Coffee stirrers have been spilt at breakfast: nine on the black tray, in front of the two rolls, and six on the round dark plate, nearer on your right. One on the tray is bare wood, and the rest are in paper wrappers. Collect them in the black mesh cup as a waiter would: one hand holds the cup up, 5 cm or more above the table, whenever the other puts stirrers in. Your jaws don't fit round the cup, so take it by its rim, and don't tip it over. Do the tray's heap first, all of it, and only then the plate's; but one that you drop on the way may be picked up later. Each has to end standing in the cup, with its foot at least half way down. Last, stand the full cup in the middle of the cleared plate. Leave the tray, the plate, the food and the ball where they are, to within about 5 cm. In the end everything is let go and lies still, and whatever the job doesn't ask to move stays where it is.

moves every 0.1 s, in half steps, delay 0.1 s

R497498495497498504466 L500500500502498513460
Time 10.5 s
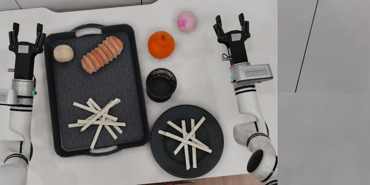C579 R565764358485497599597517515063e572719252 L427747347509482598596475486063e432719239

R494496491497498506467 L500500500502496525460
R491482484491494517479 L504500501503494531470
R484476475485490528495 L506500501504494533489
R471470456470484545500 L511498498501498516500
R459468442457480559500 L509496495498502500500
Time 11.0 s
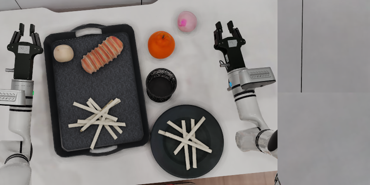C579 R559764351478506597591536518031e581706262 L426748346509482598600498491021e435719239

R456468437448482564500 L514498492493502493500
R456472437442484565500 L528500489491502492500
R452480437434490562500 L537506486488504488500e565462560
R454484437431494557500 L531500485486504485500e554438585
R452486439430498553500 L571510476471512468500e572414596
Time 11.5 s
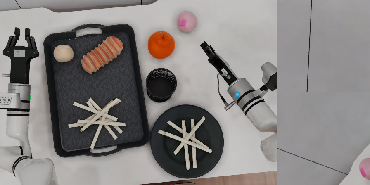C579 R545760333453535581549587491030e593679271 L423747343504486599599491494021e450717243

R452494437427502548500 L595516468459514454500e584404586
R450496440426506542500 L607514458448508440500e600392568
R451500443427506536500 L597510456445500433500
R452500451432508529500 L587512458444490435500
R455506456435508521500 L577520455442480437500
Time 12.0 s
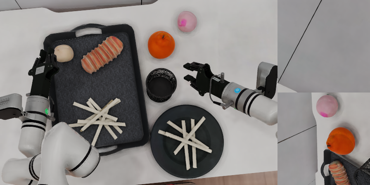C579 R531761316436558550507569428030e594661273 L441756329507528596580442512021e469693259

R456512460438510518500 L572522458443472441500e522346536
R456518462441510514500 L568524459443464443500e490334535
R451528465444508508500 L561518466445454446500
R448534471446508507500 L557524463444448451500
R454534482462504506500 L558530461444442458500
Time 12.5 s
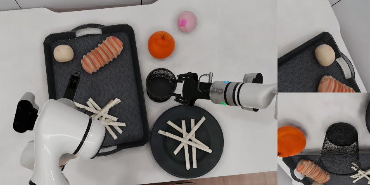C579 R521766306431569521486516402030e582657277 L459767314506573568527433570021e474659265

R466532488477500502500 L553532463443436464500
R483520491488500500500 L550540458442430472500
R491506494 L548546458441428477500
L548554456444430484500
L539562452447432491500
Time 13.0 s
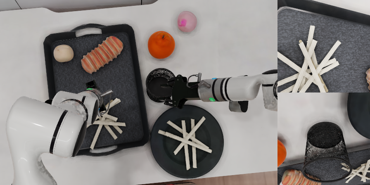C579 R516771304430571511484500401030e574662280 L472777305502596529465473590021e468646265

L525554460460454497500
L513542470474476499500e514570502
L503524482487490502500e508538499
L506512487
L499504494
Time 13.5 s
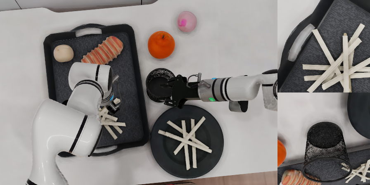C579 R516771304430571511484500401030e574662280 L477787299500600501433499574021e473662266

hold
hold
R498514498
R497528495
R493544493
R491552492
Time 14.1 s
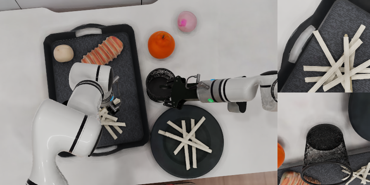C579 R516773304430571511485501401030e573665280 L477787298500600500433500574021e473663266

R491548492
R491540494
R492526497500500500491
R496516497500500500491
R500510500500502500473
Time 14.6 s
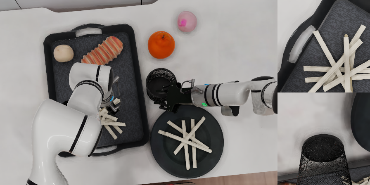C579 R513783303430571511485501401025e572674280 L477787298500600500433500574021e473663266

R500506500500502500477
R500502500498500500489
hold
R500490498
R502478498
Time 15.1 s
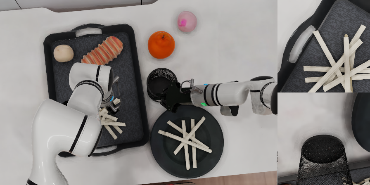C579 R513784303430571511485500401005e571674280 L477787298500600500433500574021e473663266

R504448503 L508506510
R504424503 L515512517
R508422487 L519532520
R515430474 L519550518498504500500
R517456473 L514546502
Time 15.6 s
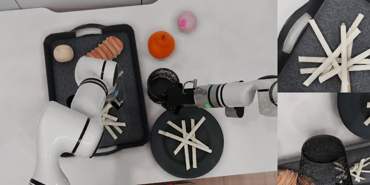C579 R513772300430571510486500401005e573662280 L480790303500600501433499574021e473669266

R512476480 L504536489
R508492491 L499518494
R502496500 L500506498
R501498504
R501498504
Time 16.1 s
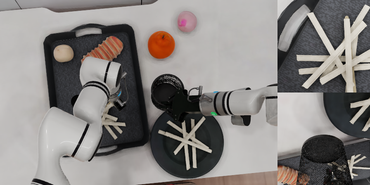C579 R516766294430571510485500401005e576656279 L481797303500600500434500575021e471679265

R501498504
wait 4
L502506498
L504512499
L503508496
L501510496
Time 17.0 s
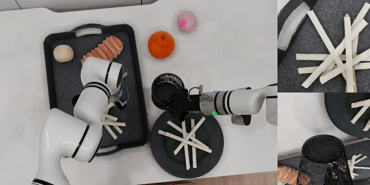C579 R516766295430571511485500401005e576655279 L482798304500600500434500575021e471681265

L500512498
L499512496
L499508496
L500506500
L500506500
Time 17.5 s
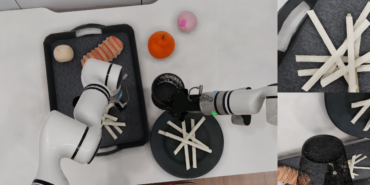C579 R516766295430571511485500401005e576655279 L482800303500600500434500575021e470684264

L500508498
L500506498
L500508498500500500491
L500508500500500500491
L500506498498500500492
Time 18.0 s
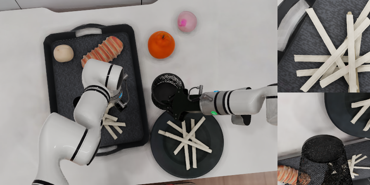C579 R516766295430571511485500401005e576655279 L482802304500600500434500575015e470686263

L499504496
L499502496e497494504
Le499490504
L495500503502500500490
L497500506502500500490
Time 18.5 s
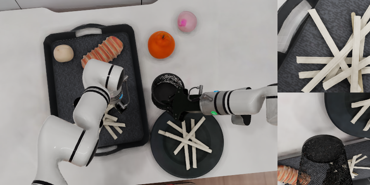C579 R516766295430571511485500401005e576655279 L482803302500600499434501575008e469688263

L503498505500500500494
L502502500500500498494
L498506489498500500494e502494502
L499496504
L503496507
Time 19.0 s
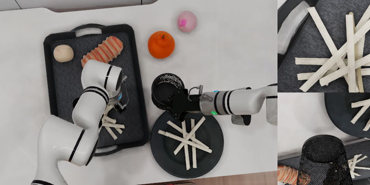C579 R516766295430571511485500401005e576655279 L481803302500600499434501575006e468688263

hold
hold
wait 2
L504472501500500498494
L510442504501502496494
L535392531509502485494
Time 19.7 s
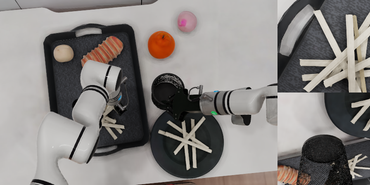C579 R516766295430571511485500401005e576655279 L482800300501600497434503575006e469682265

L556364542513502474494
L566354550514502464494
L570356555517502460494
L567364548516500454494
L569366545517502450494
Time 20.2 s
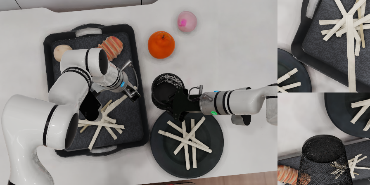C579 R516766295430571511485500401005e576655279 L499769307530595505441514579006e462653268

L557372545518500446494e401456497
L556376542519500440494e393484495
L546386539520498432494
L538396535521498429494
L517432529519496428494
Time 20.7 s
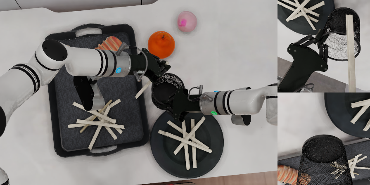C579 R516766295430571511485500401005e576655279 L519735315577561517460527587006e436650268

L517454519521496425494
L516538493509496449494
L523598474499498473494
L519604461496502489494
L508592457497502495494
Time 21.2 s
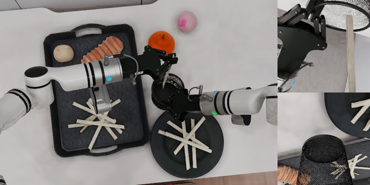C579 R516766295430571511485500401005e576655279 L524736317595519524471529591006e425683264

L497568469
L498548477
L500522490
L501508492
hold
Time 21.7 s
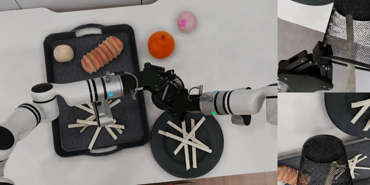C579 R516766295430571511485500401005e576655279 L524749312595519523472530591006e429694261

Le507496505
Le507496505
L501494504
hold
hold
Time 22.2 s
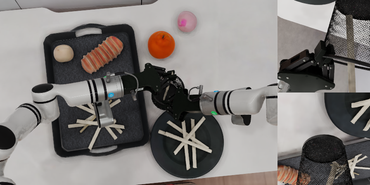C579 R516766295430571511485500401005e576655279 L524749312596518523472530591006e429694261

hold
hold
hold
hold
L469502491492508513514
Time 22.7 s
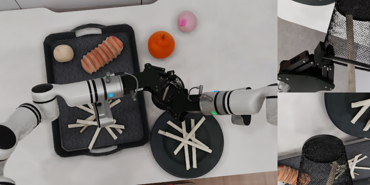C579 R516766295430571511485500401005e576655279 L524749311596518523472530591006e429694261

L441504479483514525510
L417518475484526546507
L413538466479540559500
L425548462491550563500
L446560452497556560500
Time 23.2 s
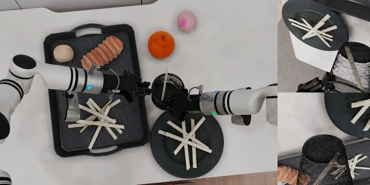C579 R516766295430571511485500401005e576655279 L505757304584555496479538590015e432678268

L458578438504556560500
L465586435512556557500
L463592443522550557500
L464594453533544557500
L468590464539530554500
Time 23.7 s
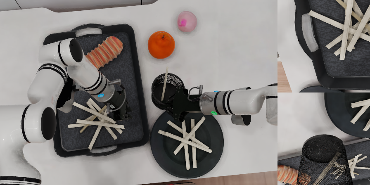C579 R516766295430571511485500401005e576655279 L492780289535591476506524597015e454672270

L476588477544522550500e645468459
L490570478531516534500e626506455
L506552487521510520500
L503528494510504510500
L501510492
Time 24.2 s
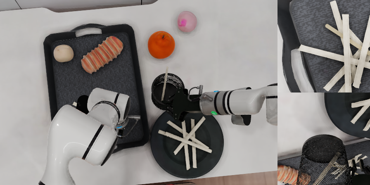C579 R516766295430571511485500401005e576655279 L487798284501600499514500599015e479667263

hold
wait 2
L500506502
L499512504
L500512502
L497512495
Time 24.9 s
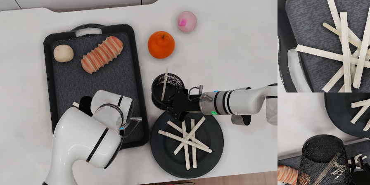C579 R516766295430571511485500401005e576655279 L487799285500600501515499599015e480668262

L499514496
L498512498
L499508496
L499508496
L498508498
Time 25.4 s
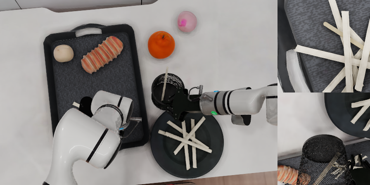C579 R516766295430571511485500401005e576655279 L487801285500600500515500599015e480671262

L498508498
L499508496498498502495
L499506496498498500495
L501506496500500500486e489502506
L498504498500500500488
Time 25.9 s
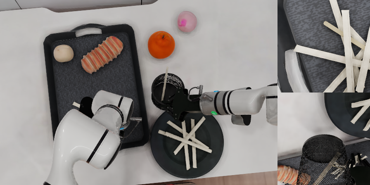C579 R516766295430571511485500401005e576655279 L487803284500600500514500599009e480672262

L495500503500502500494
L498500502500500500494
L500500500500500500494
hold
hold
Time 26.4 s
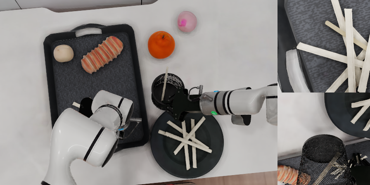C579 R516766295430571511485500401005e576655279 L487803284500600500515500599006e478671263

L508466503501498496494
L513430508501496494494
L533392534507490485494
L553372546509486473494
L557368555510482465494
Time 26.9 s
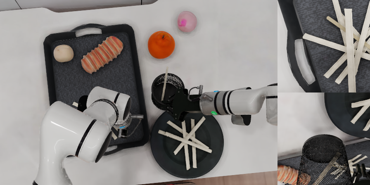C579 R516766295430571511485500401005e576655279 L492788285508600500511499599006e474659264

L558370561509478461494
L556374561508476457494
L552378560506476454494e401446499
L544380561501472449494e391470499
L544380563498470445494
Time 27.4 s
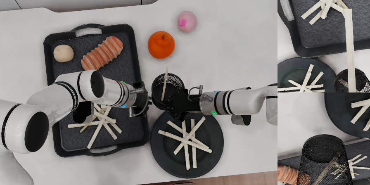C579 R516766295430571511485500401005e576655279 L509756298545589510492493599006e452641266

L528392562494472440494
L522398561491472435494
L507416562486472430494
L504432560483476426494
L506478548480480431494
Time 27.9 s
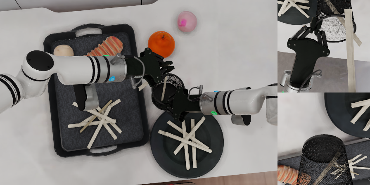C579 R516766295430571511485500401005e576655279 L520726314585549520472511595006e425652265

L523508530479488435495
L533560496484496463495
L538598468492500488495
L523596459
L503588462
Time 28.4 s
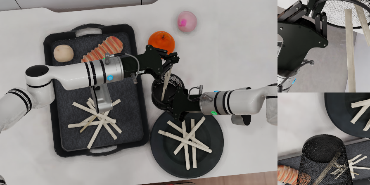C579 R516766295430571511485500401005e576655279 L525735318595520523471530591006e425683264

L495564471
L498544475e516528493
L502520488e512512500
L504502499
L504496499
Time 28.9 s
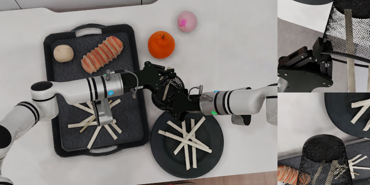C579 R516766295430571511485500401005e576655279 L524748312595520523471531591006e428692262

hold
hold
hold
hold
L467502490506502513514
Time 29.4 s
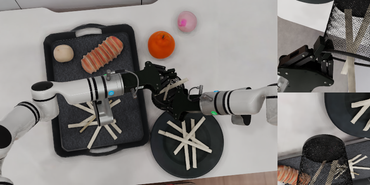C579 R516766295430571511485500401005e576655279 L524747312595520523472531591006e428692262

L432504480512504526511
L398528480520510550507
L387552474527514568500
L397562472530522574500
L409568474525526576500
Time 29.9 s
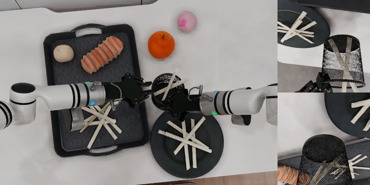C579 R516766295430571511485500401005e576655279 L506756303583552518475507597016e418672263

L425570475524534573500
L438572473520540573500
L448578473514546570500e660448534
L463582467508552568500
L475588469501548561500
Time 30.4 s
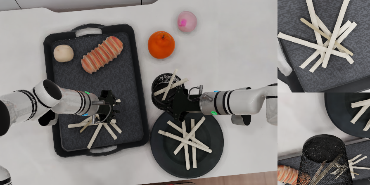C579 R516766295430571511485500401005e576655279 L483779295536593509511486599016e441655269

L484594465494550556500
L491580468493538541500
L507560473492526525500
L499534484496512513500
L502512488497506504500
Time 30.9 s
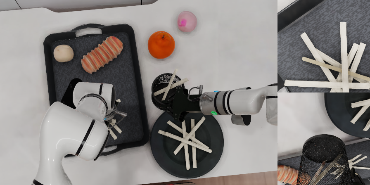C579 R516766295430571511485500401005e576655279 L479796291502600501541499591016e475666265

L497502493
hold
hold
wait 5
L500506502
L500510502
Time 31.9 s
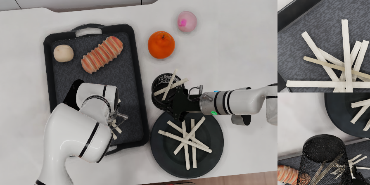C579 R516766295430571511485500401005e576655279 L479798290500600500543500590016e476668264

L498514498
L499514494
L501512496
L501510496
L501508496
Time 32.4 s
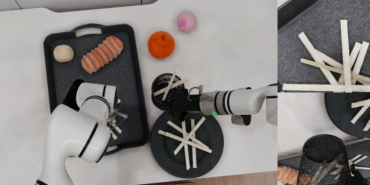C579 R516766295430571511485500401005e576655279 L479800290500600500543500590016e476671264

L501508496
L501508496
L499508494
L501506496500500500495
L500506498500500500495
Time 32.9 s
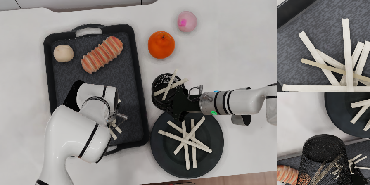C579 R516766295430571511485500401005e576655279 L479802290500600500543500590015e476672264

L500504498500500500486
L500504498500500500488e491500505
L500504498500500500494e491500505
L498502502500500500494
L500500500500500500494
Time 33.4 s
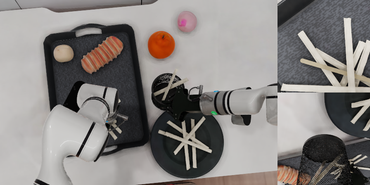C579 R516766295430571511485500401005e576655279 L479802290500600500543500590006e475673265

hold
L500498500
L500496500
hold
hold
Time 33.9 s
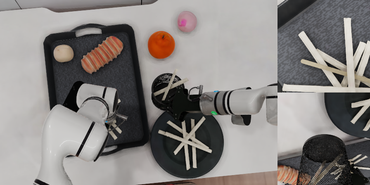C579 R516766295430571511485500401005e576655279 L478802289500600500543500590006e474672265

hold
hold
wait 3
L510466504501496496494
L517432507503494492494
L537396531510484479494
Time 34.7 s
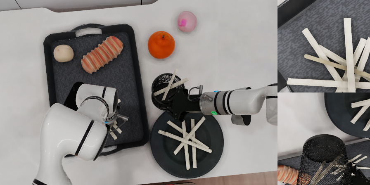C579 R516766295430571511485500401005e576655279 L480798288502600499542500591006e473667265

L556378542512474468495
L557372555513466460494
L559376555512464457495
L553378554508462453495
L548382551505462448495
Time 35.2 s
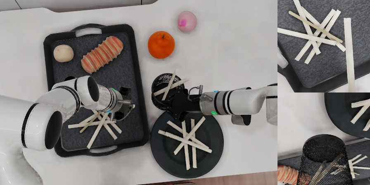C579 R516766295430571511485500401005e576655279 L496768297533594511517483597006e456645267

L536386551500462445495
L530390550496462442495
L526398549488464439495
L522406547483468436495e405552485
L524424549473474432494
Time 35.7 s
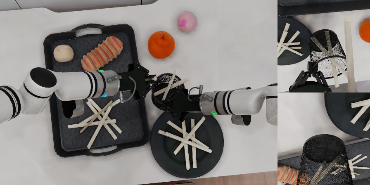C579 R516766295430571511485500401005e576655279 L511737308572565524479488597006e426646264

L532436548466480429494
L548478537464490439495
L563512523462498449495
L561560488477502472495
L548596458492504490495
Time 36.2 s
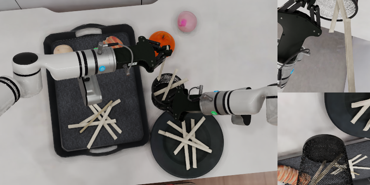C579 R516766295430571511485500401005e576655279 L519726321593529523469526592006e424667267

L520600455494502497494
L500588464
L497566471
L498548477
L500522488
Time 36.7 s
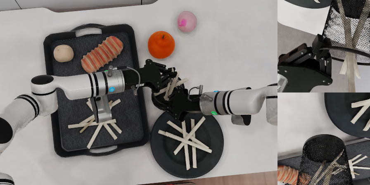C579 R516766295430571511485500401005e576655279 L524748313594526521472530591006e429686265

L499510492
L501502496
hold
hold
hold
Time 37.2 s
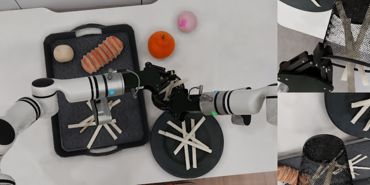C579 R516766295430571511485500401005e576655279 L524750312594525521472530591006e429688264

hold
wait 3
L473498491512504510514
L446496484525508521511
L418506483540514536507
L406518477553522546500
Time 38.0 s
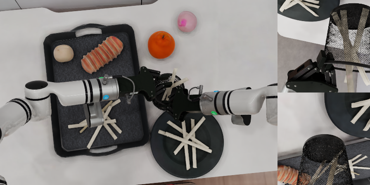C579 R516766295430571511485500401005e576655279 L520750308594529519474521594016e425684264

L412526470554528550500
L418530471554532550500
L426534471553538548500
L430538471551540547500
L436540469547546547500
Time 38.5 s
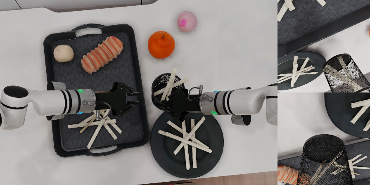C579 R516766295430571511485500401005e576655279 L498759297577561515511464592016e414665262

L439542467544550548500
L444542470543554546500
L449542469537556543500
L450544471533560542500
L455546468531564542500
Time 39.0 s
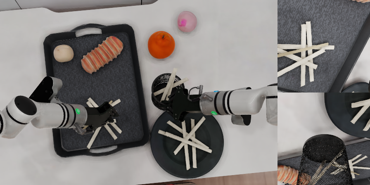C579 R516766295430571511485500401005e576655279 L481772287552585510568452556016e419656263

L463548467525568541500
L465552465519570540500
L471554468515574539500
L472558465510574538500
L479560472506572534500
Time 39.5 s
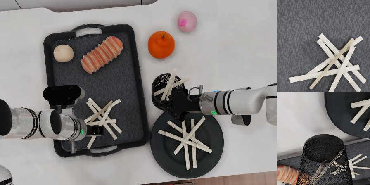C579 R516766295430571511485500401005e576655279 L468787278521598504598479495016e440654269

L482562475500568533500
L493552483498548522500
L504538487498532514500
L499520494499516508500
L503506496500506502500
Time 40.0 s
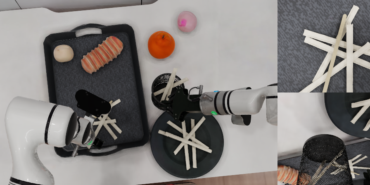C579 R516766295430571511485500401005e576655279 L464799274501600500589499455016e462663270

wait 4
L500504502
L500510502
L500514500
L500512498
L500508498
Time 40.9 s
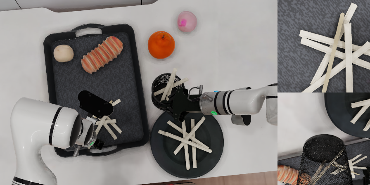C579 R516766295430571511485500401005e576655279 L464801274500600500588500452016e464665269

L500506500
L500508500
L500508498
L499508496
L498506498
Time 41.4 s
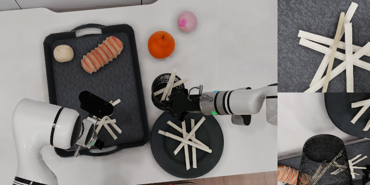C579 R516766295430571511485500401005e576655279 L464803274500600500588500452016e464667269

L500500500
hold
L500498500
hold
L500502500500500500495
L500504500500500500495
hold
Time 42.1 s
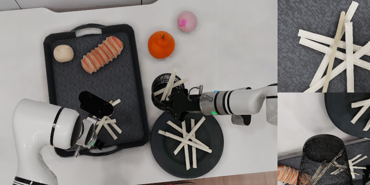C579 R516766295430571511485500401005e576655279 L464803274500600500588500452013e464667269

hold
L500502500500500500489
L500504500500500500490
L500502498500500500495
L500502498500500500495
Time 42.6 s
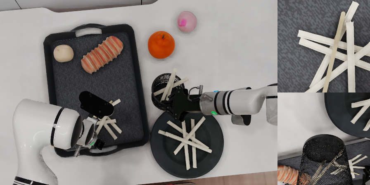C579 R516766295430571511485500401005e576655279 L464804274500600500588500452006e464667269

L500502500500500500495
hold
L511468496501492496495
L522434492501484492495
L557414498504462478495
L588412505506442468495
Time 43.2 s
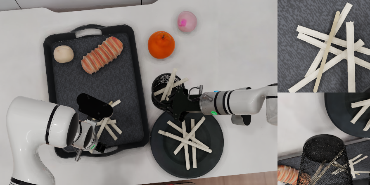C579 R516766295430571511485500401005e576655279 L469796270505600499592495461006e462661269

L596418509502434466495
L599426513498434463495
L595428523492436462495
L589428526489436461495
L583424537485436461495
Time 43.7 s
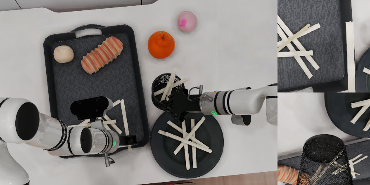C579 R516766295430571511485500401005e576655279 L496776272536593508591463517006e448649269

L579424538479438460495
L569420549475442459495
L560418549471444458495
L548416561467444456495
L542416562464448453495
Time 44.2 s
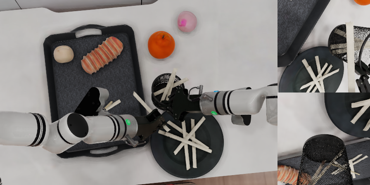C579 R516766295430571511485500401005e576655279 L518754282564576515549445568006e430651267

L524422569459450454495
L516424570456454452495
L505430578450456449495
L497438577446460448495
L492450578445466446495
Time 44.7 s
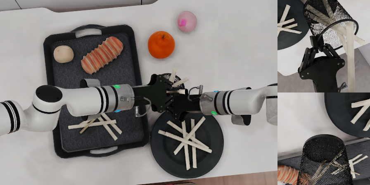C579 R516766295430571511485500401005e576655279 L524735298583552520498467594006e417659263

L491462572443472443495
L492490566444478448495
L500508557446484448494e554594514
L518552513469494468495
L535582476492500486495
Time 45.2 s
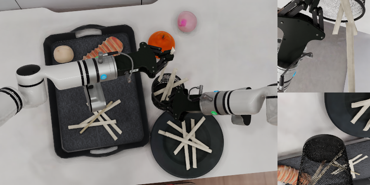C579 R516766295430571511485500401005e576655279 L521728319595520525470526592006e421676265

L521596459495502495495
L503592462
L497564471
L500544476
L500520490
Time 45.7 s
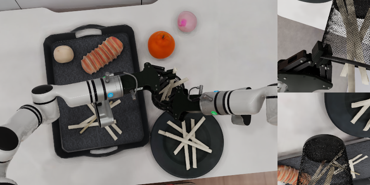C579 R516766295430571511485500401005e576655279 L524749312596516524472531591006e430696261

L501508494
hold
hold
hold
L468500494496500510514
L439502487493500519509
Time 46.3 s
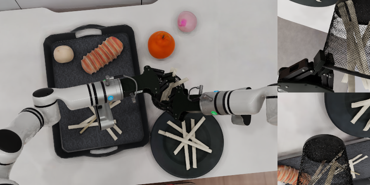C579 R516766295430571511485500401005e576655279 L524751311596516524472531591006e431698260

L400524493486496542506
L382544491479494559500
L385556496480494568500
L400562503482494568500
L419566498480494568500
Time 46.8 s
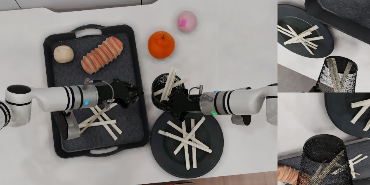C579 R516766295430571511485500401005e576655279 L498765303577561518454533582015e421671264

L431568500482494570500
L446574497482496568500
L461578489482500566500
L474586487483502562500e700558484
L489590482484504556500e665606462
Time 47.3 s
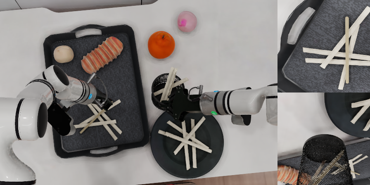C579 R516766295430571511485500401005e576655279 L476786303523597507429511570015e453660270

L509574473488506534500
L513556470491508517500
L498528486494502509500
L501510492
L501502496
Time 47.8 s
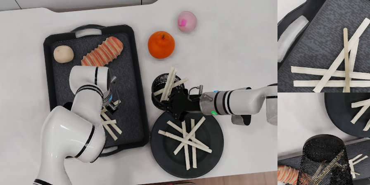C579 R516766295430571511485500401005e576655279 L475799301500600500429500570015e473678265

hold
hold
L500504500
L500510500
L500514498
L498514498
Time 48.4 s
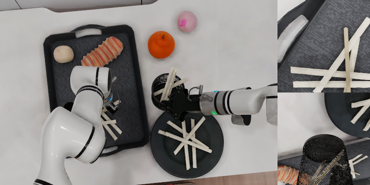C579 R516766295430571511485500401005e576655279 L475801301499600500429499570015e473679264

L498510498
L498508498
L500506498
L500506498
L500506498
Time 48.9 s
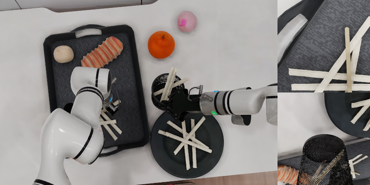C579 R516766295430571511485500401005e576655279 L475803301499600500429500570015e472682264

L500506498e489502504
L500500500
L500500500
hold
hold
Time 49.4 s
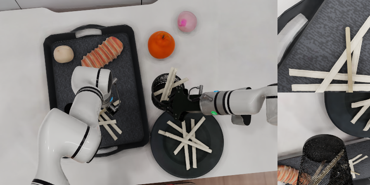C579 R516766295430571511485500401005e576655279 L475803300499600500429500571013e471682265

L500502500500500500496
L500504500
L500504500
hold
L498504502500500500491
L498506502502500500491
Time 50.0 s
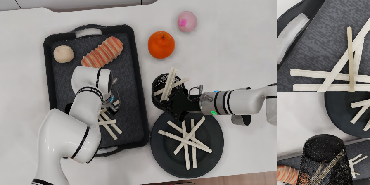C579 R516766295430571511485500401005e576655279 L476803300500600499429500571007e470682264

L498504500
hold
hold
hold
hold
L506466503500500498496
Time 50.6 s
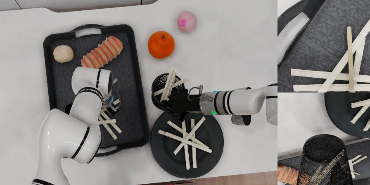C579 R516766295430571511485500401005e576655279 L476804300500600500429500571005e471682264

L513430504501502494496
L542386528507502481496
L563364544513504470496
L572358551515502460496
L574362552516502456496
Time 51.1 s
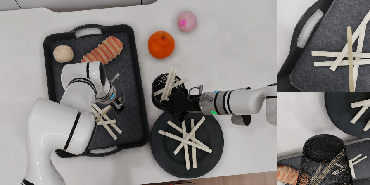C579 R516766295430571511485500401005e576655279 L485783301516599502434510574005e468660267

L571368549519502451496
L573370547520504447496
L561378547518500442496e391472499
L559382545521502439496e387504498
L557394536522500431496
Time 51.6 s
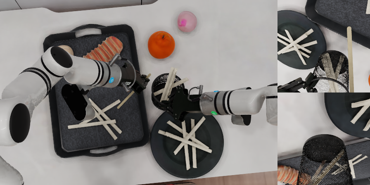C579 R516766295430571511485500401005e576655279 L507750310561578513449525583005e445646268

L544404536523500427496
L531440532521498429496
L534468526523500429496
L535540496510500457496
L537594476497500483496e546620490
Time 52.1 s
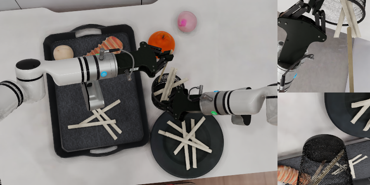C579 R516766295430571511485500401005e576655279 L521731318594524523470528591005e426672267

L524596468497500493496
L506584467
L495566471
L496546479
L500520490
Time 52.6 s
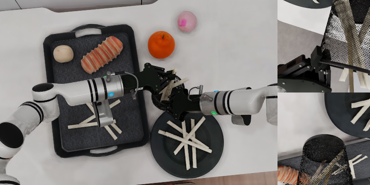C579 R516766295430571511485500401005e576655279 L524751312595520523472531591005e432693263

L498508498
hold
hold
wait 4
L471498493483498503514
L442498484466494508512
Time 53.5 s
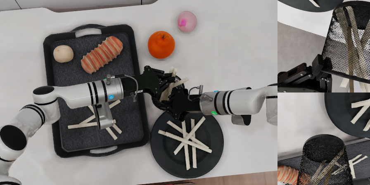C579 R516766295430571511485500401005e576655279 L523753310595520522472534590006e432693262

L411506488448484517508
L397512488433476521500
L396518490433470523500
L406522490433466523500
L415526487435462523500
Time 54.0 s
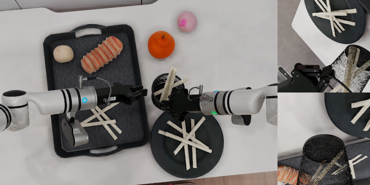C579 R516766295430571511485500401005e576655279 L504758303588543520453568557016e420676264

L421528486437460525500
L425530485439456526500e530432511
L431530486445452525500
L438532485449448526500
L436536483449444526500
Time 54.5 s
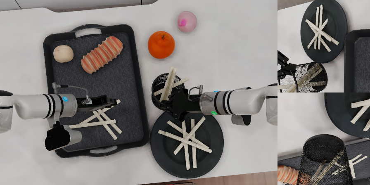C579 R516766295430571511485500401005e576655279 L480769296564575515428566477016e425658267

L438540483455442527500
L443544480456442529500
L445548476460436530500
L451548479466438531500
L450554475470434531500
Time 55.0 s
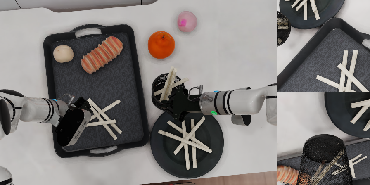C579 R516766295430571511485500401005e576655279 L462782291534593509451526417016e440654269

L453558480476436532500
L459562479480438531500
L469564482484444532500e608572487
L489552484490464521500e584564482
L506538487494486511500
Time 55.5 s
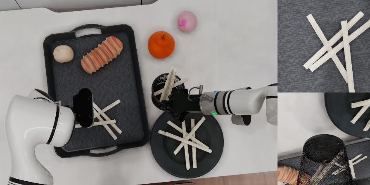C579 R516766295430571511485500401005e576655279 L449796287504600502507501400016e462665270

L506518491497492506500
L505506497
hold
hold
hold
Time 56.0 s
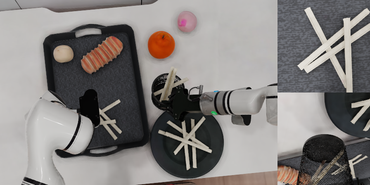C579 R516766295430571511485500401005e576655279 L450800285500600500512500401016e468670268

hold
L500506502
L500512502
L498514500
L496514497
L496514497
L498510498
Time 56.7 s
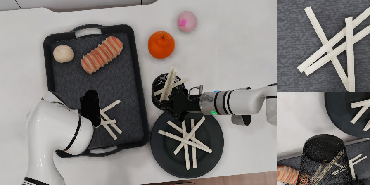C579 R516766295430571511485500401005e576655279 L450802285500600500512500401016e468672267

L498506500
L498504502500502500494
L498504498500502500494
L498504498
hold
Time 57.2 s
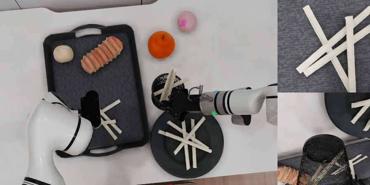C579 R516766295430571511485500401005e576655279 L450804286500600500511500401010e468674267

L498504498498498500490
L498504498498498500490
L501502496500500500495e489496504
L501502496500500500495e489494504
L498502498498500500495
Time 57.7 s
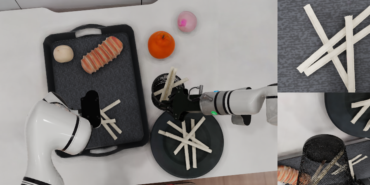C579 R516766295430571511485500401005e576655279 L450804286500600501511501401006e467674268

hold
L501502496
L501502496
L499502496
hold
L503468509505506497495
L505434519507514495495
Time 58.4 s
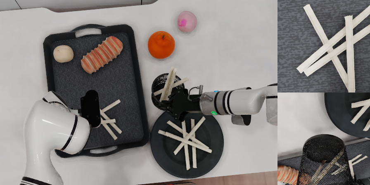C579 R516766295430571511485500401005e576655279 L450803285501600500509500400006e465672268

L510412569522532492495
L523412598533554487495
L526418604535554488495
L530424607536552490495
L543430593536554492495
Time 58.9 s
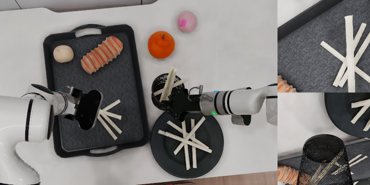C579 R516766295430571511485500401005e576655279 L458784302514597518465522409006e453654270

L546430587537556496495
L553430578537556496495e449476491
L558428573539554499495
L568426561539554499495
L566428552539554499495
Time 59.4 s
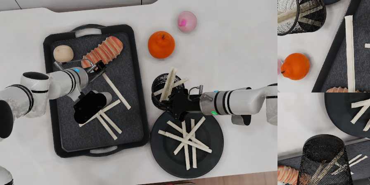C579 R516766295430571511485500401005e576655279 L477766321534587537425549455006e439647268

L568428540541554499495
L574428529543554497495
L572430517543552497495
L568434508543552497495e472514495
L568434494546552492495
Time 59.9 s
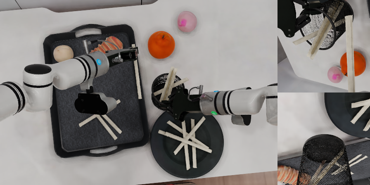C579 R516766295430571511485500401005e576655279 L500746328558569543419555522006e428650266

L573430487549552486495
L557444474548552482495e472548497
L552450469549552478495e486556502
L552464460546546468495
L542482459543542461495
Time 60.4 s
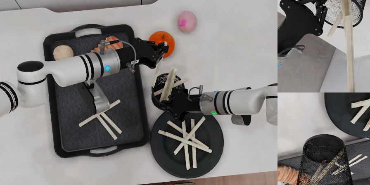C579 R516766295430571511485500401005e576655279 L519727323587537533453538580006e422661265

L527552460521524475495
L527600460502510490495
L516606456496504497495
L501592460
L493568470
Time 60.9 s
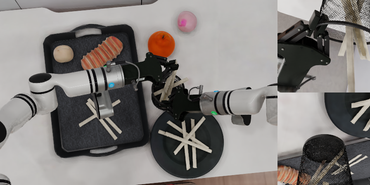C579 R516766295430571511485500401005e576655279 L524742315595519524471529591006e427686264

L494548479
L498524487
L499510494
L498502498
L496502499
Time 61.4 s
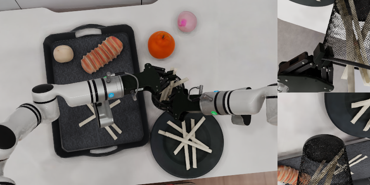C579 R516766295430571511485500401005e576655279 L524749312595519523472530591006e429694262

L496502499
L496504499
L498504498
hold
hold
hold
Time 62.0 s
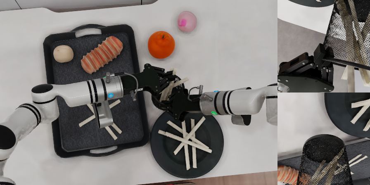C579 R516766295430571511485500401005e576655279 L524750311595519523472531591006e428693261

hold
L469502491508502514533
L441502479514504525533
L410516478527510545524
L404534471536518561506
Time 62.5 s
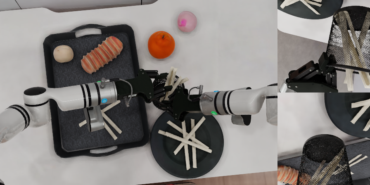C579 R516766295430571511485500401005e576655279 L517752306593530521472520594034e422685262

L412544468539524566500
L422550468537528567500
L435556464533536567500
L445556466531542564500
L455558466526548561500
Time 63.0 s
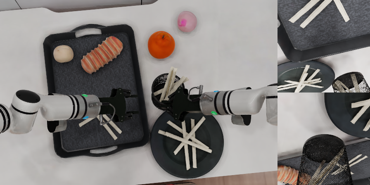C579 R516766295430571511485500401005e576655279 L498766295570570516495483598037e417663264

L464562463520552560500
L474566461514558559500
L481570456508560556500
L488576463503560551500
L490582462498556548500
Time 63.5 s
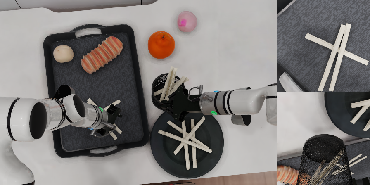C579 R516766295430571511485500401005e576655279 L482786285522597505554484583037e454654269

L499568469494542533500
L505552472492528521500
L502526486496514510500e540532479
L506510489500506502500
L503500496
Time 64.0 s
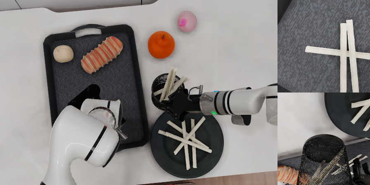C579 R516766295430571511485500401005e576655279 L481799281500600500575500566037e480666263

hold
hold
L504498503
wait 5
L502508502
L502516502
L499518496
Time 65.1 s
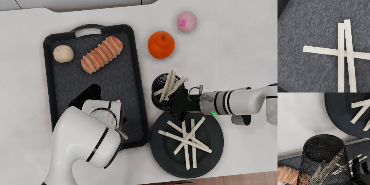C579 R516766295430571511485500401005e576655279 L482799282501600501575499566037e480666262

L496516489
L497516493
L497512495
L497508495
L497506495498500502491
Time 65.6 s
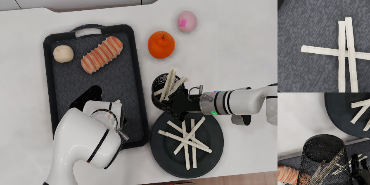C579 R516766295430571511485500401005e576655279 L482802282501600501575499566037e480670262

L497506495498500502491
L497506493498500502486
L495506493498500502490
L497506495500500500487e491504506
L497506495500500500492e489502506
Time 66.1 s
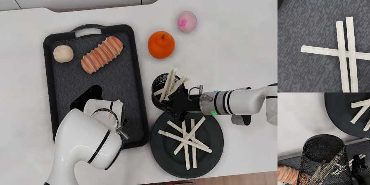C579 R516766295430571511485500401005e576655279 L482803282500600500575500566019e481671262

L496504497500502500495
L496502499
L496504499500500500486
L496504499500500500486
L498504498500500502489
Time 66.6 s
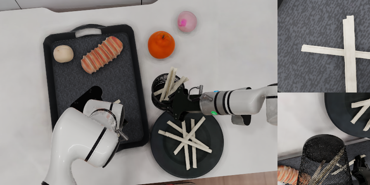C579 R516766295430571511485500401005e576655279 L482804281500600500575500566012e479671263

L498504500500500502489
L498504498500500500489
L498504498
L498504500
L498504500
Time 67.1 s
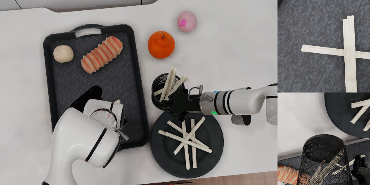C579 R516766295430571511485500401005e576655279 L482804281500600500575500566012e479670262

L496504497
L496504497
L506470503503496496490
L515438507503492492490
L541406530510478477490
L563388544514466466490
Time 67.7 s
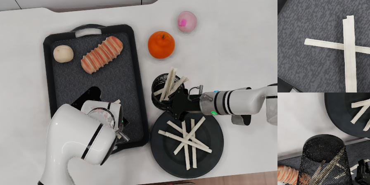C579 R516766295430571511485500401005e576655279 L485796280506600500572496569012e476663264

L562384554511456459490
L563388560512456455490
L551392556506454452490
L544394552500454451490
L531396556497456449490
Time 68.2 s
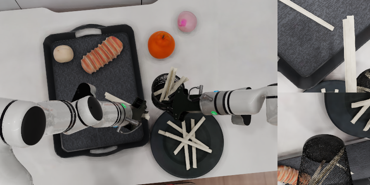C579 R516766295430571511485500401005e576655279 L505767291542589515536468588012e450646267

L527396554493458446490
L513402555485458445490
L507408552480462442490
L503418553472466440490
L501426551464472437490
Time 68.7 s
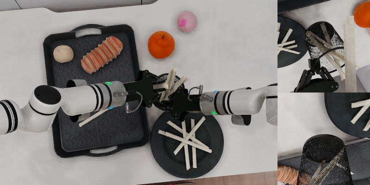C579 R516766295430571511485500401005e576655279 L515738304575560527487473595012e419653263

L511440555456478437490
L519458552450486438490
L540492539456494450490
L555522524459500458490
L549566486476504477490e566588516
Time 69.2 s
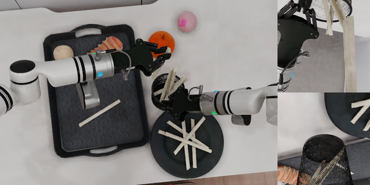C579 R516766295430571511485500401005e576655279 L518725319592528526468517593012e418669264

L540596458493504493490e545580498
L518596454494502497490
L501588460
L495566469
L499546473
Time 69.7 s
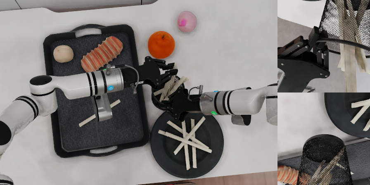C579 R516766295430571511485500401005e576655279 L524746314595521522472530591012e428689264

L500524488
L499516492
L501508496
L498508498
L498508498
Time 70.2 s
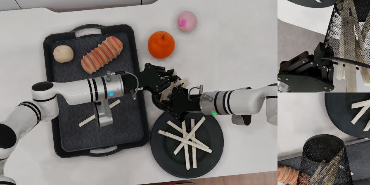C579 R516766295430571511485500401005e576655279 L524749312595520522472531591012e430693262

L500508498
L500506498
hold
hold
hold
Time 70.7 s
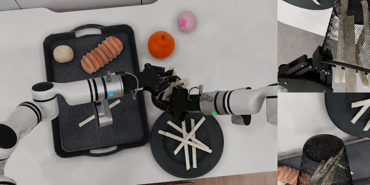C579 R516766295430571511485500401005e576655279 L524751312595521522472531591012e429692262

L471500491498500510514
L440500483495500519511
L402522493492498543508
L387544496491498561500
L396556500490500567500
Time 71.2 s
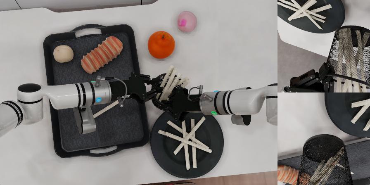C579 R516766295430571511485500401005e576655279 L514755306591538519468532589022e421682263

L412562503490500567500
L433568498492502568500
L444572496490504567500
L457580492488508567494e684478518
L465586490488510567494
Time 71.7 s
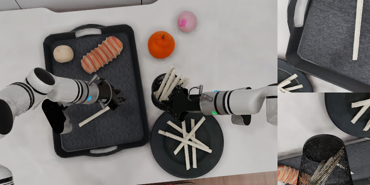C579 R516766295430571511485500401005e576655279 L485778303543590510448516584021e440659269

L489588484488510557500
L494596477487512551500
L503574474490510533500
L513552470491508515500
L501526484495502507500
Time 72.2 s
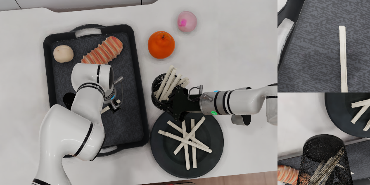C579 R516766295430571511485500401005e576655279 L479798302501600502447499585017e473676265

L501510492
L501502496
hold
hold
hold
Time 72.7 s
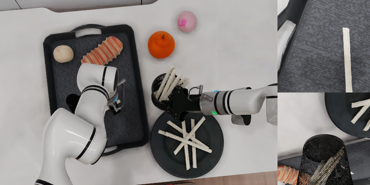C579 R516766295430571511485500401005e576655279 L479800301499600500448500585017e473680264

hold
L500506500
L500512500
L500514498
L501514496
L500514498
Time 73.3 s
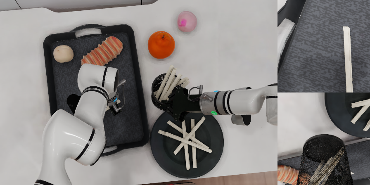C579 R516766295430571511485500401005e576655279 L479802301499600500448500585017e473682264

L498510498
L500508498
L500504498500500498493
L500506498500500498493
L498504502
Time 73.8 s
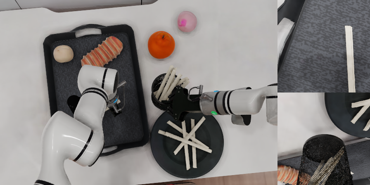C579 R516766295430571511485500401005e576655279 L479803301500600500448500585013e472684263

hold
L498502500500500500490
L498504500500500500491
L500502502500500500495
L500502500500500500495
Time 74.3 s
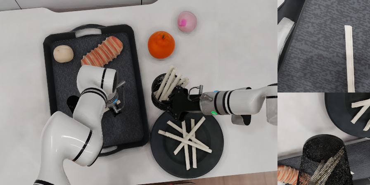C579 R516766295430571511485500401005e576655279 L479804301501600500447501585006e471685263

L500502500500500500495
hold
L506468503502500498495
L511434506505500495495
L533384530513498482495
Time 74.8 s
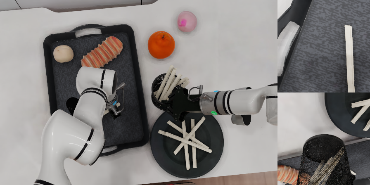C579 R516766295430571511485500401005e576655279 L479801298501600498448502585006e471679264

L551356546521496471495
L558348551527494464495
L562352552528494458495
L560356549525492452495
L557358547525494450495
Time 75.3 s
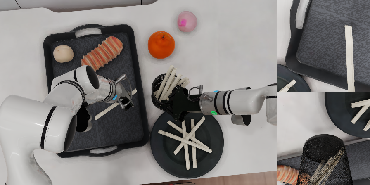C579 R516766295430571511485500401005e576655279 L495769303532594514449504586006e461648266

L550368541522496443495
L546376541521496439495
L533396542514496433495
L534412538509502428495e404602493
L536454537500506429495e468632509
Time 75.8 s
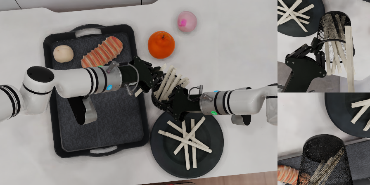C579 R516766295430571511485500401005e576655279 L514735312578557526459514590006e425650265

L555476532492508428495
L557540498493508456495
L550594468495506483495
L527600462495504495495
L505590462
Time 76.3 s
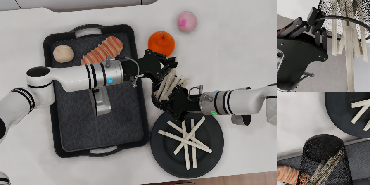C579 R516766295430571511485500401005e576655279 L524740316595523522472529591006e428682266

L497564471
L498544479
L497520491
L499508496
hold
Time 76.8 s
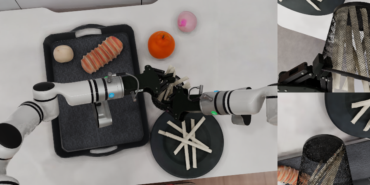C579 R516766295430571511485500401005e576655279 L524753311595523521472531591006e431693262

hold
hold
L471492493503500507525
L442486482506502513525
L422486480513508539518
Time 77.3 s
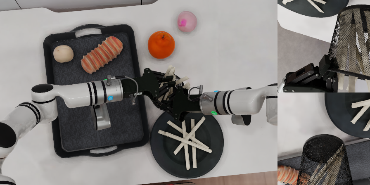C579 R516766295430571511485500401005e576655279 L523753308595524520473530592011e429692263

L422490472521516563500
R500512512 L450490485523522565500
R498524524502498500496 L474504499523522563500
R500550533502486500496 L504514503517518542500
R500568535498478500496 L517518505510514522500
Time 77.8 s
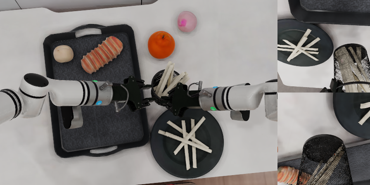C579 R516769299430571510486501401005e575660280 L509755301574566513480504598029e426658267

R499570518500476500496 L510518502504506511500
R494564497500478502496 L509502497
R500548488498488500496
R498532489500494500496
R497514493
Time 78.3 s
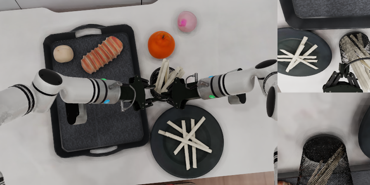C579 R517783304429571500501501400005e570678280 L510758301570571512484500599029e432656269

R500506498
R501504496
R503504496
R503504496
R501504496
R501504496
R502504498
R502502498
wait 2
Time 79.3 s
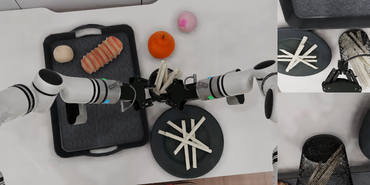C579 R516784303429570500501501400005e569680279 L510757301570571512484500599029e432655269

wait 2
R502500500500500500516
R502500500500500500516
R500496502500500500512
R497492504
R503482505
R510472502
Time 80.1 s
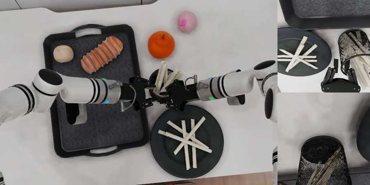C579 R517784303429571499501500400019e569679280 L510757301570571512484500599029e432655269

R516458503
R519448505
R516456493495506483500
R510468475490514464500
R489488449489522447500 L512516502
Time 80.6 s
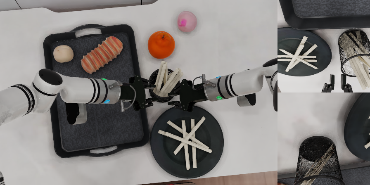C579 R522776300437577498497496400019e566666280 L510757301570571512484500599029e432656269

R476512431487528433500 L522532504
R469526423489524435500 L533552500
R467532431496516442500 L537566498
R479536448498512455500 L538568494
R483536460500504464500 L536566492
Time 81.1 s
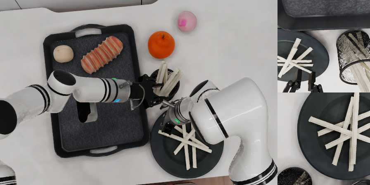C579 R518781284484599500466494406019e529649269 L516767304569571513483498599029e437665270

R492522478500498480500e434530446 L522540492e526540501
R491510482499490496500e488506490 L508518487e512516500
Re510494510 L503504494e504506501
R498506500501504496500 L504512499
R498506500e493508495 L504512499e506514499
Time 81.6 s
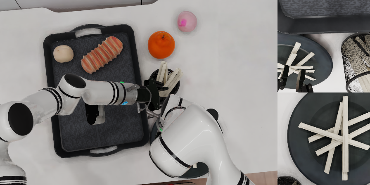C579 R517785281497600501463499407019e515654259 L520774304570571512483499599029e441672271

R495504495e503500505 L501508492e502510498
Re510496512 L501504494e502504500
Re510496510 L501504496e502504500
R496508497499502496500 L502512498
R496508497 L503512496
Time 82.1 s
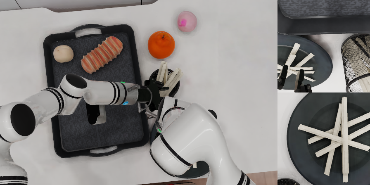C579 R517786280498600501464500407019e515654260 L520775303570571512483499599029e442673271

R495504493 L501508494
R499500496 L501504496
L499504496
L499504496
hold
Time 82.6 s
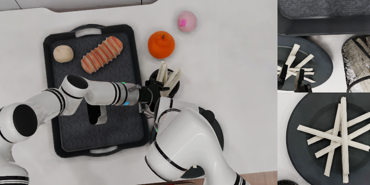C579 R516787280500600500462500407019e513656258 L521776303570571512484499599029e443674270

hold
hold
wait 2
L502506500
L504510501
L504514501
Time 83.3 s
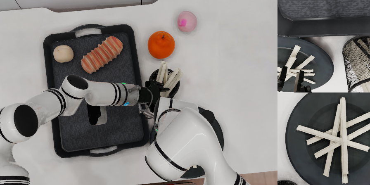C579 R516787280500600500463500407019e513656258 L521777303570571512484499599029e443675270

L504514499
L504512499
L504512499
L504512501
L506514499
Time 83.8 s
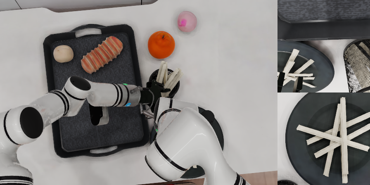C579 R516787280500600500463500407019e513656258 L522780303570571512484499599029e444678270

L504508499
L504510499498502500492
L504512503498502500492
L506512499500500498495
L507510497
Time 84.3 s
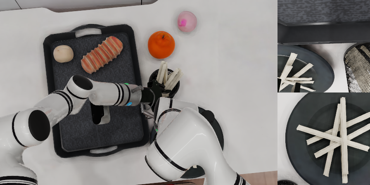C579 R516787280500600500463500407019e513656258 L523783304570571511485500599022e447681269

L502508500500500500478
L502504502500500500478
L500500500500500500489
L500500498500500500495
L500498498500500500495
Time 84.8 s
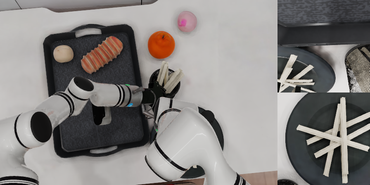C579 R516787280500600500463500407019e513656258 L523784303570570511485500599006e447683269

L498498502500498500495
hold
hold
hold
L499484504
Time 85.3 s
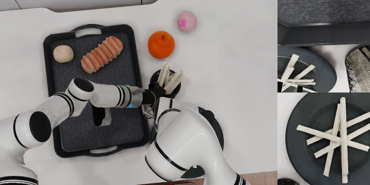C579 R516787280500600500463500407019e513656258 L523784303570570511485500599005e446682269

L500470502500496500495
L487440496500488500495
L470420487500482500495
L438432473502482500495
L412454458502484502495
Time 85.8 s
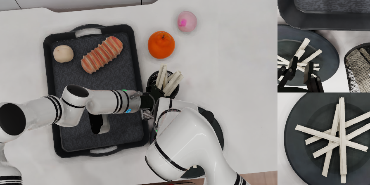C579 R516787279500600499463499407019e513656258 L520772299569570517477500597005e437672270

R516504501 L402478434496486501495
R500500500 L500500500500500500495
R500500500500500500500 L500500500500500500495
R496500497 L520476503509506497495
R504502490 L490500488
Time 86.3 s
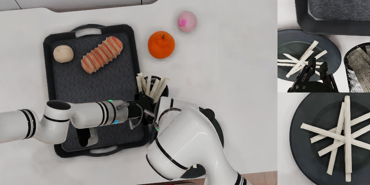C579 R517787281500600502464502407019e514656258 L514767293569570519474499597005e422670266

R499500494 L497500508
R499500494 L502498502
R501500494
R499500494
R499500496 L492500501
L480504500500498502495
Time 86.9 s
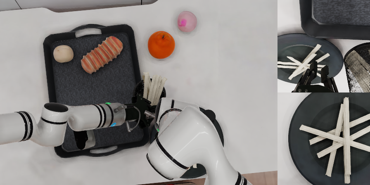C579 R517787281500600501464501407019e514655259 L512768292569570519474499596005e420670265

L454510498500494502495
L437512491500492502495
L425506477500490502495
L424496460500492500495
R513506494 L429492451498492500495
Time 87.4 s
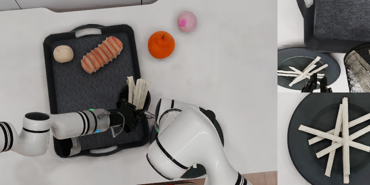C579 R517787280500600501464501407019e515655259 L501768288568570522470499595005e410671259

R524510488 L437490454498494502495
R536522482498504500500 L458492464
R538534482498506500500 L469494478
R529532487498506500500 L486496489
R515524495 L492500497
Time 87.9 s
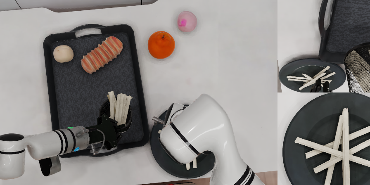C579 R523792277500600500464500407019e519657264 L490766279567571523467500595005e399669249

R504512501
R502506500
hold
hold
hold
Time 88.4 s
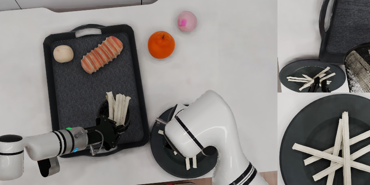C579 R524794276500600500462500407019e522659267 L489766279567571523467500594005e398669248

R506504499
R511506498
R511506498
R513506498
R513506496
R513504498
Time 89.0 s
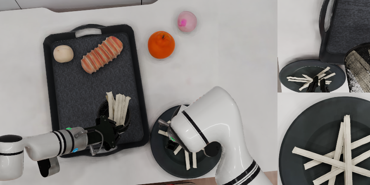C579 R526796276500600500463500407019e524660269 L489766279567571523467500594005e398669248

R506506499
R504510501
R502512500
R502514498
R500510498
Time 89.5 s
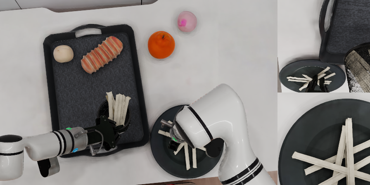C579 R527798276500600500462500408019e526662270 L489766279567571523467500594005e398669248

R500508500
R500506500
R502506498
R502506498498502500491
R500504500500502500491
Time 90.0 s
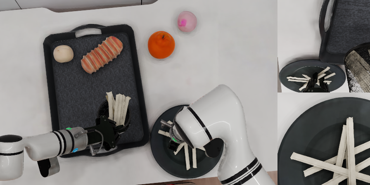C579 R527800276500600500462500408018e526664270 L489766279567571523467500594005e398669248

R498502498500500500484
R500502498500500500488
R502502500500500500495
R502500498500500500495
R502500500500500500495
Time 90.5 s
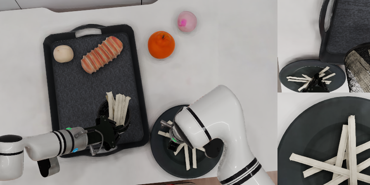C579 R527800275500600500462500408006e526664270 L489766279567571523467500594005e398669248

hold
hold
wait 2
R493466503500500502495
R487430506501500506495
R466394518503500517495
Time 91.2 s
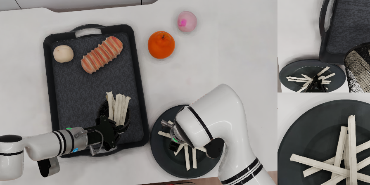C579 R527798275500600499461499408006e526663270 L489766279567571523467500594005e398669248

R454374532504502525495e555382500
R440368542506504536495
R430370540505504541495
R433374545504506545495e593422490
R431376547505504550495e593440488
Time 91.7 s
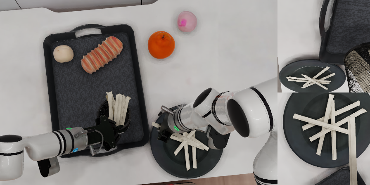C579 R513766281471596501464490407006e545637271 L489766279567571523467500594005e398669248

R430380542504506556495
R434384543504506560495
R443392549503508565495
R448400554504506570495
R458422554501508575495
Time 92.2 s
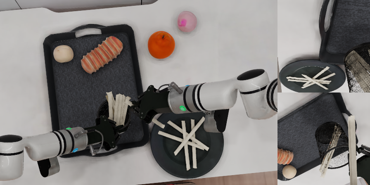C579 R495738289430572504472478406006e569632271 L489766279567571523467500594005e398669248

R461440550500506579495e550634539
R457494535496504566495e510664538
R442530518496502556495
R453580490494500532495
R469618466494498509495
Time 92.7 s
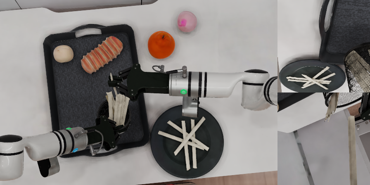C579 R482726302402516508487469406006e579666279 L489766279567571523467500594005e398669248

R487608459
R499588459
R503562470
R502546478
R501524492
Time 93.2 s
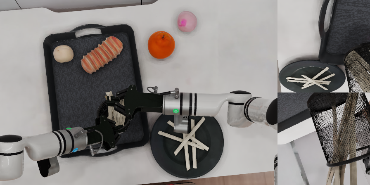C579 R479749294401511507490466407005e574691275 L489766279567571523467500594005e398669248

R501514496
R502508500
R502508502
R502508502
R502508502
R502506502
R502506500
R502506500
R533498496502496486514
R566488491505492474511
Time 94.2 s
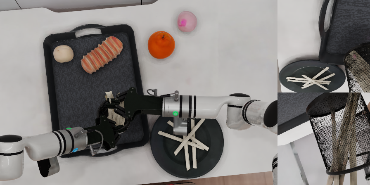C579 R480752293401513506490466407007e574691274 L489766279567571523467500594005e398669248

R594488486512478457507
R601492477518466446500
R588506473525458441500
R571516468528452444500
R556532459531446449500
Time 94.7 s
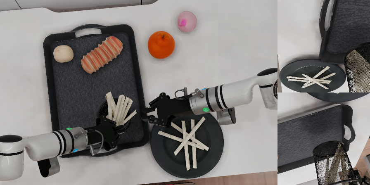C579 R503756286416553489499478402015e577663280 L489766279567570523467500595005e398669248

R550542456533442453500
R543554451532440455500e398452490
R542564446532440455500e389468485
R539574442532442457500
R543582443534444457500
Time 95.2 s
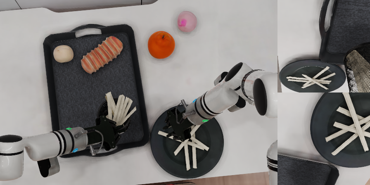C579 R520773276463591481547501412015e553648278 L489766279567571523467500595005e398669248

R542588448532454459500
R537590452529462460500
R527574464519476471500
R515554470509486481500
R503528484503492492500
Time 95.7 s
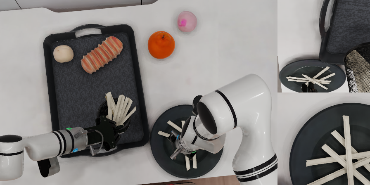C579 R530793268499600500574501432015e535657275 L489766279567571523467500595005e398669248

R495508483
R494500489
R495500491
R496500489
R494500489
R495500491
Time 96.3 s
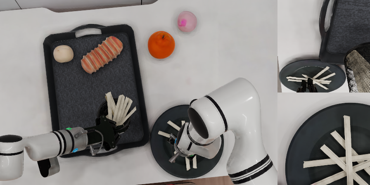C579 R530796267501600501576500434015e532660274 L489766279567571523467500595005e398669248

R499500494
hold
hold
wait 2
R498506500
R498512500
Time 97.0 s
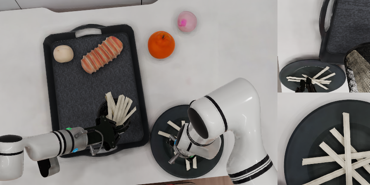C579 R530796266500600501576500435015e532660274 L489766279567571523467500595005e398669248

R498514500
R502514500
R502516502
R502516502
R500512500
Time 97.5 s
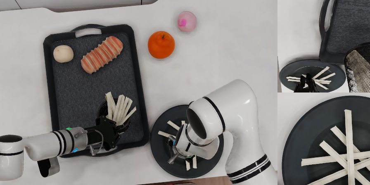C579 R529799266500600500575500434015e531663274 L489766279567571523467500595005e398669248

R502510500
R502506502500502500484
R501504504500502500484
R502502502500500500494
R502500502500500498495
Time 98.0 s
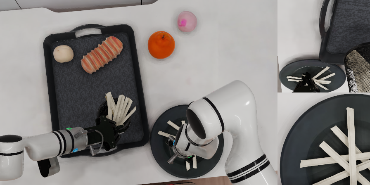C579 R529801266500600500575500434006e531665274 L489766279567571523467500595005e398669248

R502500500500500498495
R498500502500498500495
hold
hold
hold
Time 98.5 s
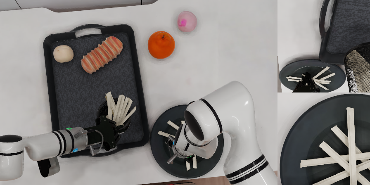C579 R529801266501600500575499434006e531664273 L489766279567571523467500595005e398669248

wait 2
R491464503501504504495
R483430503501506506495
R460396521503516517495
R436378529503524527495
R428374540500532535495
R421378545499534538495
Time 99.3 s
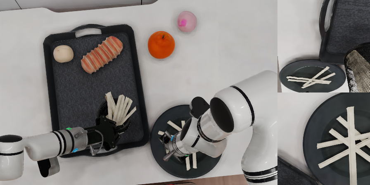C579 R521782266489599500568507427006e539648274 L489766279567571523467500595005e398669248

R419380545497538542495
R425382546492540543495
R434386553488540547495
R436386554483540550495
R446390562478540553495e566484483
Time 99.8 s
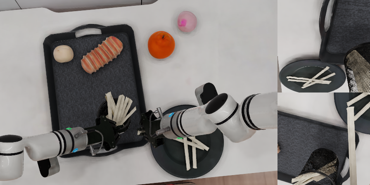C579 R499750277450586502531521407006e564632271 L489766279567571523467500595005e398669248

R454394563474540556495e555498489
R458400568467540561495
R468412565463534562495
R482440570459530562495
R482460566454526565495
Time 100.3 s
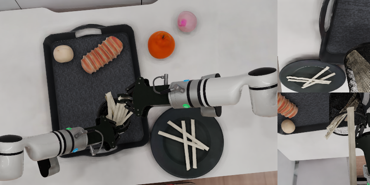C579 R487724293413549505493498400006e578638272 L489766279567571523467500595005e398669248

R474506546458518554495
R461540528464510542495
R459584491478502522495
R468618464493500507495
R486612455
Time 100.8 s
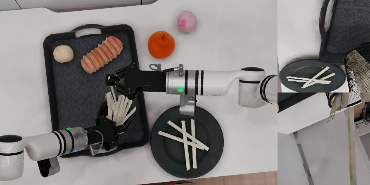C579 R480727303402517507488468406006e578667279 L489766279567571523467500595005e398669248

R501594460e482582487
R505566470e486556487
R500544478
R502522490
R501508494
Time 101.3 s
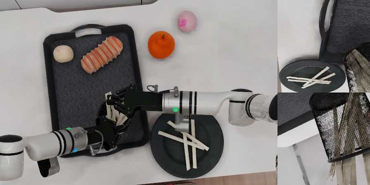C579 R479749295402516507488467407006e574686277 L489766279567571523467500594005e398669248

hold
hold
hold
R532494493506492487514
R563488487515482474511
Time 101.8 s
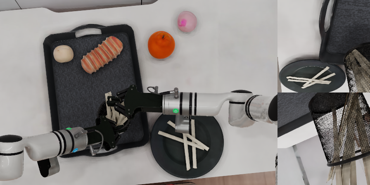C579 R479749295402516507488466407006e574687277 L489766279567571523467500594005e398669248

R588498485531470461508
R596514474541458452500
R589526467545448451500
R577532467548444458500
R568540461549440464500
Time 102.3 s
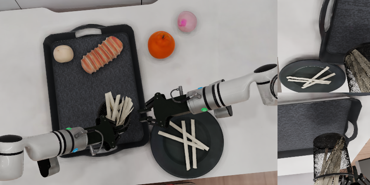C579 R502755284418554483517496402015e574661280 L489766279567571523467500594005e398669248

R565548457547438466500
R561552456546436468500e442452496
R559556455546434470500e438458493
R555560453544434471500
R555564451542434471500
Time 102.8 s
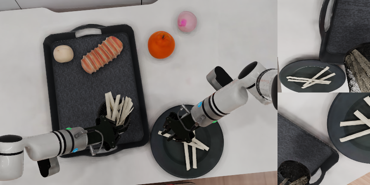C579 R518767274448582475567520428015e563649279 L489766279567571523467500594005e398669248

R557570451540434468500
R555574451540434468500
R552580456536440466500
R552584458533448465500
R532568469521462473500
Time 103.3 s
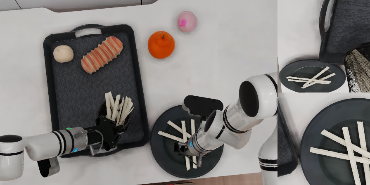C579 R532786263486599491598513486015e551652279 L489766279567571523467500594005e398669248

R517552475509476481500
R505526493506488491500e477532494
R501508496e504514503
R504502501
R503500505
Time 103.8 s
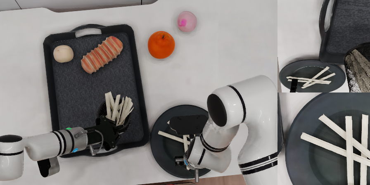C579 R536797258501600500600499507015e541664278 L489766279567571523467500594005e398669248

R501500504
R499498504
R500500502
R500500502
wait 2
R500506502
R499510504
R500508500
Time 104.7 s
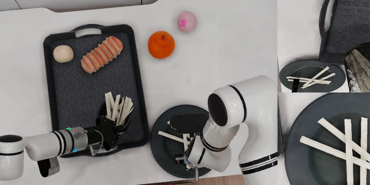C579 R536797259500600501600499507015e541664278 L489766279567571523467500594005e398669248

R501510496
R501514496
R501516496
R501516494
R501512494e510516502
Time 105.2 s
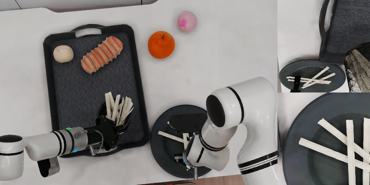C579 R536800260501600501600499507015e541667278 L489766279567571523467500594005e398669248

R503510494
R502506498500502500484
R502504500500500500484
R500502500500498500494
R500500498500498500495
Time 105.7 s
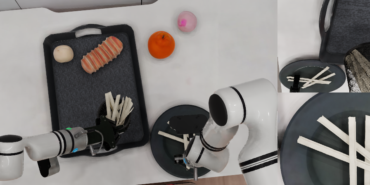C579 R536802260500600500600499507006e542669278 L489766279567571523467500594005e398669248

R500500498500500500495
R500500498500500500495
hold
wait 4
R492464501499504504495
R482428501501510508495
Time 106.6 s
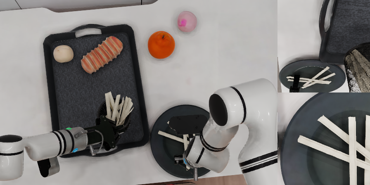C579 R536802259500600500600500507006e542670278 L489766279567571523467500594005e398669248

R451402514503526519495
R426392519501540529495
R414396526498550534495
R413404531496554536495
R416410536491554537495e603478494
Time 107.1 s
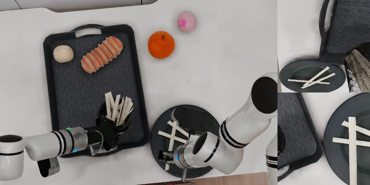C579 R517776260477597501594523475006e558652279 L489766279567571523467500594005e398669248

R418412538487554540495e603492490
R431414545479556539495
R431412545477552541495
R433408555472552544495e583508476
R445414557466550545495
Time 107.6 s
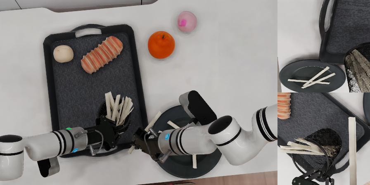C579 R496754268446584504563543435006e579649277 L489766279567571523467500594005e398669248

R458418568459552546495
R462416566457546549495
R471422572453542551495
R477428575450538552495
R480438578448532554495
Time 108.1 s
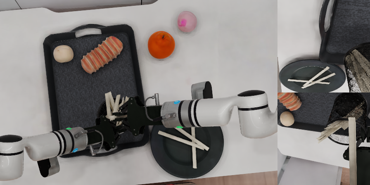C579 R484731285415553506506521402006e590651273 L489766279567571523467500594005e398669248

R488456571444526555495
R489492561444518551495
R485514550444512551495
R479568506466506531495
R469606468488500512495
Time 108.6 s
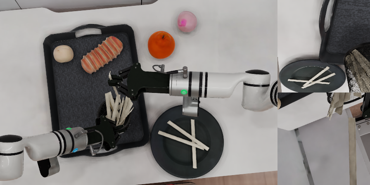C579 R481727302401514509487470405006e586671276 L489766279567571523467500594005e398669248

R481604456493498505495e459596489
R497590459e468576484
R501558472
R501542480
R500520490
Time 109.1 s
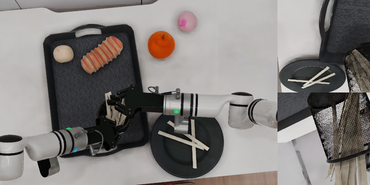C579 R480748295401511508488466407006e579692274 L489766279567571523467500594005e398669248

R499506496
hold
hold
hold
R535494496498500487514
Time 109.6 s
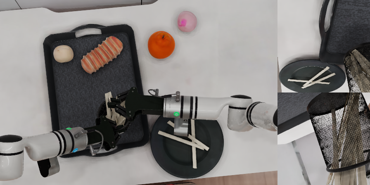C579 R480750294401511508488466407006e579692273 L489766279567571523467500594005e398669248

R573490490496500477511
R608512497492504452508
R623536493490504431500
R617554494489506423500
R600568497491508423500
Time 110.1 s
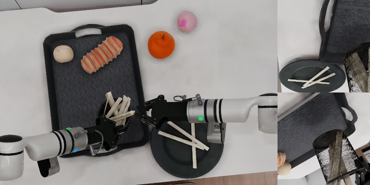C579 R501757288413549506474464410015e586669276 L489766279567571523467500594005e398669248

R585580489489506423500e429412514
R578588485489506423500e397442520
R562592482491504425500
R559602476491506425500
R546598480493502436500
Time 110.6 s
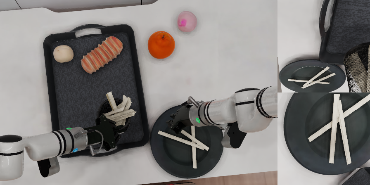C579 R524780286466594504445484418015e568652279 L489766279567571523467500594005e398669248

R530586479493500448500
R515564482492500466500e479572504
R524546482492510478500
R514524492498502489500
R497508495
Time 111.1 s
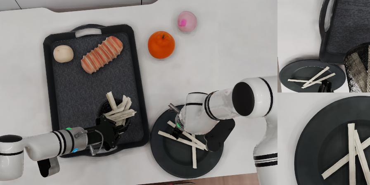C579 R530797283500600500441500419015e551664280 L489766279567571523467500594005e398669248

hold
hold
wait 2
R500506500
R500512498
R500512498
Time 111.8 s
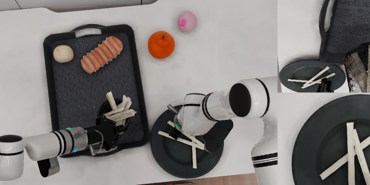C579 R530798283500600500441500419015e550666280 L489766279567571523467500594005e398669248

R500512498
R500514500
R500512498
R500508498
R500508498
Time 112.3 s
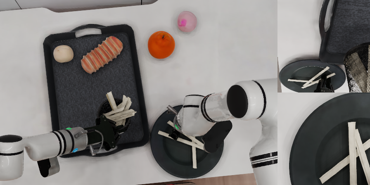C579 R530801283500600500441500419015e550669280 L489766279567571523467500594005e398669248

R500506500500500500484
R500502500500500500484
R500500500500500500494
R500500500500500500495
R500500500500500500495
R500500500500500500495
R493460503501502504495
R487420506501504508495
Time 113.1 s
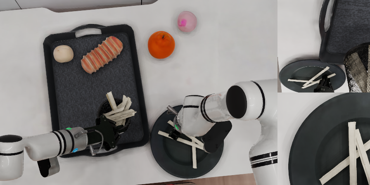C579 R530801282500600500441500420005e551667280 L489766279567571523467500594005e398669248

R468382529506506521495
R458362543511514532495
R447358549515516543495
R438360552518516550495
R434362549521512556495
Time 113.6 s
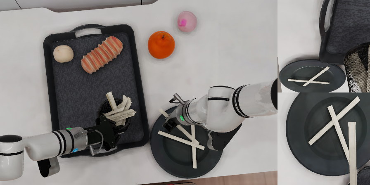C579 R519771288473596507435488425006e563645278 L489766279567571523467500594005e398669248

R429364546524510561495
R420368539525506565495
R419374534529502568495e583518492
R426394528529494568495e586566509
R431412522526486570495
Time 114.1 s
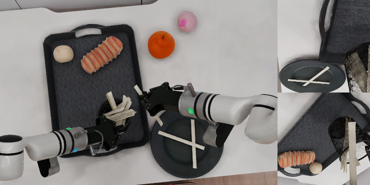C579 R500741296430567525445472421006e576636272 L489766279567571523467500594005e398669248

R432448515523472567495
R426478505517462564495
R435542489511468541495
R442592473504478521495
R468608460498488510495
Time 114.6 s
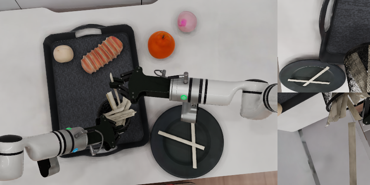C579 R481731302402513512484468407005e579671278 L489766279567571523467500594005e398669248

R492602454497496504495
R503578462
R502550476
R502526488
R501512494
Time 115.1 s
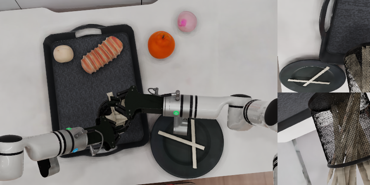C579 R479750294401510509488466407006e574692275 L489766279567571523467500594005e398669248

R500504498
hold
hold
R533496496496498489514
R566488491492498478511
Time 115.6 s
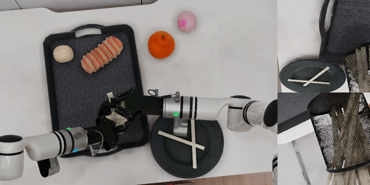C579 R480751293401512508489465407007e574690275 L489766279567571523467500595005e398669248

R596500495488496453508
R608516488483492434500
R595534488487488427500
R577548487493486426500
R559564478499482427500
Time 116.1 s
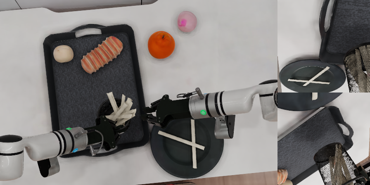C579 R505759287420560496474460412016e573660279 L489766279567571523467500595005e398669248

R552576471501480425500
R547590466507482428500
R543600463511482429500
R541604463511488435500e332544452
R534606467516486442500
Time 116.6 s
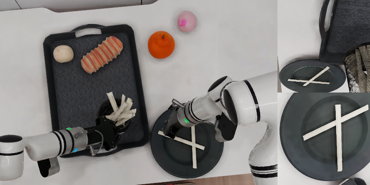C579 R520782281475596493463484409016e541651275 L489766279567571523467500595005e398669248

R523584476511492461500
R509560481508492477500
R505530495504496489500
R501510494
hold
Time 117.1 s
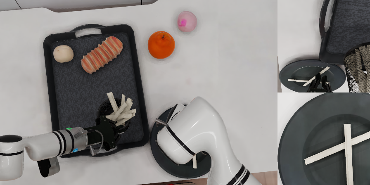C579 R524797277500600500465500406016e518663264 L489766279567571523467500595005e398669248

hold
hold
R498506500
R498512500
R500512500
R500512498
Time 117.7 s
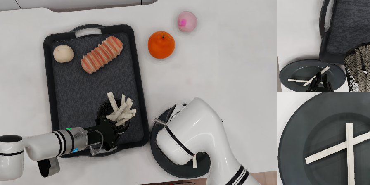C579 R523799277500600500465500406016e518665264 L489766279567571523467500595005e398669248

R500514498
R500512498e510508510
R502510500e512506510
R501508504
R501504504502500500484
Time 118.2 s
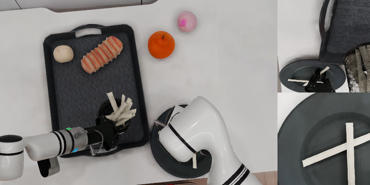C579 R524801276500600499466500406016e519667265 L489766279567571523467500595005e398669248

R500502500502500500484
R500500498500502500493
R502500502500502500495
R500500502500500500495
R498500500500500500495
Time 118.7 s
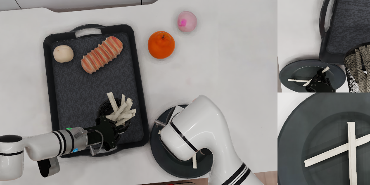C579 R524802277500600500465501406006e520667266 L489766279567571523467500595005e398669248

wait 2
R493462503499500504495
R489424504501500506495
R467384525503502519495
R449364536505504529495
R437358548507506540495
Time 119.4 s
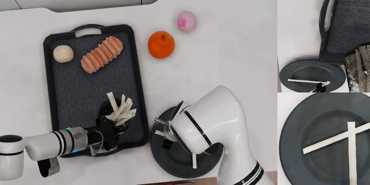C579 R519786277491600499467496406006e527652268 L489766279567571523467500595005e398669248

R433360547506508546495e601396504
R436366552505510552495e609422501
R425368546504508560495
R432374549503508565495
R440380552502508567495
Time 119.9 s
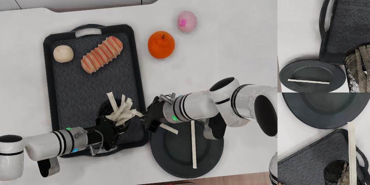C579 R500752286448585503470485406006e553633271 L489766279567571523467500595005e398669248

R448392554501508575495
R452404553500506579495
R463442548498508579495e560636541
R461468540498506581495
R458542507493502552495
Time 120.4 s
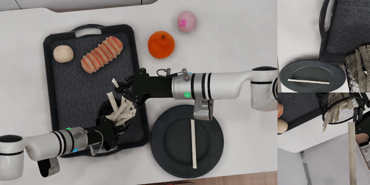C579 R485726300405530507483471406006e575651277 L489766279567571523467500595005e398669248

R454600482496500524495
R472610465496498510495
R493602456495498503495
R504578466
R503550474
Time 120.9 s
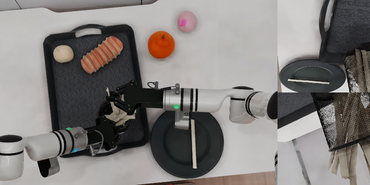C579 R479746296401514507489467406006e573685277 L489766279567571523467500594005e398669248

R502522488
R501512492
R503506496
R503506496
R503506496
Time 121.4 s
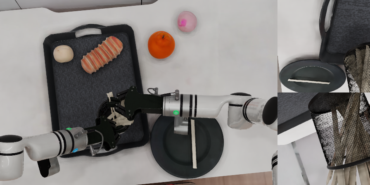C579 R479750294401512507489467406006e572691276 L489766279567571523467500595005e398669248

R503506496
R501506496
R501506496
R502506498
R502504498
R500504498
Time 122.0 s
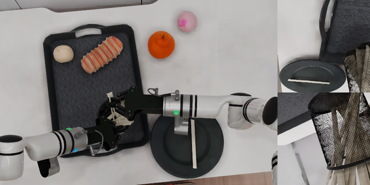C579 R479750294401512507489466406006e573690276 L489766279567571523467500595005e398669248

R500504498
hold
R533496496490502490514
R566488493479504480511
R593488502465512465507
R607502505455518454500
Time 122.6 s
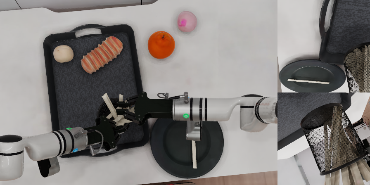C579 R486751290402521506486459410015e576683277 L489766279567571523467500594005e398669248

R599512505454520449500
R591530504453522445500
R573536499459524446500
R568546494463524445500
R563556489467528443500
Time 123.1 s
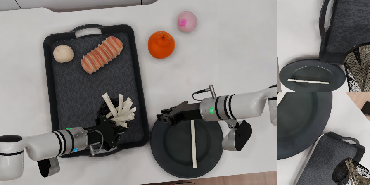C579 R517764287431573501438442447015e572653279 L489766279567571523467500594005e398669248

R558566484472528442500
R555576475478532443500
R555584475486532443500
R550590472493534448500e387550486
R541594477500530451500e398570482
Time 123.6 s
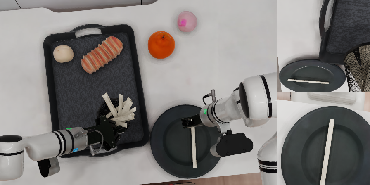C579 R537784283479598497404478485015e548651278 L489766279567571523467500594005e398669248

R520574477500524467500
R501554484501512482500
R493528495501506494500
R485510491
R488502498
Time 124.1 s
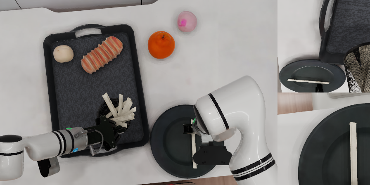C579 R543798280502600500400502500015e534663275 L489766279567571523467500594005e398669248

R486500500
R486500500
R486500500
R488500498
R492500499
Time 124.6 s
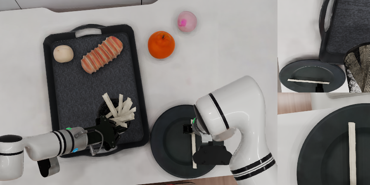C579 R542798280501600500400501500015e534663275 L489766279567571523467500594005e398669248

R496500499
hold
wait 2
R498506500
R498512500
R500512498
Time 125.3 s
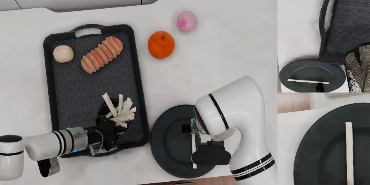C579 R541799280500600500400500500015e534664275 L489766279567571523467500594005e398669248

R502512498
R502514498
R504512499
R505510497
R504508499
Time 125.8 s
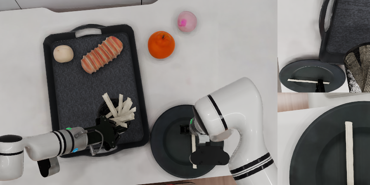C579 R541802280499600500400499500015e534666275 L489766279567571523467500594005e398669248

R504506499500500498484
R506504501500500498484
R504502501500500500494
R504500501500500500495
R504500501500500498495
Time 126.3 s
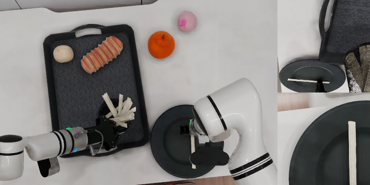C579 R541803280500600500400500500006e534667275 L489766279567571523467500594005e398669248

R504500499500500498495
R506500501
R504500501
hold
hold
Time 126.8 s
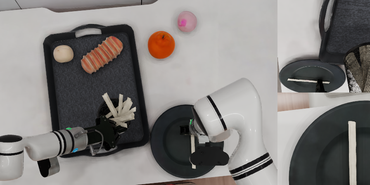C579 R541803280500600500400500500006e535666275 L489766279567571523467500594005e398669248

hold
R495464503501498504495
R486426508501494506495
R448396527502488521495
R420380539506476534495
R405380544509472540495
R398388547512470545495
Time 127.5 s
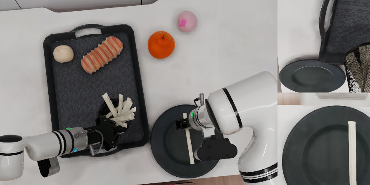C579 R532782284485599501402485486006e539649274 L489766279567571523467500594005e398669248

R397394545516468547495
R398396539518468550495
R402396536521468552495
R406396536527468555495
R417398534530472558495
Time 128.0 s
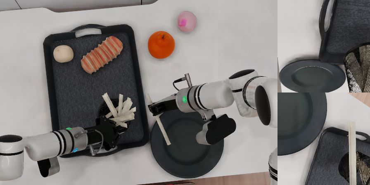C579 R505756293444583504427453451006e554638274 L489766279567571523467500594005e398669248

R423400531534472559495e566530516
R437408525540476560495e562552519
R438412518544476563495
R454438510546484563495
R461460503548486563495
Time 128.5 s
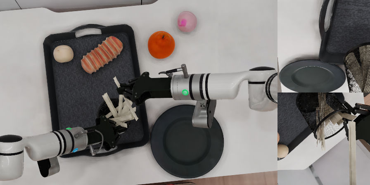C579 R486730299408538508473454416006e570650278 L489766279567571523467500594005e398669248

R467530492527494541495
R462584487512498522495
R477600470502498511495
R493594458
R504568466
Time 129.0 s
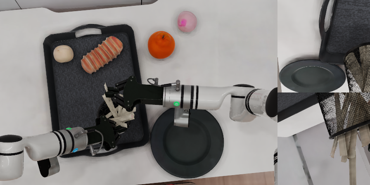C579 R479743298401512509488468406006e571683278 L489766279567571523467500594005e398669248

R502542476
R500520486
R500510488
R499502494
hold
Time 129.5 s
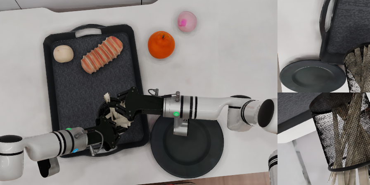C579 R479751294401510509488467406006e570692275 L489766279567571523467500595005e398669248

hold
hold
hold
hold
hold
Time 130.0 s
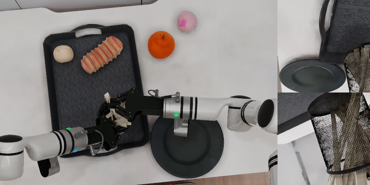C579 R480751294401511508489467406006e570692275 L489766279567571523467500595005e398669248

hold
hold
R535488500501502496515
R571478498504504490515
R616472510509506481511
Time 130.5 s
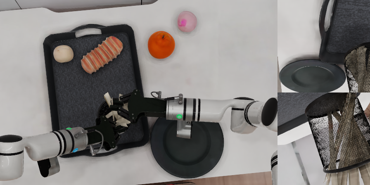C579 R481751292401511508488466407008e572691275 L489766279567571523467500594005e398669248

R639466518514510476500
R652468527517512473500 L519500495
R651472529515512470500 L536498492
R653476533517512473500 L574496474
R651478533517510475500 L597500466
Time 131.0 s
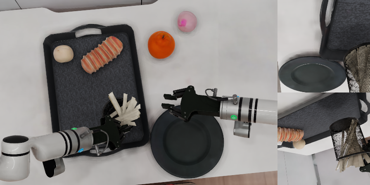C579 R515746294407532516476480405018e590668275 L492765279566571524467499594005e399671248

R651484533514510476500e537454472 L615502455496506497495
R650488535512508480500e533474475 L620504454498508500495
R640490535511506486500 L623504459500510500495
R637496530509506485500 L628504453499514496495
R604500520506504491500 L619520460498518498495
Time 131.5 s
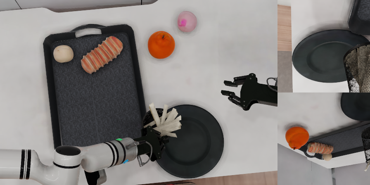C579 R556743302417548528467497406018e601659268 L521767271567571521471499596005e415691255

R573498515 L613532459500520498495
R533500506 L575548466500520498495e573526513
R508502499 L543556473498520498495
R496498499 L516546491498510500495
R498496502 L513526494
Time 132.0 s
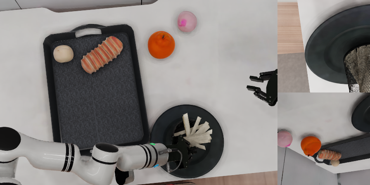C579 R569743305419550529466500406018e605664264 L539779265569571511485499599005e433697261

L508512491
L503504494
L505498495
L505498495
L503498494
L503498496
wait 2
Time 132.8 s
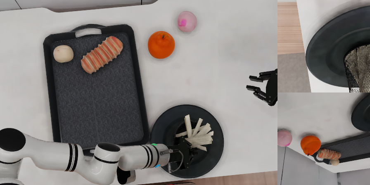C579 R569743305418550529466500406018e605664264 L540781264570571510486499599005e434699260

hold
L500504498
L500508500
L500510500
L500508500
L500508500
L498510502
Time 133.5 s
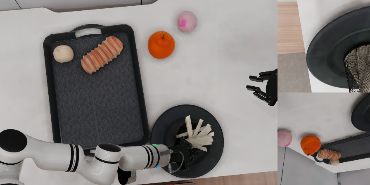C579 R569743305418550529466500406018e605664264 L540782264570571510486500599005e435700260

L498510500
L500500500
L500500500500500500495
hold
hold
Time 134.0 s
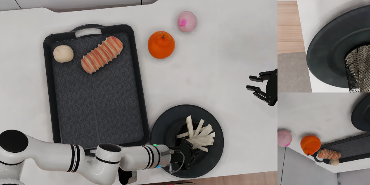C579 R569743305418550529466500406018e605664264 L541783264571570510487500599005e435700259

hold
hold
L498502502500500500515
L498500502500500500515
L498498502500500500512
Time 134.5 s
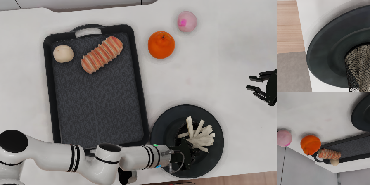C579 R569743305418550529466500406018e605664264 L541783264571570510487500599012e435700259

L498498502
L492486499
L486474498
L479462502
L475456504
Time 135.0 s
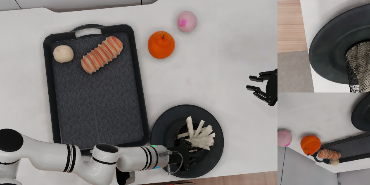C579 R569743305418550529466500406018e605664264 L539779263571570509487500599019e432697260

L460442507
L447432513
L437438523
L434446527
L449462522
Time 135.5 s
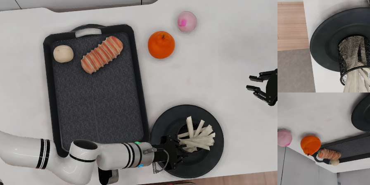C579 R569743305418550529466500406018e605664264 L528764264571570509487500599019e422685263

L469474515
L485486505
L495494503
hold
hold
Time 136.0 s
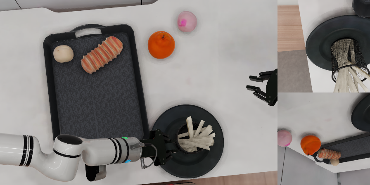C579 R569743305418550529466500406018e605664264 L523759266571570510487500599019e417676262

hold
hold
hold
hold
hold
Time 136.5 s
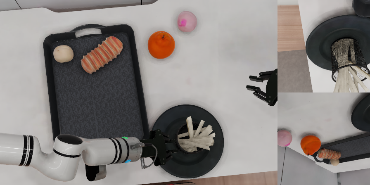C579 R569743305418550529466500406018e605664264 L523759266571570510487500599019e417676263

hold
hold
hold
hold
hold
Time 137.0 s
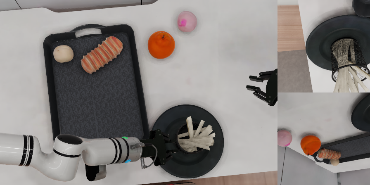C579 R569743305418550529466500406018e605664264 L523759266571570510487500599019e417676263

done
